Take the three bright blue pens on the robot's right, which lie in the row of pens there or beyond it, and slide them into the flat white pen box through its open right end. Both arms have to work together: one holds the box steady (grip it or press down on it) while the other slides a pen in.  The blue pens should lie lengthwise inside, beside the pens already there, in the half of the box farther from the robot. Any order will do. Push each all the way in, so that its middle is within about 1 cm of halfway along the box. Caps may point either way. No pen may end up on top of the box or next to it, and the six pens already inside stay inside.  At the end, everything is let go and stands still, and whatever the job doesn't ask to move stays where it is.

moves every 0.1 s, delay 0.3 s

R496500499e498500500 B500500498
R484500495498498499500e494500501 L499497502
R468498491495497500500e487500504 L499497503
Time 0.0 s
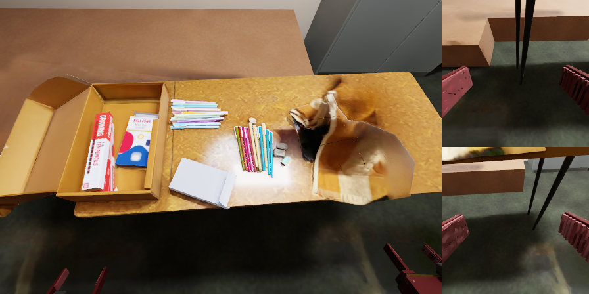C564 R623644251501559580600500499092e626621101 L417654236497559581600500503093e416625084 E500539

R454495486493496500500e480500506 L500498502
R444492480491496499500e474500507
R438488474490496499500e470499507
R435482468490496499500e467498507
R437479462489497499500e465496507
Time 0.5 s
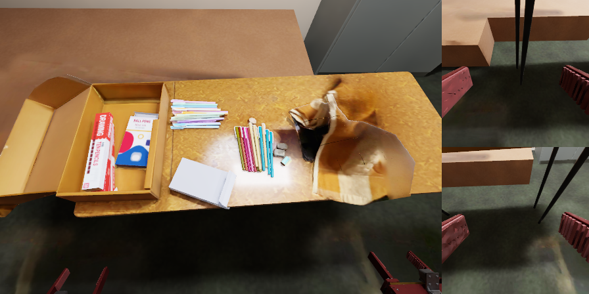C564 R605644244497568573600501503092e619621103 L417654236497559581600500503093e416625084 E500539

R441475457489498498500e463495506
R445468453490499498500e461493505
R452467451491501498500e463492504
R458466450492502499500e465491503
R464465449493503499500e467490502
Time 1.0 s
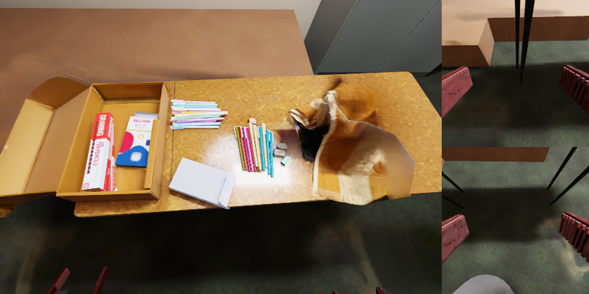C564 R573632223495582556600501508092e600619107 L417654236497559581600500503093e416625084 E500539

R472469453494503499500e471490501
R477472458495503500500e475491500
R483476463496503500500e479492500
R489484473497502500500e485494500
R493490484e491496500
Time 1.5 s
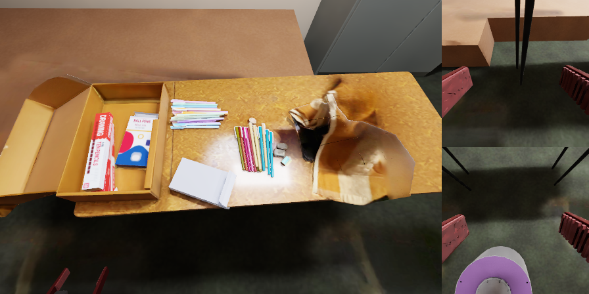C564 R555615196498590544600501503092e584614108 L417654236497559581600500503093e416625084 E500539

R498496494e497499500
hold
hold
hold
hold
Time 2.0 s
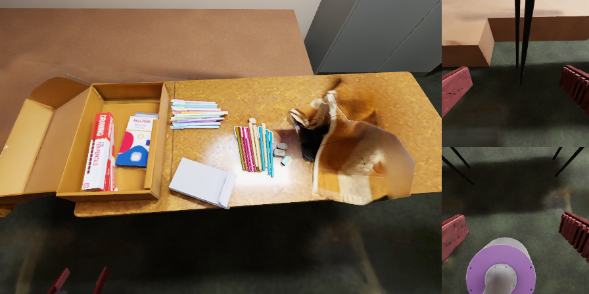C564 R551610188498591541600501502092e579612108 L417654236497559581600500503093e416624085 E500539

L503499500e500500502
L513496502498502499500e502499507
L527492503495505498500e506498514
L540487503494507498500e509497520
L553481502493510498500e511496525
L561477498491514498500e512494529
L570471493490517499500e514492533
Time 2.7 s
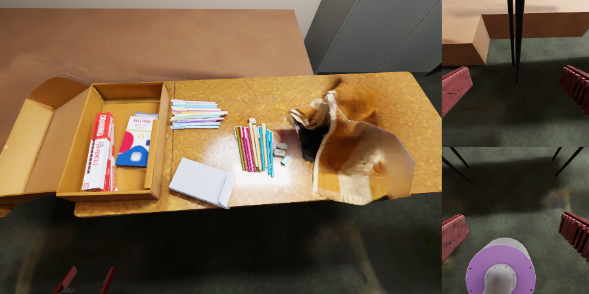C564 R551610188499591542600501501092e579612108 L427651237503564577600498497093e418624090 E500539

L574468485490519500500e515490534
L576463478491522501500e516488535
L571461471492524503500e516486535
L567460464492527505500e516484535
L558461459493527506500e516482534
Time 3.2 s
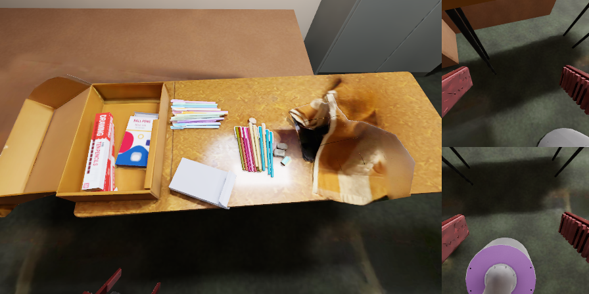C564 R551610188499591542600501501092e579612108 L464636230526577559594494465093e425619107 E500539

L548462457494526507500e515482530
L537466458495524508500e514482527
L527471462497522508500e512484523
L518478469498518507500e509487517
L511485477499513505500e507490512
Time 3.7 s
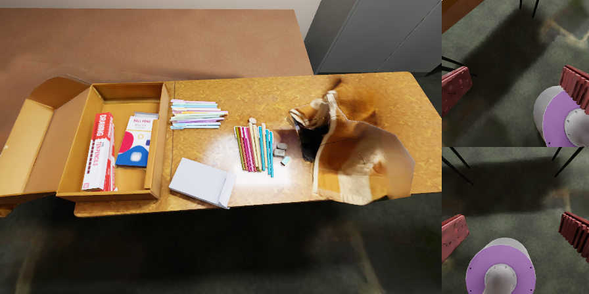C564 R551610188499591542600501501092e579612108 L492617208538587531567497426093e433611122 E500539

L506491487500508503500e504495507
L502496496e502497503
hold
hold
hold
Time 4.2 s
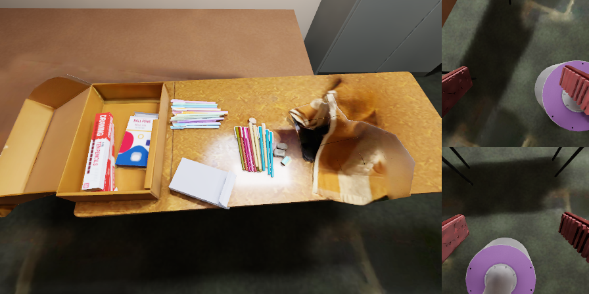C564 R551610188499591542600501501092e579612108 L498610198537591521550500414093e436606129 E500539

hold
B505501500
B510502500
B514504500
B518505500
B519506500
B519506500
B519506500
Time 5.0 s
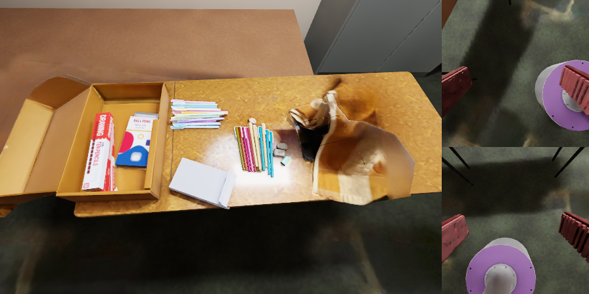C564 R551610191499591542600501501092e578612110 L497610200537591521550500413093e436606132 E500539

B519506500
B519506500
B519506500
B519506500
B518506500
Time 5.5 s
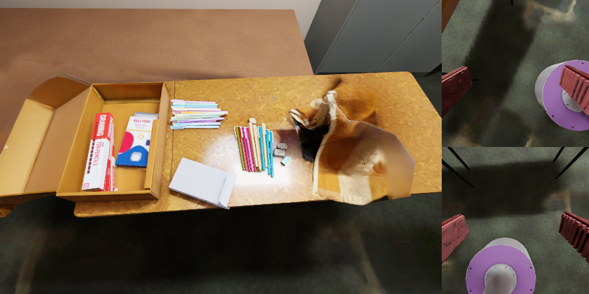C564 R549610197499591542600501501092e577612116 L496610206537591521550500413093e434606137 E500539

B518506500
B518506500
B519506500
B519506500
B519506500
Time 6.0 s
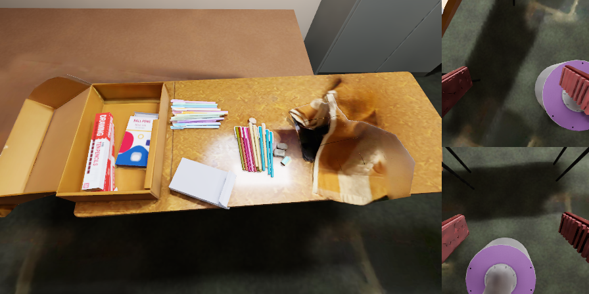C564 R548610202499591542600501501092e575612121 L494609212537591521550500413093e433606143 E500539

B519506500
B519506500
B519506500
B519506500
B519506500
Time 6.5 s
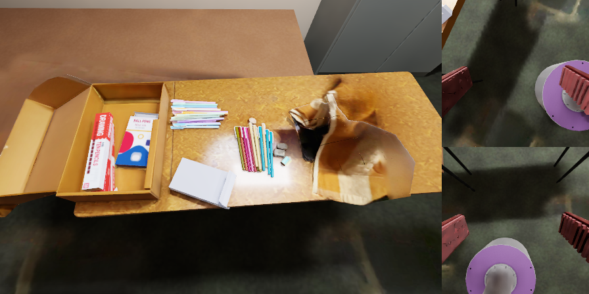C564 R546610208499591542600501501092e573612128 L492609218537591521550500413093e431606149 E500539

B519506500
B518506500
B518506500
B518506500
B519506500
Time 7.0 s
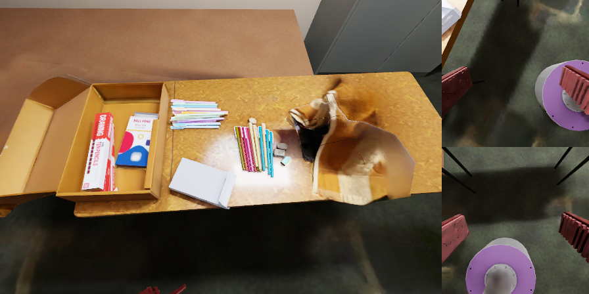C564 R544610214499591542600501501092e572612134 L491609224537591521550500413093e429606155 E500539

B519506500
B519507500
B519507500
B519507500
B519506500
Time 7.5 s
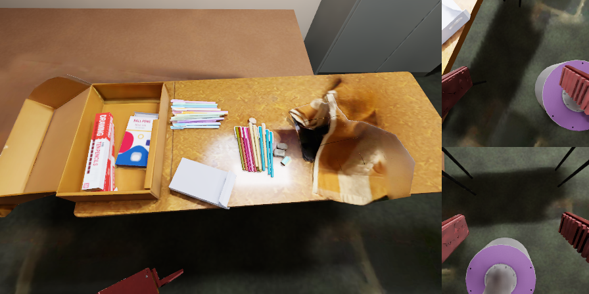C564 R543610220499591542600501501092e570612139 L489609230537591521550500413093e428606161 E500539

B519506500
B519506500
B519506500
B519506500
B518506500
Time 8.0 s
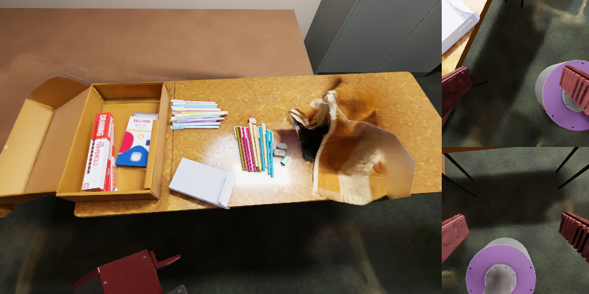C564 R541610225499591542600501501092e568612145 L487609235537591521550500413093e426606166 E500539

B518506500
B518506500
B519506500
B519506500
B519506500
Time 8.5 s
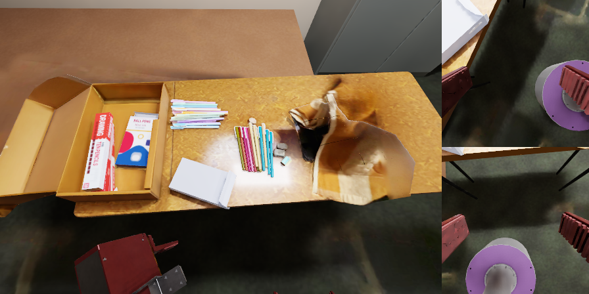C564 R539610232499591542600501501092e566612151 L486609241537591521550500413093e424606173 E500539

B519506500
B519506500
B519506500
B519506500
B519506500
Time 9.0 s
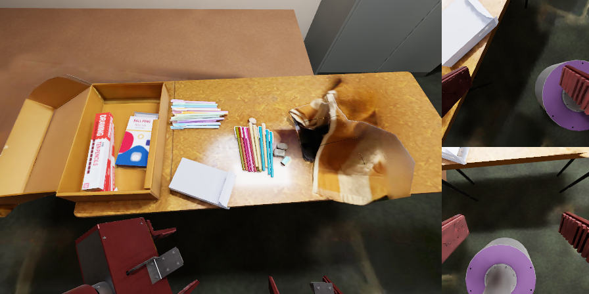C564 R538610238499591542600501501092e565612157 L484609247537591521550500413093e423606178 E500539

B519506500
B518506500
B518506500
B518506500
B519506500
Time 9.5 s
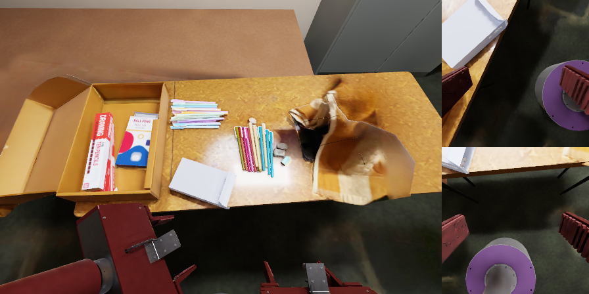C564 R536610244499591542600501501092e563612163 L482609253537591521550500413093e421606184 E500539

B519506500
B519506500
B519506500
B519506500
B519506500
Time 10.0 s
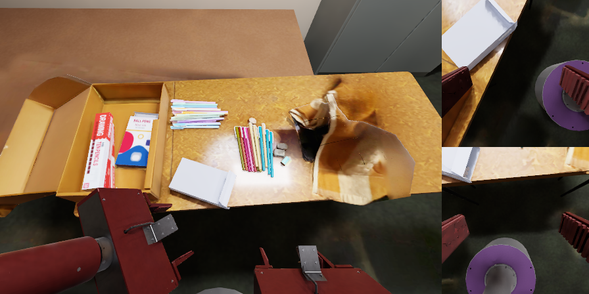C564 R534610249499591542600501501092e561612169 L481609259537591521550500413093e419606190 E500539

B519506500
B519507500
B519507500
B519506500
B519506500
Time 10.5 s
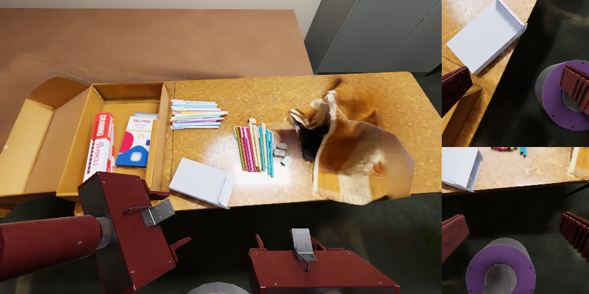C564 R533610255499591542600501501092e560612175 L479609265537591521550500413093e418606196 E500539

B518506500
B518506500
B518506500
B519506500
B519506500
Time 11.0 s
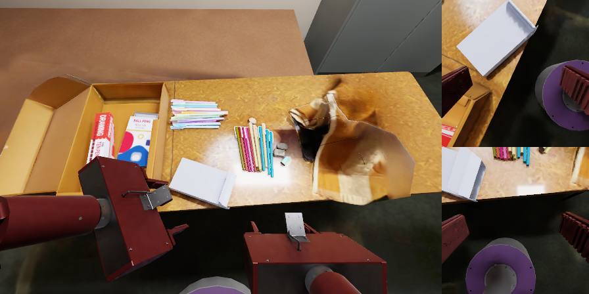C564 R531610261499591542600501501092e558612180 L477609271537591521550500413093e416606202 E500539

B519506500
B519506500
B519506500
B519506500
B519506500
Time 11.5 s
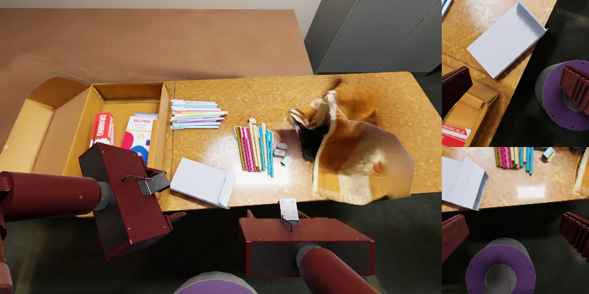C564 R529610267499591542600501501092e556612186 L476609277537591521550500413093e414606208 E500539

B519506500
B519506500
B518506500
B518506500
B518506500
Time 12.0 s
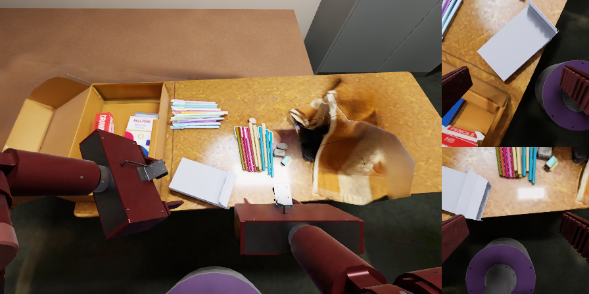C564 R527610273499591542600501501092e555612192 L474609282537591521550500413093e413606214 E500539

B519506500
B514505500
B509504500
B505502500
hold
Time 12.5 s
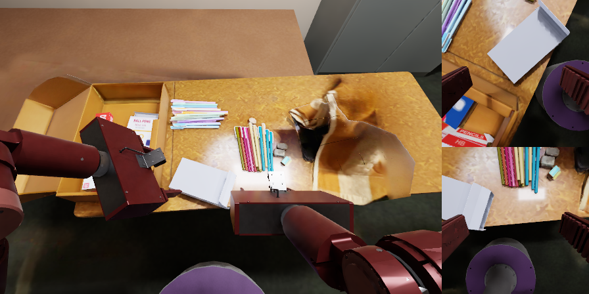C564 R526610278499591542600501501092e553612197 L472609288537591521550500413093e411606218 E500539

hold
hold
hold
R503505503497501500460 L502504500499502501460
R506510505495501500460 L504508501498505501460
R506511506494501500460e513498515 L505509502499507501460
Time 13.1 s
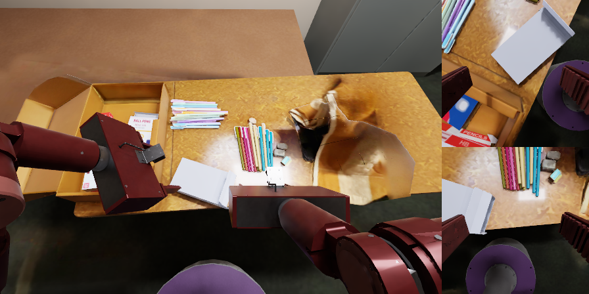C564 R525610279499591542600501501092e553612200 L472609289537591521550500413093e410606221 E500539

R506510506494501500460e516498517 L504508502499506502473e487493509
R507510507495501500472 L504508502499506502490e485492511
R505508504496501500487 L501505503499504502500
R505508504496501500495 L502505502499504502500
R506509505495501500500e512498512 L504507502500506502500
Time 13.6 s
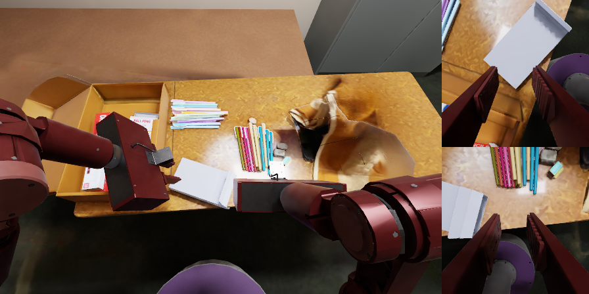C564 R528615282500595533600501499017e557611205 L475614289536592515540499408033e409604223 E500539

R506511506495501500500e514498513 L505509502500507502500
R508511507495501500500 L505509502499507502500e492493508
R507511506494501500500 L505508502499506502500e491492509
R504507504496501500500 L501505502500504501500
R504507504496501500500 L502505501500504501500
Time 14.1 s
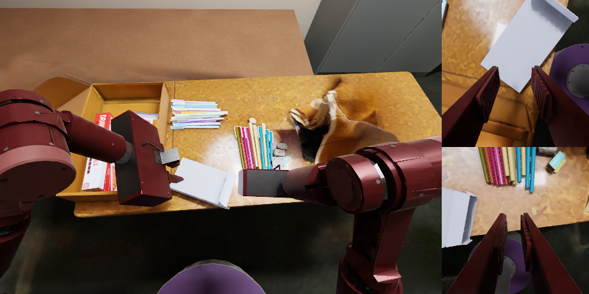C564 R531620285500597524600500498012e561610209 L477617290534593510529499404032e407602226 E500539

R506509505495501500500e511498510 L504507501499506502500
R506510505495501500500e513498511 L505508502499506502500
R506509505496500500500 L504507502500505502500
R505508505496500501500 L503506502500505502500e496493507
R505507504496501501500 L503505502500504501500e495493507
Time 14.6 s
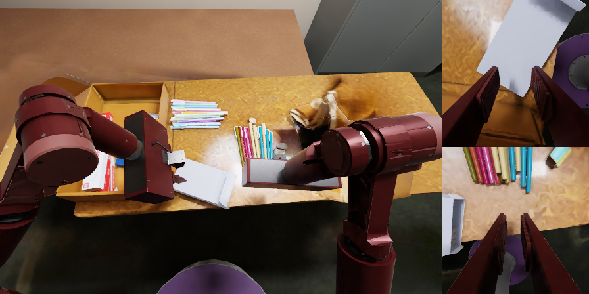C564 R534625288500599515600500495012e563609213 L478621291532595506520499402032e405599229 E500539

R504505503 L502504502500503501500
R503505503498500500500 L502504501500503501500
R503506503497500500500 L502504501500503501500
R503505503497501500500e508497507 L502504501500503501500
R502504503e509498507 L502503501500503501500
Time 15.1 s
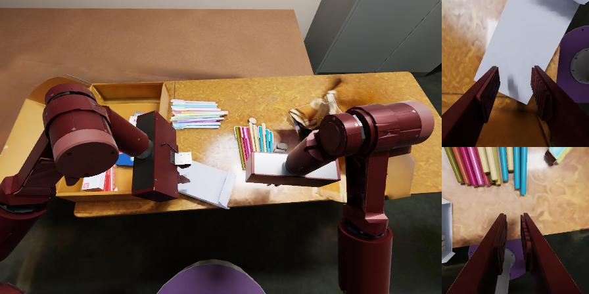C564 R536629289500600509600501495012e565608216 L480624292530595503513500401032e405597231 E500539

R503504502498500500500 L502503501e497495505
R503503502 L502503501500502501500e496495505
R502503502498500500500 L501502501
R501503502 L501502501500502501500
R502503502498501500500 L501502500
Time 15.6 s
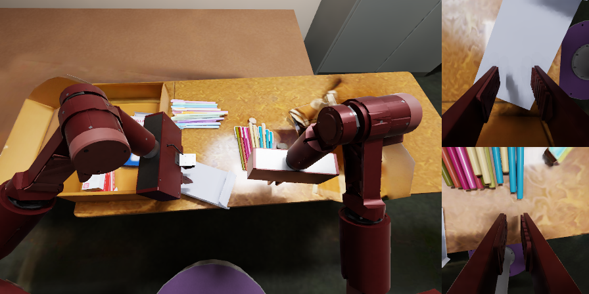C564 R538631290500600505600500494012e567607218 L482626292529596502508500400032e405595232 E500539

R502503501 L501502500500502501500
R502503502498500500500 L501502501
R502503502 L501503501500502500500
R502503502499500500500 L501503500500503500500e496495504
R501503502498500500500e507499504 L501502500e497494505
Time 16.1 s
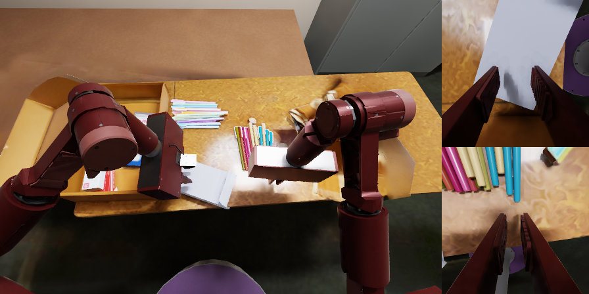C564 R539633291500600501600500493012e568606219 L481627293527596501505500400032e405594233 E500539

R502503502e507498505 L501502501500502501500
R503503502499500500500 L501502501
hold
hold
hold
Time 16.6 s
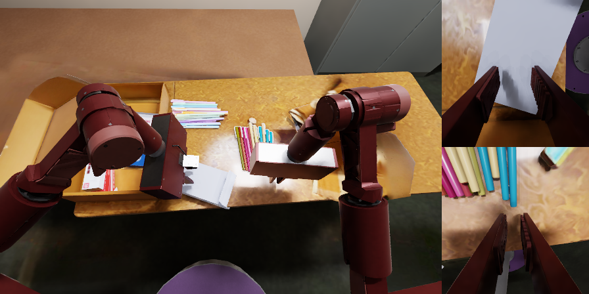C564 R540634292500600499600500493012e570605221 L482628293526597500501500400032e404593234 E500539

hold
R500504502 L500504501
R500509503 L499508501
R500510504 L499509501
R500510504 L499508501
R500506502 L499504500
R500503500 L500504500
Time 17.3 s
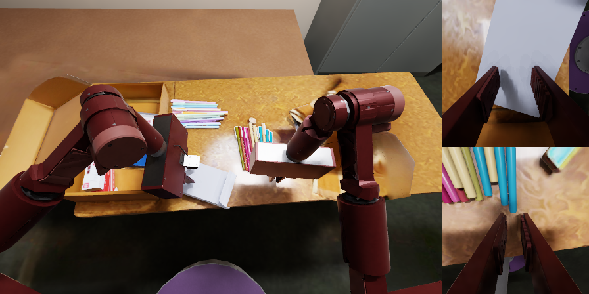C564 R540637294500600499600500493012e570605221 L483630293527596500500500400032e404593234 E500539

R500503500 L500505500
R500503501 L500503500
R501502502
R500501501500499500494
R500501500500499500494 Le496497503
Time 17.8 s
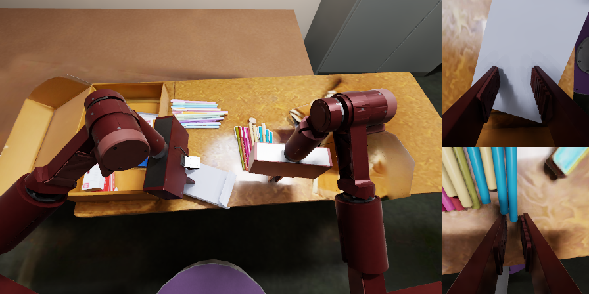C564 R539639295500600499600500493012e570605221 L483632293527596500500500400032e404594234 E500539

R500501500500500500493e505500502 Le496497503
R500501500500500500493e505500502
R501501500500500500494
hold
hold
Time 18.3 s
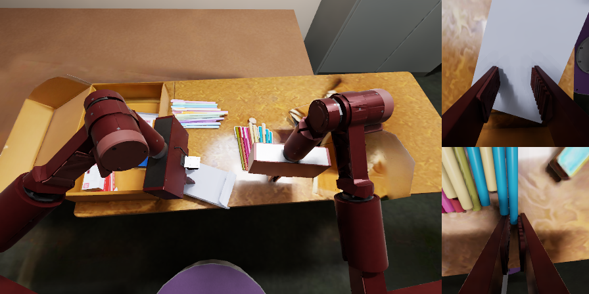C564 R539639295499600499600501494006e571605221 L483632293527596500500500400032e403593234 E500539

R500497500
R500494500
R500493500
R500494500
R500495500
R500495500
R500496500
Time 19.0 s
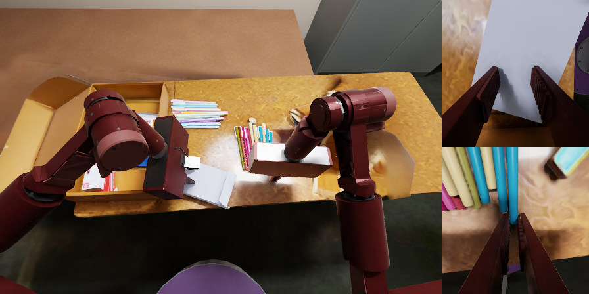C564 R540638295500600499600500494006e571605222 L483632293527596500500500400032e403593234 E500539

R500497500
R500496500
R500496500
R500496500
R500496500
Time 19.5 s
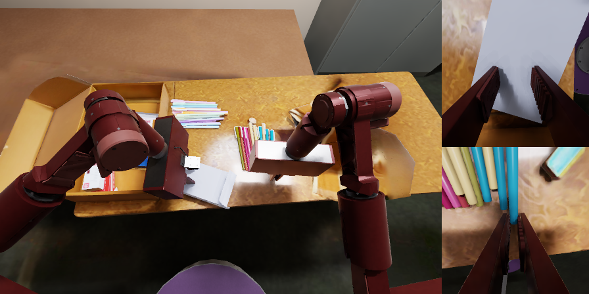C564 R540636295500600499600500494006e571604223 L483632293527596500500500400032e403593234 E500539

R500496500
R500496500
R500496499
R500496500
R500497500e505498504
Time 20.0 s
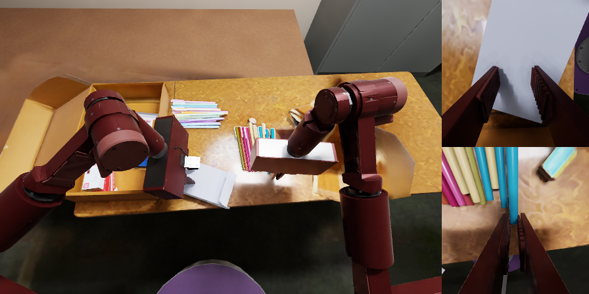C564 R540633295500600499600500494006e571603224 L483632293527596500500500400032e403593234 E500539

Re505499503
hold
hold
hold
R503499496499492500494
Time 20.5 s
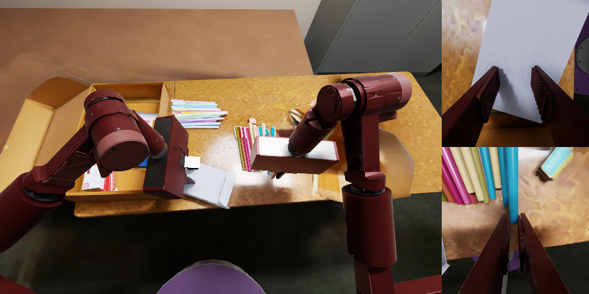C564 R540632295499600499600501494006e573603225 L483632293527596500500500400032e403593234 E500539

R506497492498484500494
R508497491499482500494
R508498491499482500494
R507498491498483500494
R508498491499482499494
R508498490499482499494
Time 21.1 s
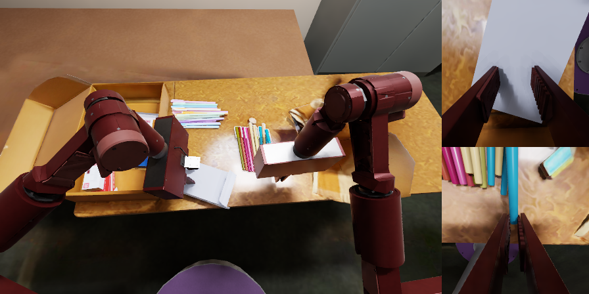C564 R542630291500600497598501520006e577603225 L483632293527596500500500400032e403593234 E500539

R507498490498482500494
R507498491499482500494
R508498491499482499494
R508500491499482499494
R508500491499482499494
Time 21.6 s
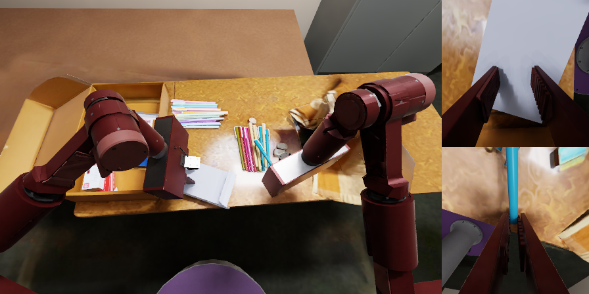C564 R546629286501600495585501553006e583604226 L483632293527596500500500400032e403593234 E500539

R508500491499482499494
R508501491499482499494
R508501490499482498494
R508500490499483498494e521497503
R507501492499483499494e522496503
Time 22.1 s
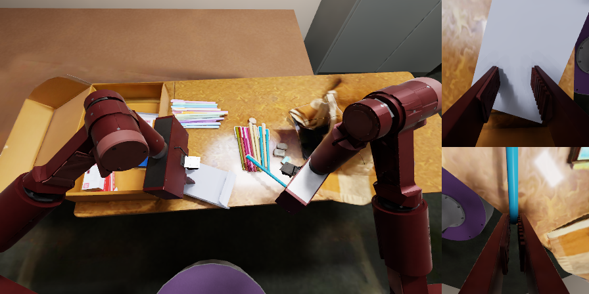C564 R550629282505600495562501579006e590605226 L483632293527596500500500400032e403593234 E500539

R507501493499483499494
R501504495499488498494
R496506498500493498494
R492507501500497498494
R489507503e498495507
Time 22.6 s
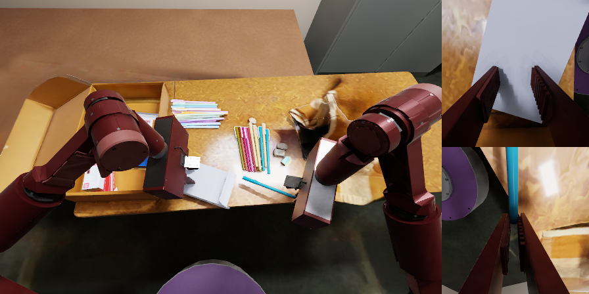C564 R552629277509599495536501593006e597604227 L483632293527596500500500400032e403593234 E500539

R493504502e502494507
R494501502
R489502504
R492502502
R492501502
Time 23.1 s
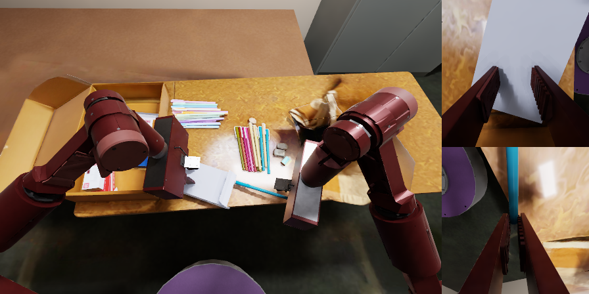C564 R549632278511599496533500594006e597602229 L483632293527596500500500400032e403593234 E500539

R489501504
R491501504500500501494
R491502503e499496504
R488503504e497495505
R488502505500499501494
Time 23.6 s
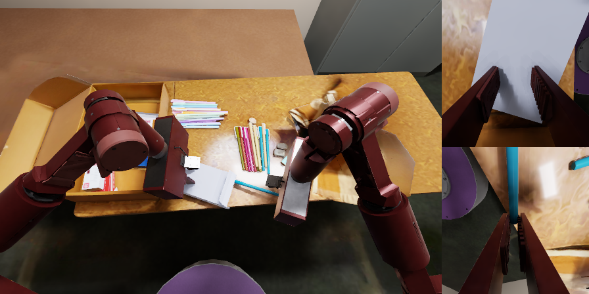C564 R543632280511599496533500595006e593601230 L483632293527596500500500400032e403593234 E500539

R488502504
R488502504
R487503505500500501494
R491502503
R492502502500500501494
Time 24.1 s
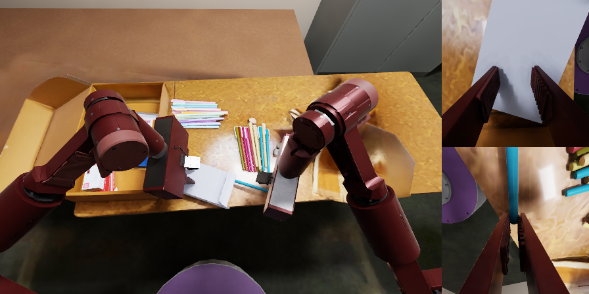C564 R537633283509599496532501595006e590599232 L483632293527596500500500400032e403593234 E500539

R489503504501500502494
R487503505
R491502503
R491502503500500501494
R490503504500500502494
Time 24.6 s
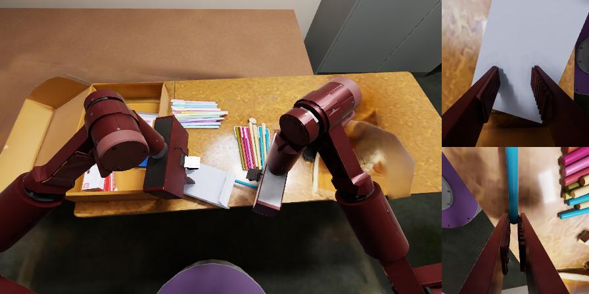C564 R531635285507600497532501595006e587599233 L483632293527596500500500400032e403593234 E500539

R489503504
R491502503500500501494
R492502503
R492502503501500501494e491502497
R492502502e491503496
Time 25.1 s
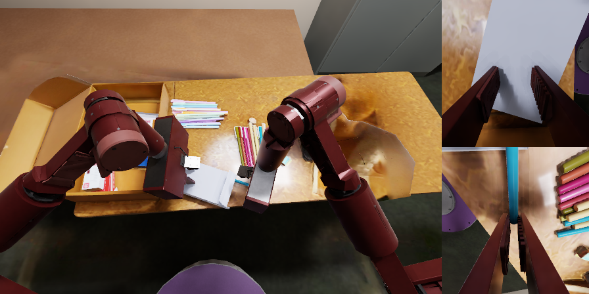C564 R526635287504600497532501595006e583598233 L483632293527596500500500400032e403593234 E500539

R493501502500501501494
R494502502
R495502502500500501494
R496501501
R497501501
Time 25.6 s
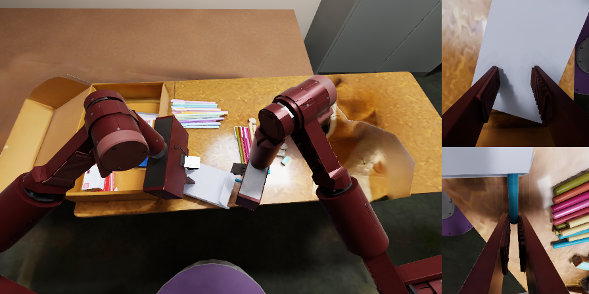C564 R522636289503600498532501595006e580598233 L483632293527596500500500400032e403593234 E500539

R497501501
R496501501500500501494
R496501501e493503496
R496502501e492503495
R495501501
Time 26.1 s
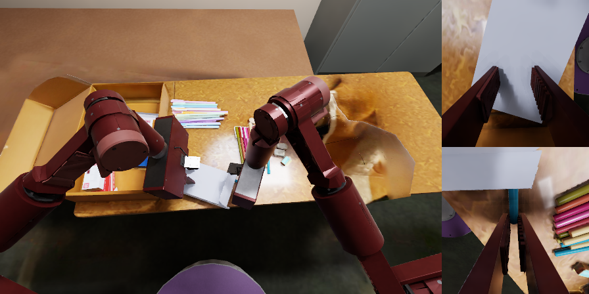C564 R520637289502600498532501595006e578597233 L483632293527596500500500400032e403593234 E500539

R496502501500500501494
R497501501
R496501501
R496501502
R497501501
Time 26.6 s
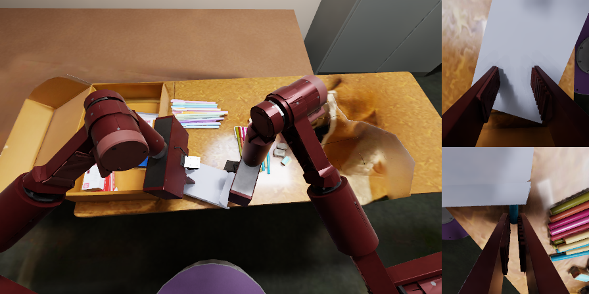C564 R518637291501600499533500595006e575597232 L483632293527596500500500400032e403593234 E500539

Re497503496
Re498503496
hold
hold
hold
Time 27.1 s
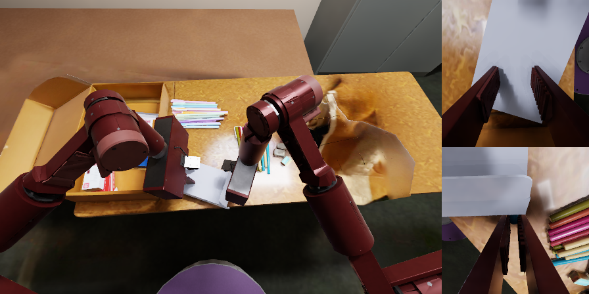C564 R516637291501600499532500595006e574597232 L483632293527596500500500400032e403593234 E500539

R500502500501500502494
R500504500501500503494
R501504499500500502514
R500501500500500501507
R500500500
hold
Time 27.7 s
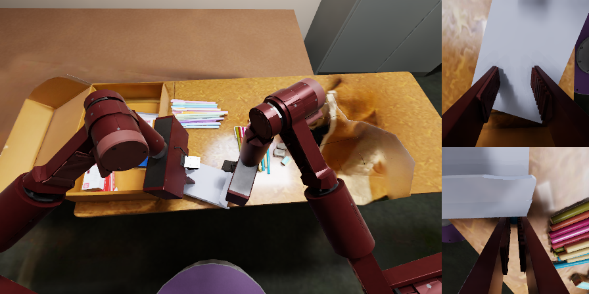C564 R516638291499600500532501595014e574598231 L483632293527596500500500400032e403593234 E500539

hold
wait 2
R503499498
R506498497
R507497497501500501500
R507497496
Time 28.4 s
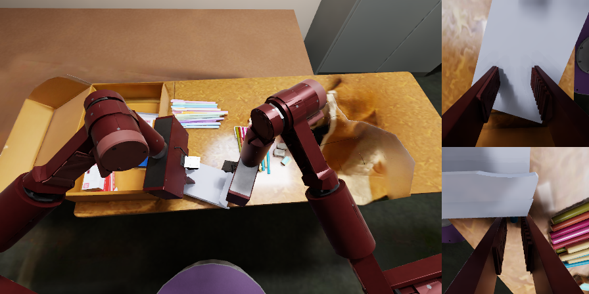C564 R516638291498600500532500595013e575599231 L483632293527596500500500400032e403593234 E500539

R504502497500500501486
R501506500500500500486
R498505501
R496502501
R498501501501500506500
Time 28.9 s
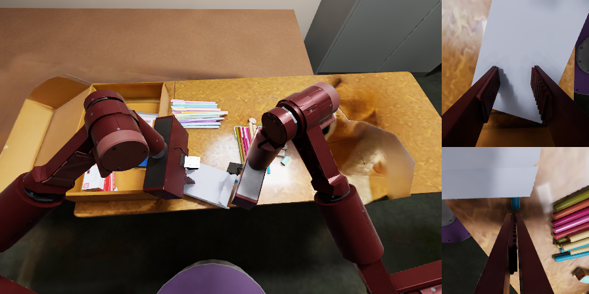C564 R519637290497600501532500595000e578601229 L483632293527596500500500400032e403593234 E500539

R499501500503500511500e509516483
R499502500503501509500e506514484
R496502501502501506500
R495501502502500505500
R495501501501500504500
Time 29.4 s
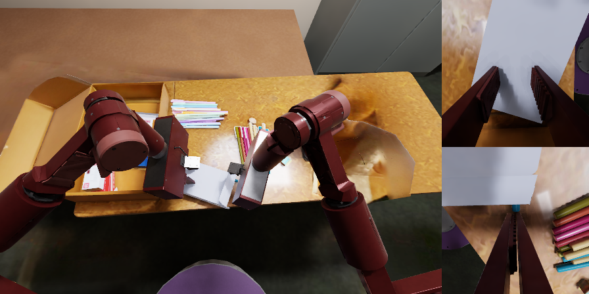C564 R517639290486599504532501595000e579604226 L483632293527596500500500400032e403593234 E500539

R495501501501500504500
R495501501501500505500
R498501501
hold
R504497498
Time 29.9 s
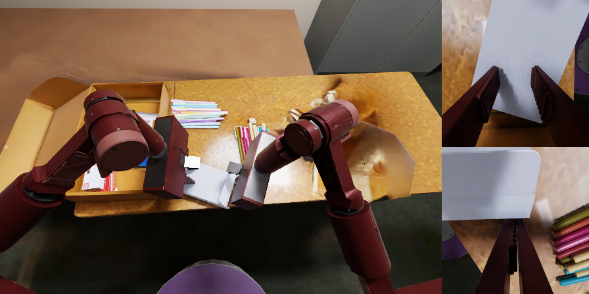C564 R514638291478597507532501595000e580606223 L483632293527596500500500400032e403593234 E500539

R507493497
R508491497500500499514
R509491497500500498512
R508492498
R508492498500500499500
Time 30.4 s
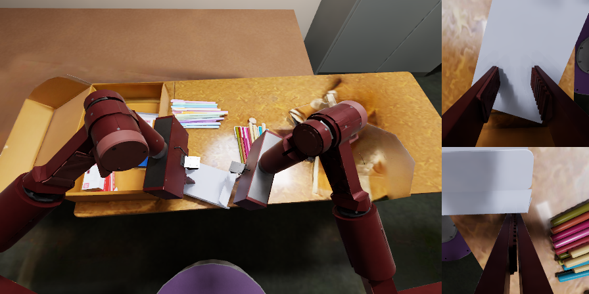C564 R516636290478597507532501595008e581607223 L483632293527596500500500400032e403593234 E500539

R509491497499500498500
R510490497499500498500
R510490497499500498500
R506495498
hold
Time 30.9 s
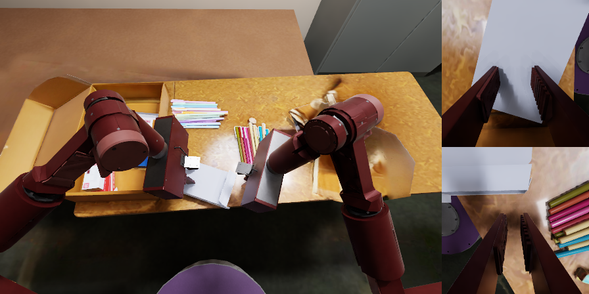C564 R521632289481598505532501595012e583606224 L483632293527596500500500400032e403593234 E500539

hold
hold
R501500501500502500500e499500500
R503501502499507499500e497500500
R505501504498514499500e495499500
R508501506497521498500e494499500
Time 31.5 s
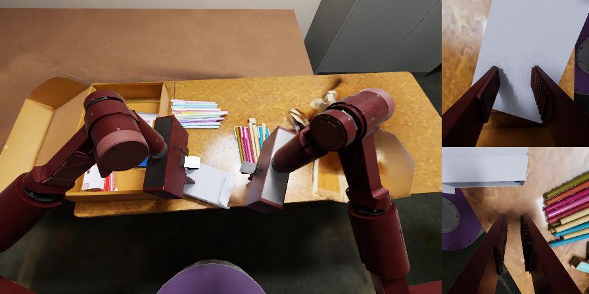C564 R522630288482598505533501594012e583605225 L483632293527596500500500400032e403593234 E500539

R511503507496525498500e492499500
R512503507496529498500e491499499
R513503506495531498500e490499499
R514504505495532497500e489499499
R514504504496533497500e490499499
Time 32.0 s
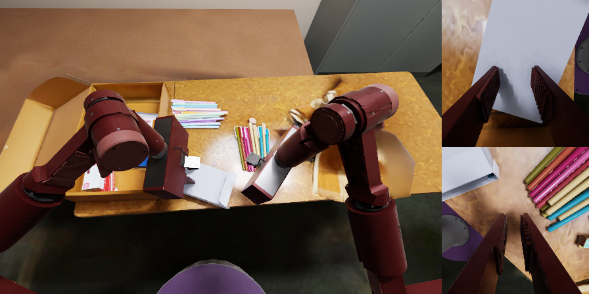C564 R527631292488599506568504573012e580605225 L483632293527596500500500400032e403593234 E500539

R513504503496532497500e490499499
R513504502496529497500e490498499
R511504500496526497500e491499499
R509504499497522497500e493499499
R507503500498516498500e495500499
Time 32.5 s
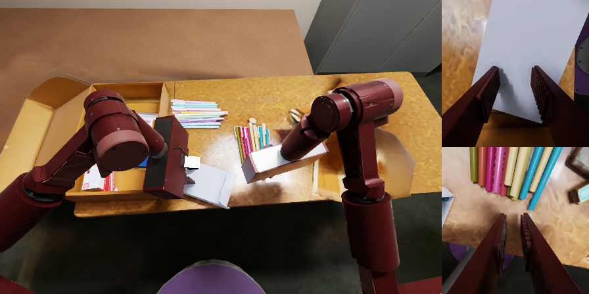C564 R535632295496600503598504521012e575604225 L483632293527596500500500400032e403593234 E500539

R504502500499509499500e497500499
R501501499500503500500e499500499
hold
hold
hold
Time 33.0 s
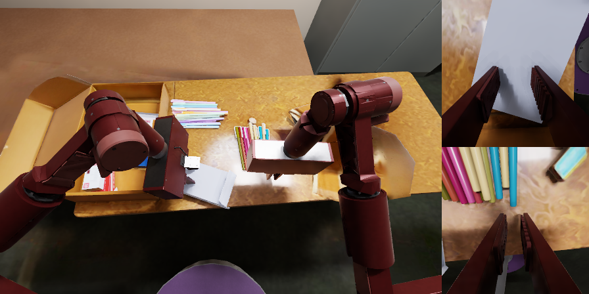C564 R537634294499600500600501497012e573604224 L483632293527596500500500400032e403593234 E500539

hold
R501505502
R501509504
R500510504500501500500
R500510504
R501507502
R501504500
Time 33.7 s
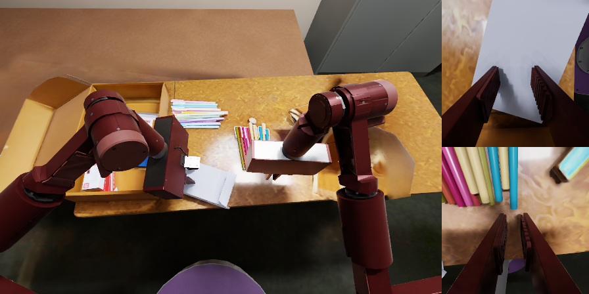C564 R537636295499600500600501496012e573604224 L483632293527596500500500400032e403593234 E500539

R500504500
R500503501
R501502503
R501502502499501500494
R500501500500501500494
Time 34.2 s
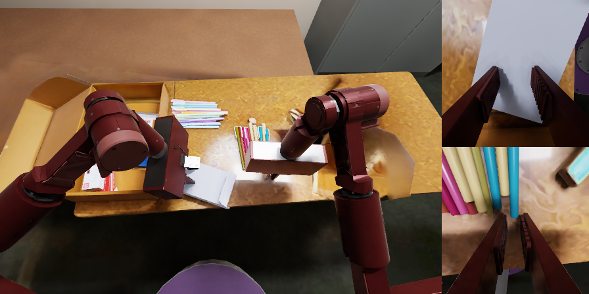C564 R537639296499600500600501496012e573604223 L483632293527596500500500400032e403593234 E500539

R500501500500500500493
R500501500500500500493
R500500500500500500494
hold
hold
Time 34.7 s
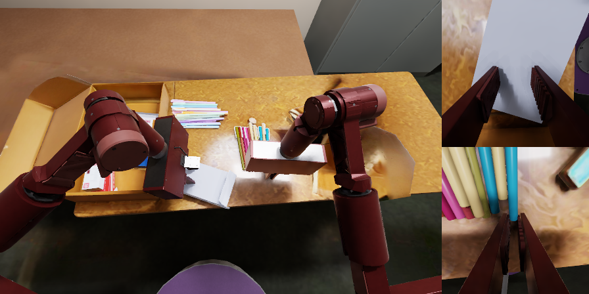C564 R538640297499600500600501495006e573604224 L483632293527596500500500400032e403593234 E500539

R500494500
R500488499
R500488499
R500487500
R500487500
R500487500
R500493500
hold
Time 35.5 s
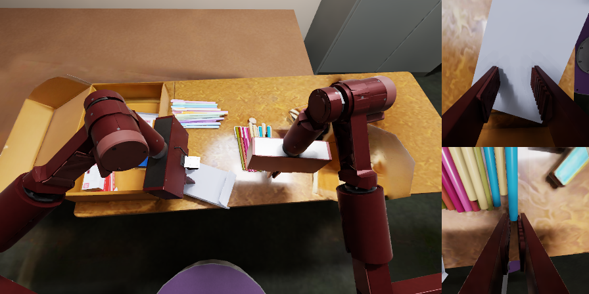C564 R538634296499600499600501495006e572603225 L483632293527596500500500400032e403593234 E500539

hold
hold
R504499495499492500494
R507498490499484500494
R506499493499490499494
R506499493499490499494
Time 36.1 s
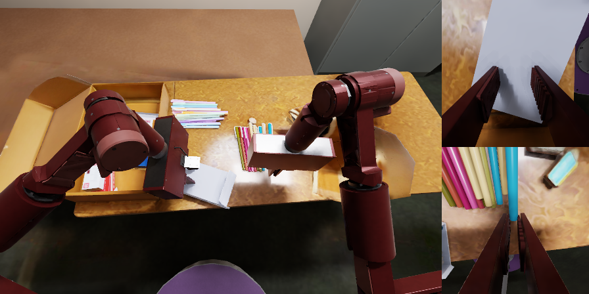C564 R538631296498600499600502500006e573602226 L483632293527596500500500400032e403593234 E500539

R507498490499484500494
R505499494499490500494
R505500493499490500494
R507499489499484500494
R506499493499490500494
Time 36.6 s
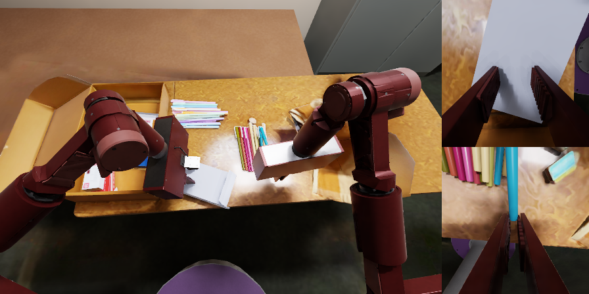C564 R541630292500600498597501523006e577603226 L483632293527596500500500400032e403593234 E500539

R506499493499490499494
R508498490499484499494
R505499494500490500494
R506500493500490500494
R507500489499484499494
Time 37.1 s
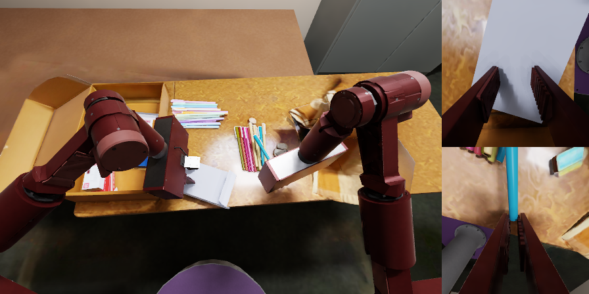C564 R544629287501600496588501548006e582604226 L483632293527596500500500400032e403593234 E500539

R506500493499490499494e515499503
R506500493499490499494e516498503
R508500490499484499494
R506500494499490499494
R506501493499490499494
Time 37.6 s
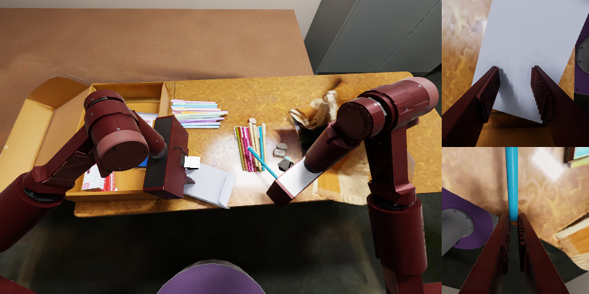C564 R547629283503600495576501565006e588604226 L483632293527596500500500400032e403593234 E500539

R507501489499484499494
R505501493500490500494e516498501
R506500493500490500494e518497502
R509500490499483499494
R506501494499489499494
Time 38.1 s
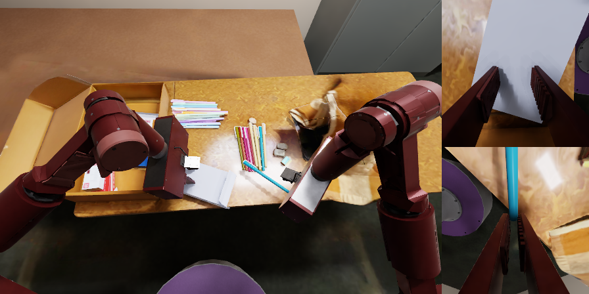C564 R550629278505600495559501581006e594604226 L483632293527596500500500400032e403593234 E500539

R504501494500491499494
R505501492500486499494
R501505495499489498494e513494505
R496507498499494497494e508493508
R492506502499497498494
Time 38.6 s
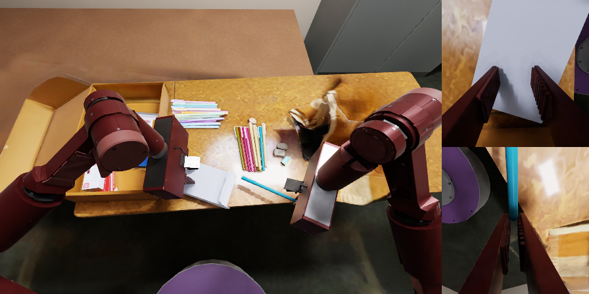C564 R552629275507600496537501593006e600604227 L483632293527596500500500400032e403593234 E500539

R489506504
R492503502
R492501502
R489502504e497494507
R492501503e501494506
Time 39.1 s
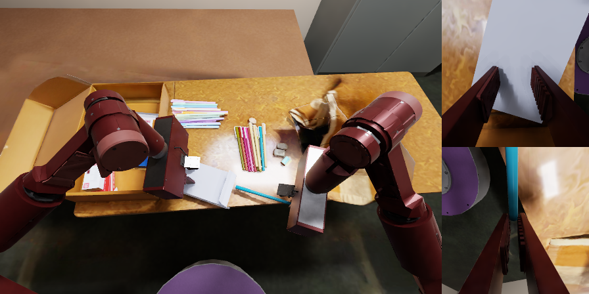C564 R549632275510599495531501595006e601602229 L483632293527596500500500400032e403593234 E500539

R493501503
R489502504
R490501503
R490501504501500501494
R488502505
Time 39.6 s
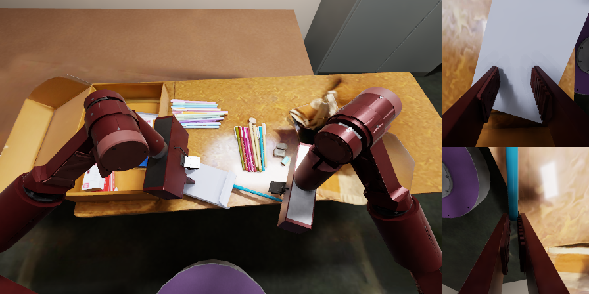C564 R544632277510599495531502595006e599600231 L483632293527596500500500400032e403593234 E500539

R487503504
R487503504500500501494
R487502505500500502494
R487502505
R492502503
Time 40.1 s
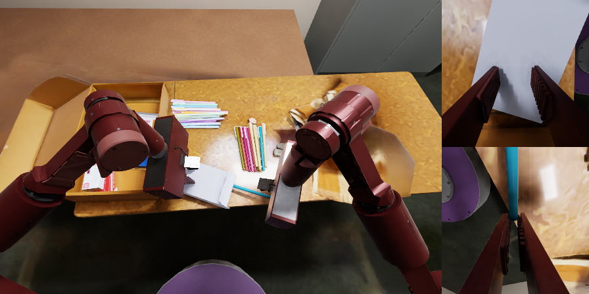C564 R538633279509600496532501595006e594599232 L483632293527596500500500400032e403593234 E500539

R491502503501500501494
R488503504
R487503505500500502494
R491502503
R491502503501500501494
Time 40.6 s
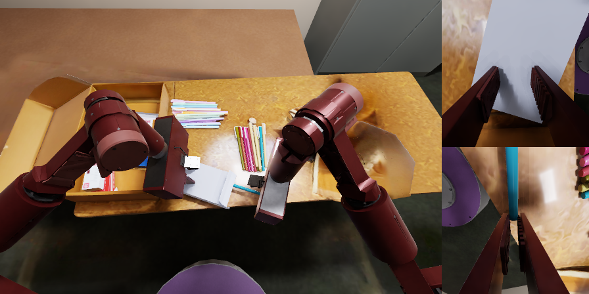C564 R532635281507600497532501595006e591598233 L483632293527596500500500400032e403593234 E500539

R489503504
R489503504500500502494
R491502504
R492502503
R492502503501500501494
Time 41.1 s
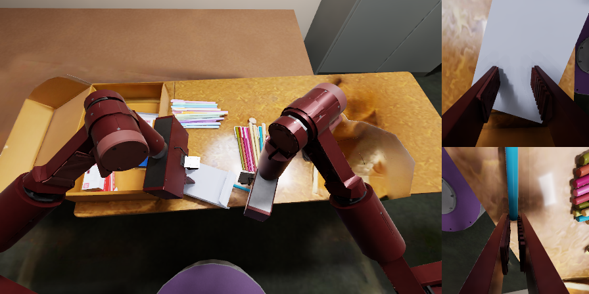C564 R526636283504600498532501595006e587598234 L483632293527596500500500400032e403593234 E500539

R492501502
R493502502
R494502502
R495501502500500501494e492503496
R496501501e493504495
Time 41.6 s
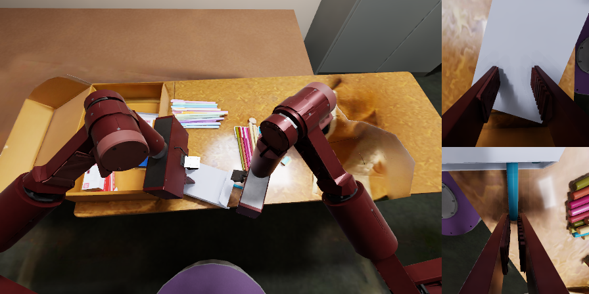C564 R522637285502600498532501595006e584597234 L483632293527596500500500400032e403593234 E500539

R496501501
R496501501
R496501502500500501494
R496501502
R496501501
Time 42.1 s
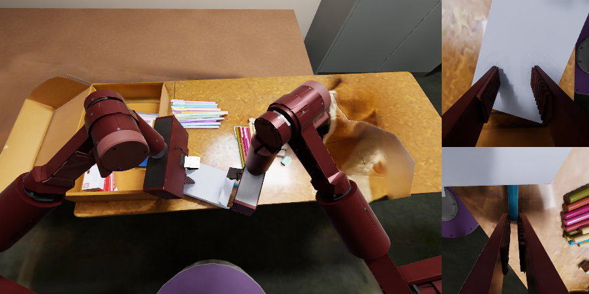C564 R520636286502600499532501595006e582598233 L483632293527596500500500400032e403593234 E500539

R496501501
R496501501e493503495
R496501501500500501494e492504495
R495501501
R496502502
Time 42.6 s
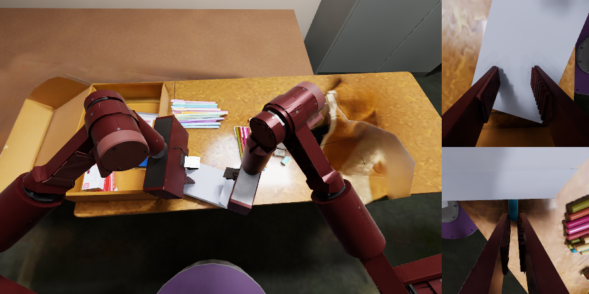C564 R517637287501600499532500595006e580598233 L483632293527596500500500400032e403593234 E500539

R497501501
hold
hold
hold
hold
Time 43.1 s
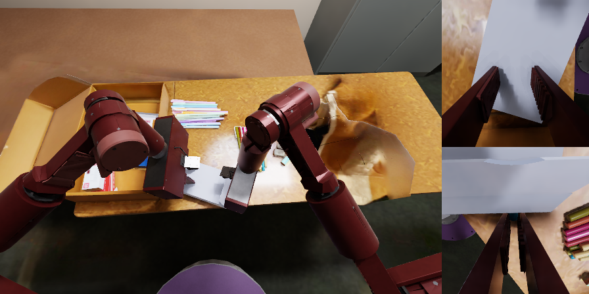C564 R516638287500600498532501595006e577598233 L483632293527596500500500400032e403593234 E500539

R498501500
R497501501
R498501501501500501514
R500500500501500501507
hold
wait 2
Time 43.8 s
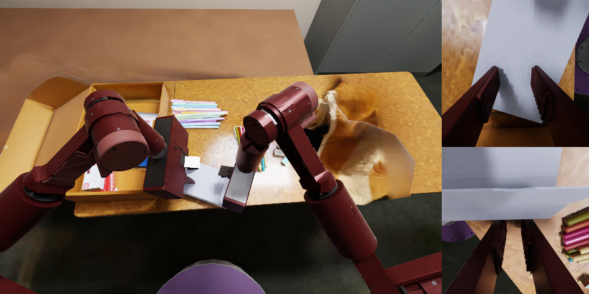C564 R514637288499600500532501595015e577598233 L483632293527596500500500400032e403593234 E500539

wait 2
R503499499
R505498498500500501500
R505498498500500502500
R506498498501500503500
R504502498501500501486e501507493
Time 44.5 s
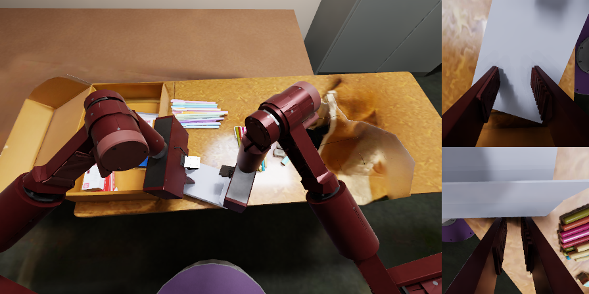C564 R515637288499600500532500595013e578598232 L483632293527596500500500400032e403593234 E500539

R501506499500500500486e496505494
R497504500
R496501501
R497501501502500506500
R498502501504500512500
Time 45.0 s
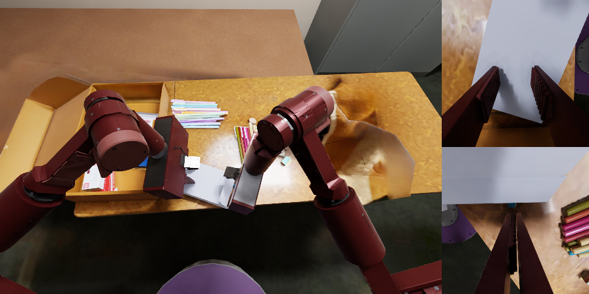C564 R517637287497600501532500595000e580601229 L483632293527596500500500400032e403593234 E500539

R498503500503500510500
R496502500502500507500
R495501501502500507500
R495501502502500507500
R497501501501500503500
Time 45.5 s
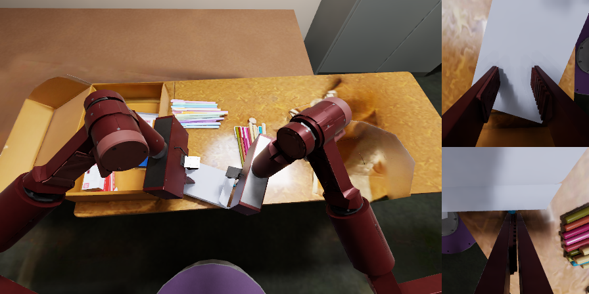C564 R514638288483598506531500595000e583605226 L483632293527596500500500400032e403593234 E500539

hold
R504497498
R507493497
R509491497499500500514
R509491497499500499512
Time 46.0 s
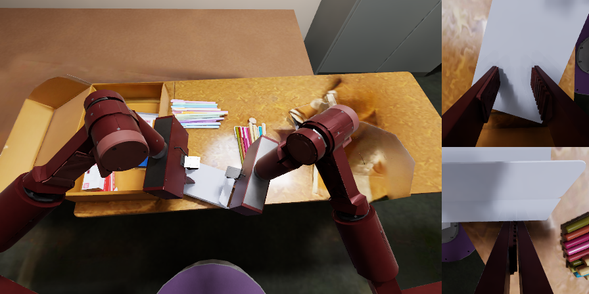C564 R513637288477597507531500595000e585607223 L483632293527596500500500400032e403593234 E500539

R507493498
R507492498500500499500
R509491497499500498500
R509490496499500497500
R510490497
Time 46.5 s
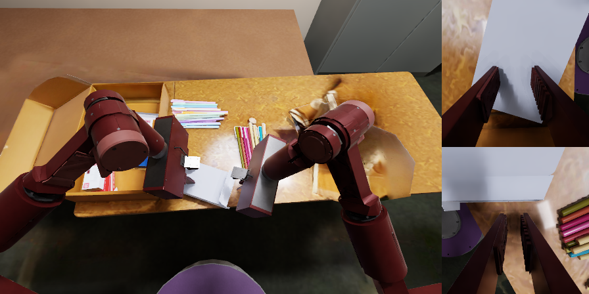C564 R518634286478597506531501595012e586606224 L483632293527596500500500400032e403593234 E500539

R506494499
R502499500
hold
hold
R501500500499502499500e498499501
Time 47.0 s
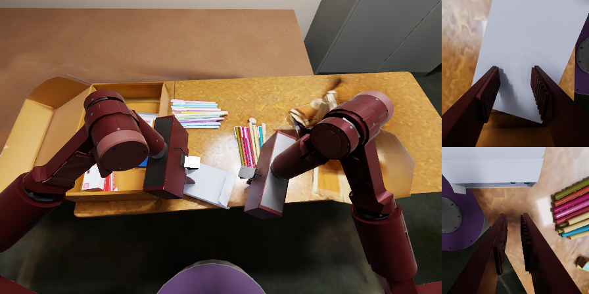C564 R521630285481598505531501595012e587605226 L483632293527596500500500400032e403593234 E500539

R503501503498508499500e497499501
R506502507498514499500e496499500
R509502509497520498500e494499500
R510503510496525498500e492498501
R512504510495528498500e491498501
R513504510495531497500e490498501
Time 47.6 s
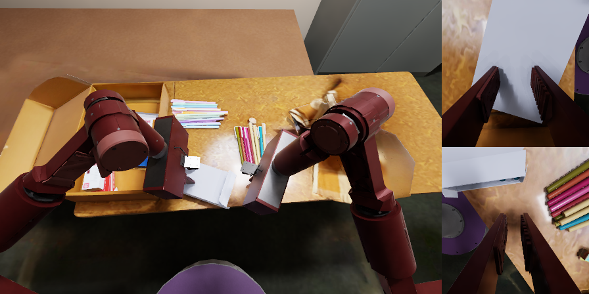C564 R524630288484599506549503587012e586604226 L483632293527596500500500400032e403593234 E500539

R513504510495532497500e489497501
R514504509495532497500e489497501
R514504507496531496500e490497501
R512505504496529496500e491498501
R510505503496526497500e491498500
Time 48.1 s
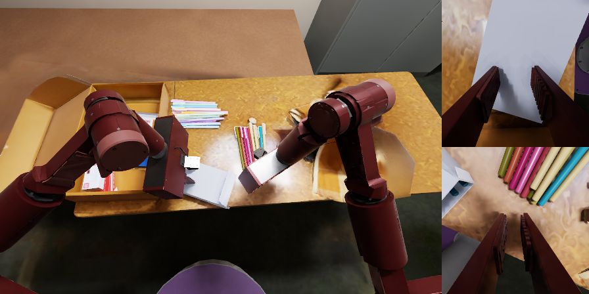C564 R531632294492600504589505544012e581603227 L483632293527596500500500400032e403593234 E500539

R509503502497521498500e493498500
R506502501498515498500e495499500
R504502500499509498500e497499500
R501501500499503499500e499500500
hold
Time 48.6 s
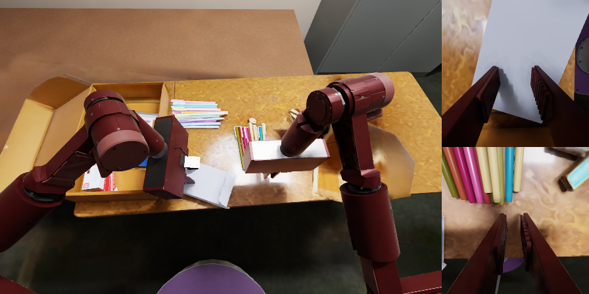C564 R536634296499600500600501502012e577602227 L483632293527596500500500400032e403593234 E500539

hold
hold
hold
R500504504
R500507508
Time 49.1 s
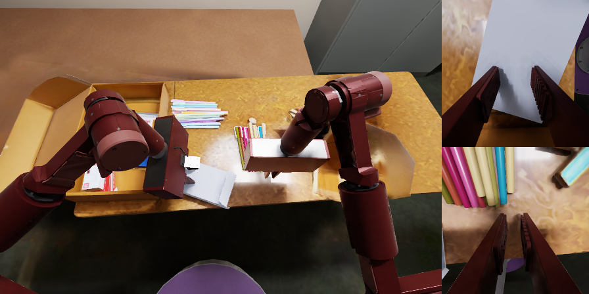C564 R536634296499600499600501499012e577602228 L483632293527596500500500400032e403593234 E500539

R500507509
R500507508
R500507504
R500507501
R501505500
R501502499
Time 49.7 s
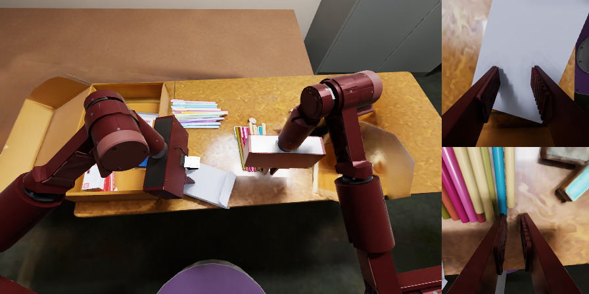C564 R536637300499600499600501499012e576601229 L483632293527596500500500400032e403593234 E500539

R500500496
R500501493
R500501492
R500501492
R500501492
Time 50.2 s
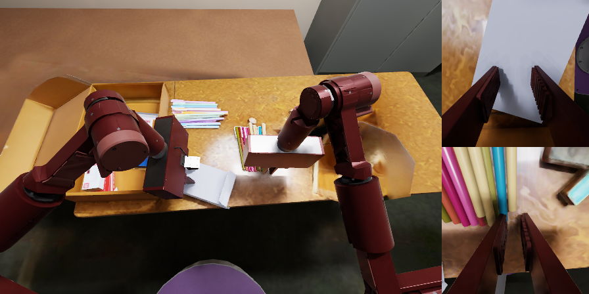C564 R536638299499600500600501499012e576601228 L483632293527596500500500400032e403593234 E500539

R501501492
R500501495
R500496497
R500489498
R498492498
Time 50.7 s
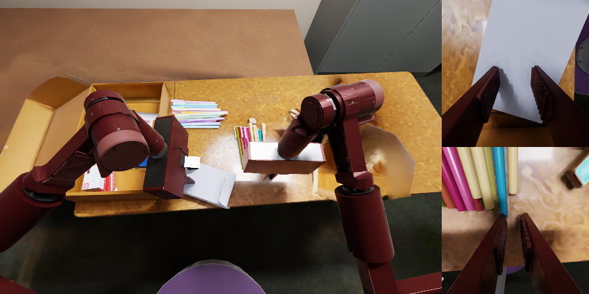C564 R536638296499600500600501499012e576603226 L483632293527596500500500400032e403593234 E500539

R497497497
R497498497
R498498497
R498498497
R497499497
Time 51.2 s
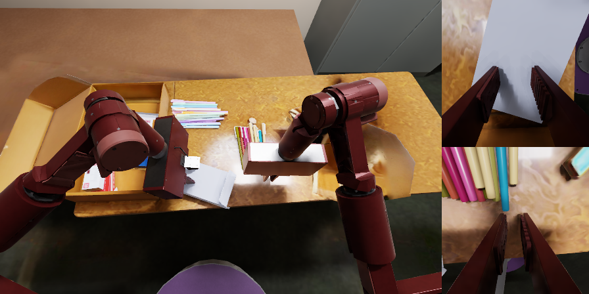C564 R535635294499600499600501499012e576603226 L483632293527596500500500400032e403593234 E500539

R497499497
R498498497
R499499498
hold
hold
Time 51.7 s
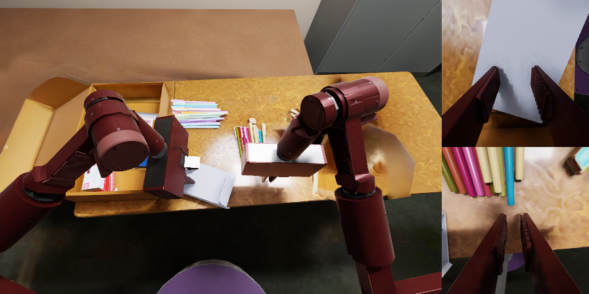C564 R534634293499600499600501499012e575603226 L483632293527596500500500400032e403593234 E500539

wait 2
R500505502
R500509505
R500511506
R500511506
R500506503
R500504501
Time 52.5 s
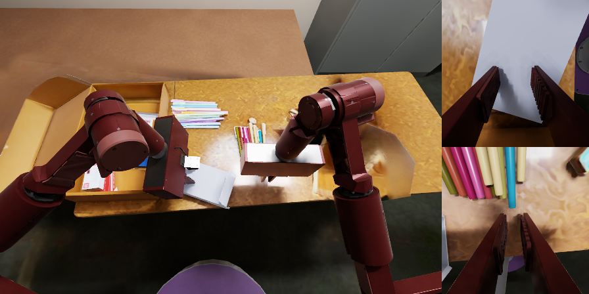C564 R534636294499600499600501499012e575603226 L483632293527596500500500400032e403593234 E500539

R500504500
R500503501
R500502503
R501502502500499500494
R501502500500499500494
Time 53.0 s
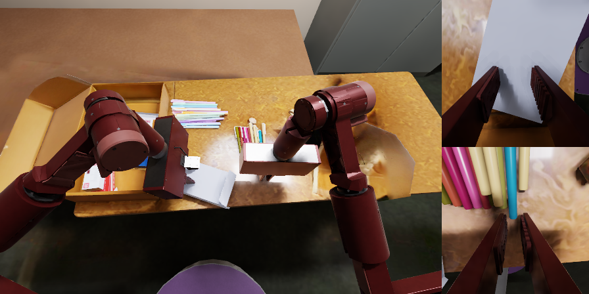C564 R534639295499600499600501499012e575603226 L483632293527596500500500400032e403593234 E500539

R500501500500500500493
R500500500500500500493
R500500500500500500494
hold
hold
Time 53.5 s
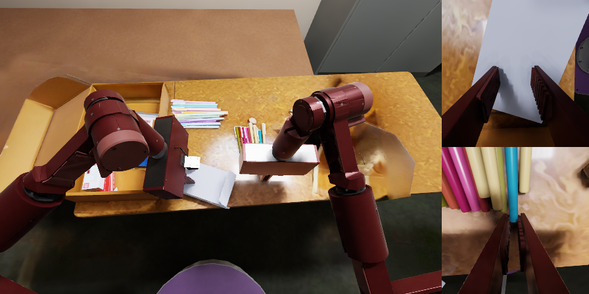C564 R534640295499600499600501500007e575603226 L483632293527596500500500400032e403593234 E500539

R500495500
R500489500
R500487500
R500487500
R500486500
R500487500
R500493500
hold
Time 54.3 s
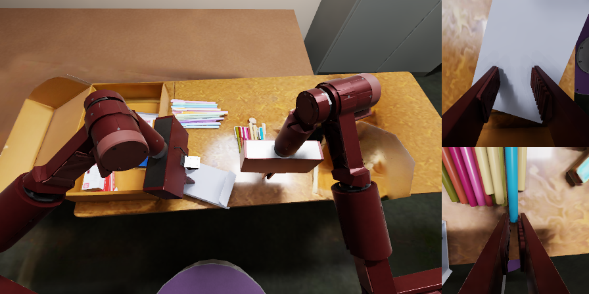C564 R534635295500600499600500500007e575602227 L483632293527596500500500400032e403593234 E500539

hold
hold
R504499495500493500494
R507498490499486500494
R507499492499490500494
R507499493499490500494
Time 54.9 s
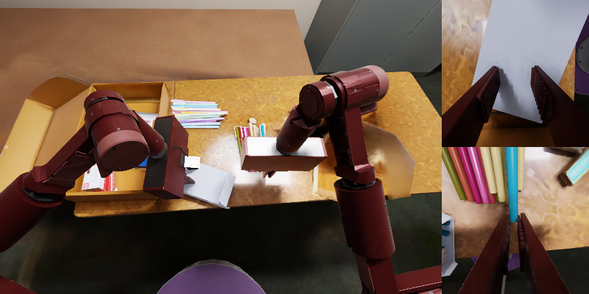C564 R534631295499600500600501505007e575601228 L483632293527596500500500400032e403593234 E500539

R508498490499486500494
R506499492499490500494
R506499492499489500494
R508498490499485499494
R507499492499490499494
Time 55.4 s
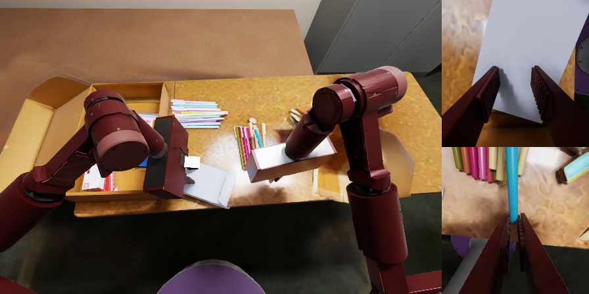C564 R537629291499600498597501526007e580602228 L483632293527596500500500400032e403593234 E500539

R507499492499490500494
R508499490499486500494
R507500492499489499494
R506500492499489499494
R508499490499486500494e518499502
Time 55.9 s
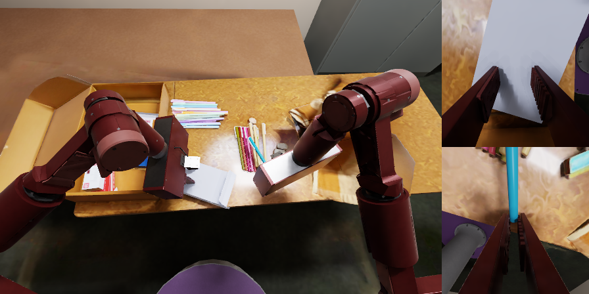C564 R541628286501600496587501549006e585602228 L483632293527596500500500400032e403593234 E500539

R507499492499490500494e517499502
R508500492500489499494
R508500490500485499494
R507501492499490499494
R507501492499490499494
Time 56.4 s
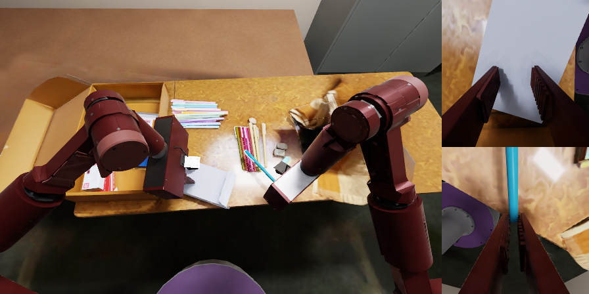C564 R544628281503600495574501567006e592603228 L483632293527596500500500400032e403593234 E500539

R508500490499485499494e519497502
R506500492499489499494e519496503
R507501493500490499494
R508501490500486499494
R506501492499490499494
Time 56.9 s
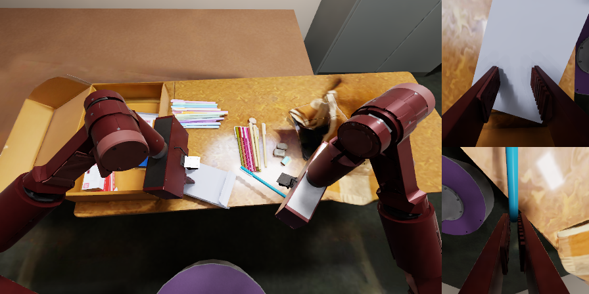C564 R548629276506600494557501582006e598603228 L483632293527596500500500400032e403593234 E500539

R505502493499490499494
R504502492499487499494e517494503
R499505496499491498494e512493506
R495506501500496498494
R491506502
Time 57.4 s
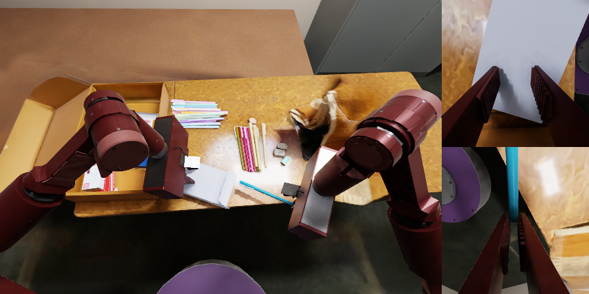C564 R550629271508600495537502593007e603602228 L483632293527596500500500400032e403593234 E500539

R489505503
R488503504
R487502505e494494508
R491502503e498494507
R492501504
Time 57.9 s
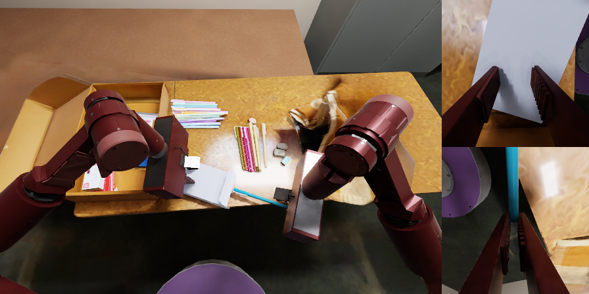C564 R546632273510599495533501594006e603600230 L483632293527596500500500400032e403593234 E500539

R489501504
R491501503
R490502503500500501494
R488502505
R488502505
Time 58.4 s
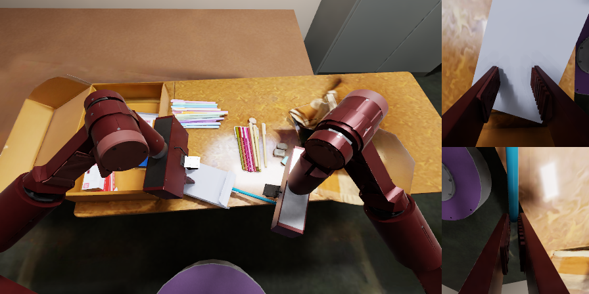C564 R541632275510599495533501594006e600598233 L483632293527596500500500400032e403593234 E500539

R488502505500500501494
R487503505501500502494
R486503505
R491502503
R492502503500500501494
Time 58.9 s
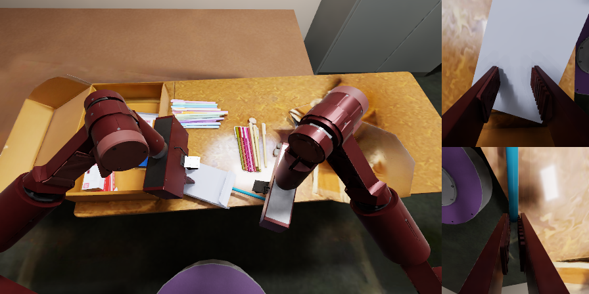C564 R534633277508600496533501594006e596597234 L483632293527596500500500400032e403593234 E500539

R489503504500500502494
R487503504
R491502503
R491502503501500501494
R489502504501500502494
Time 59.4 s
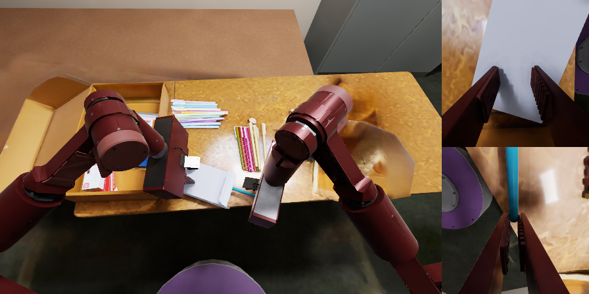C564 R529635279506600496533502594006e592597235 L483632293527596500500500400032e403593234 E500539

R489503504
R491503503500500501494e490503497
R492502503e490504496
R492502503500500501494
R492502503501500501494
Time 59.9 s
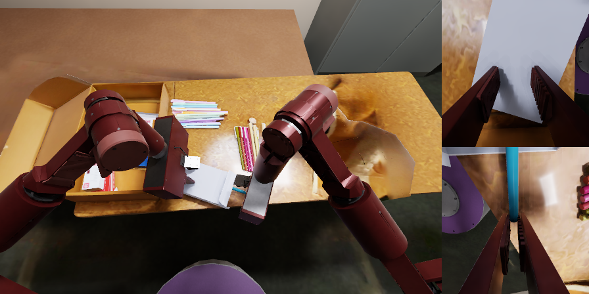C564 R524635282504600498533501594006e588596235 L483632293527596500500500400032e403593234 E500539

R493502502
R494501502500500501494
R495501502
R496501501e493504495
R496501501e492505495
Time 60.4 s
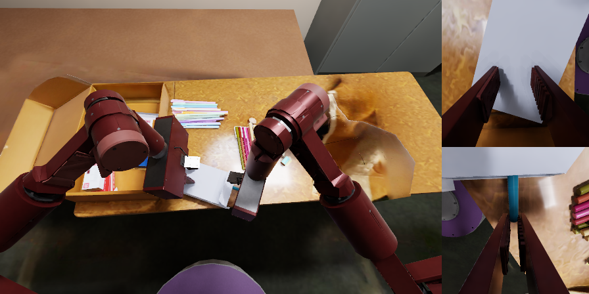C564 R520636283502600499533501594006e585597235 L483632293527596500500500400032e403593234 E500539

R495501501500500501494
R496502501
R496502501
R496501501500500501494
R496501502
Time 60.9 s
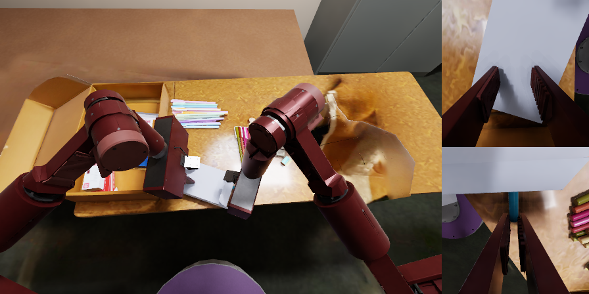C564 R518636284502600499533501594006e582597234 L483632293527596500500500400032e403593234 E500539

R496501501
R496501501e492504495
R496501502501499501494e492505494
R495502501
R497502500
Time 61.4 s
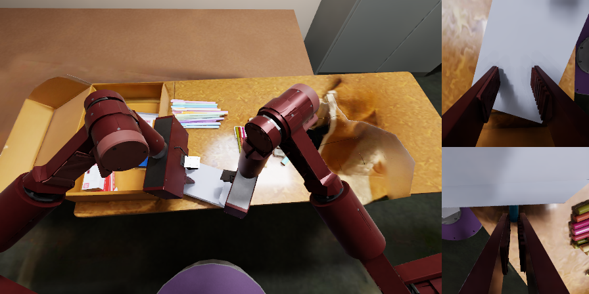C564 R516636285501600499533500594006e581597234 L483632293527596500500500400032e403593234 E500539

hold
hold
hold
hold
R500502500500500501494
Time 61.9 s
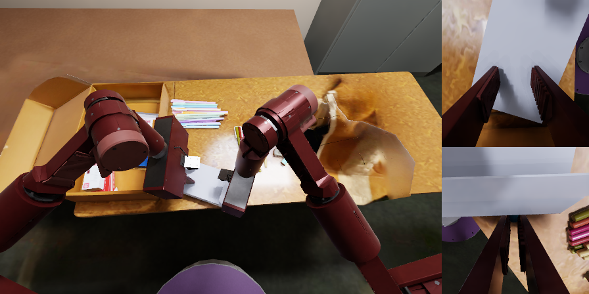C564 R514637285500600500533500595006e579598233 L483632293527596500500500400032e403593234 E500539

R500503500500500503494
R501503500500500502514
R501502500500501500507
hold
hold
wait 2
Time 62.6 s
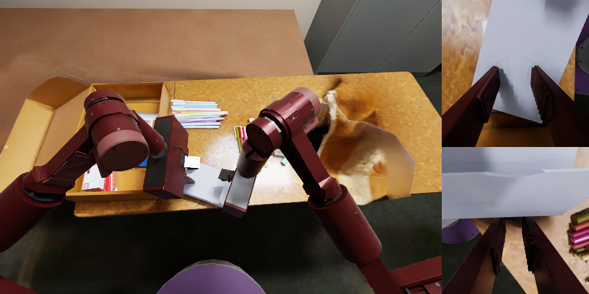C564 R514638286498600500533501594014e579599232 L483632293527596500500500400032e403593234 E500539

hold
R502499499500499501500
R505497498
R507497498
R506497498500499501500
R503501499500499501486
R501506500500500500486e497506494
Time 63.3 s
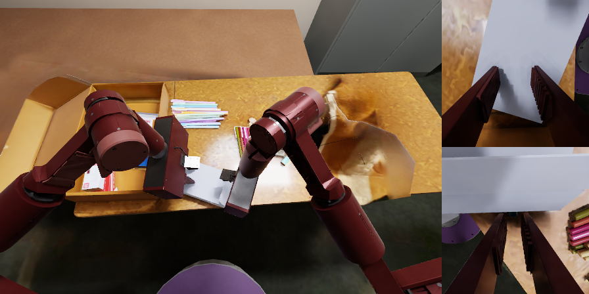C564 R516637285497600500532501595014e580599232 L483632293527596500500500400032e403593234 E500539

R498504501e494504495
R496502500
R497501500502500506500
R497502501504500512500
R497503501504500511500
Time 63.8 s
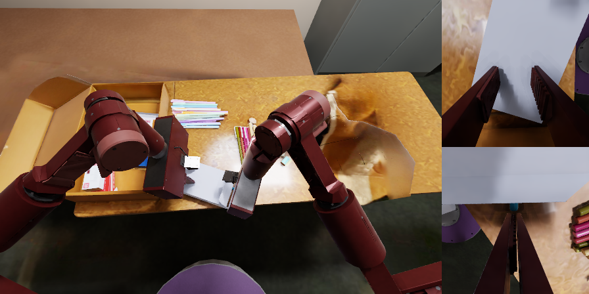C564 R516638285497600500532501595000e581602229 L483632293527596500500500400032e403593234 E500539

R496502501502500507500
R495501502502500506500
R494501502502500506500
R497501500501500503500
hold
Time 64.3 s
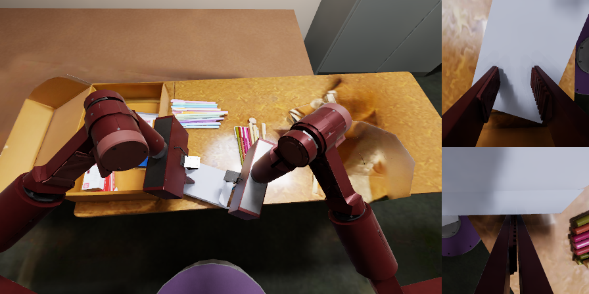C564 R513638286480598506531500595000e585606225 L483632293527596500500500400032e403593234 E500539

R503497499
R506494498
R507492498500500501530 L500495500
R508492498500500501530 L500489500
R508492497500500501514 L500487500
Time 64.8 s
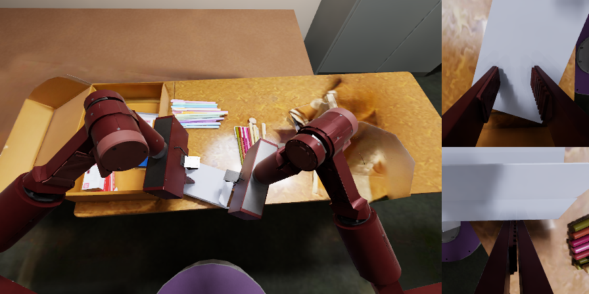C564 R513637286477597508531500595000e587607223 L483632293527596500500500400032e403593234 E500539

R505494498 L500491500e497493506
R506493498500501501540 L500492500500500500540e497494505
R507491497500501501540 L499492500500500500540
R508490497500500501540 L501491500500500500540
R508489497501500501522 L500491500500500500521
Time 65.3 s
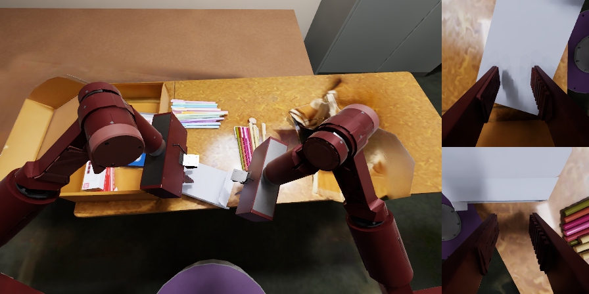C564 R517632285475597508531500595052e589607223 L482628293526596500500500400053e402591236 E500539

R509489498501500502506 L500490500500500500506
R506494499 L500494500
R505494498 L501495500
R507491497 L500493500
R508489497500500502500 L500491500
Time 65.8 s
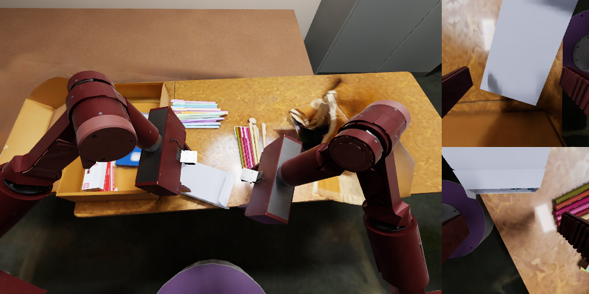C564 R520627284473596509532500595092e592607223 L481624294526597500500500400092e402589238 E500539

R508489498 L500491500
R508489498501500502500 L501491500
R505493498 L501495500
R502499499
hold
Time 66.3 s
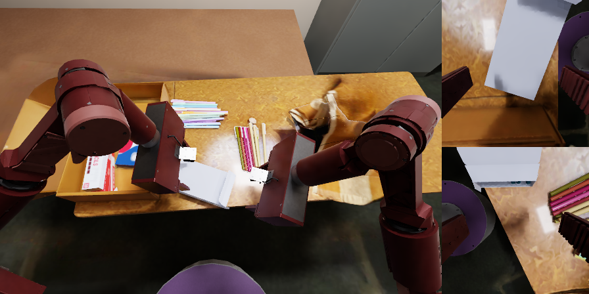C564 R524622282470595509531500595092e594607223 L481619294526597500500500400092e402587239 E500539

hold
hold
hold
hold
hold
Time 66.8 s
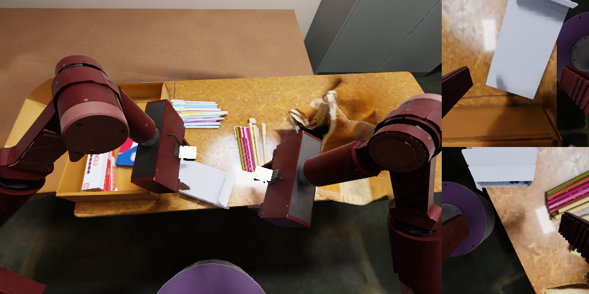C564 R525621282470595510532500595092e594607223 L482619294526597500500500400092e403587239 E500539

hold
hold
hold
hold
hold
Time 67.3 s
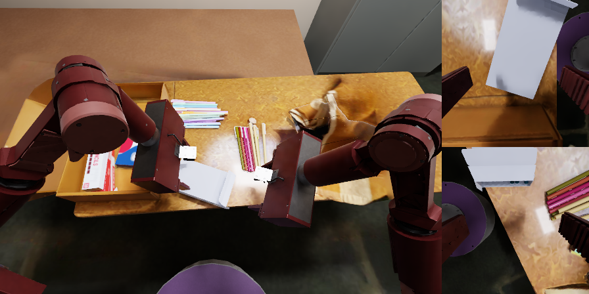C564 R525621282470595510532500595092e594607223 L482619294526597500501500400092e403587239 E500539

hold
hold
hold
hold
hold
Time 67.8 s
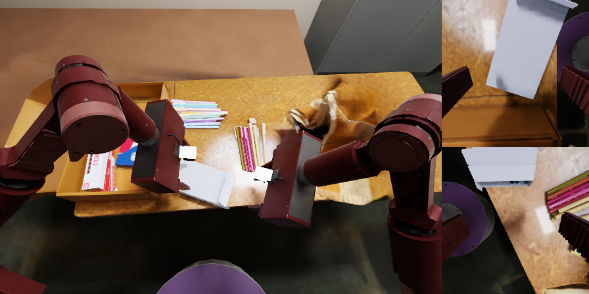C564 R525621282470595510532500595092e594607223 L482619294526597500501500400092e403587239 E500539

done
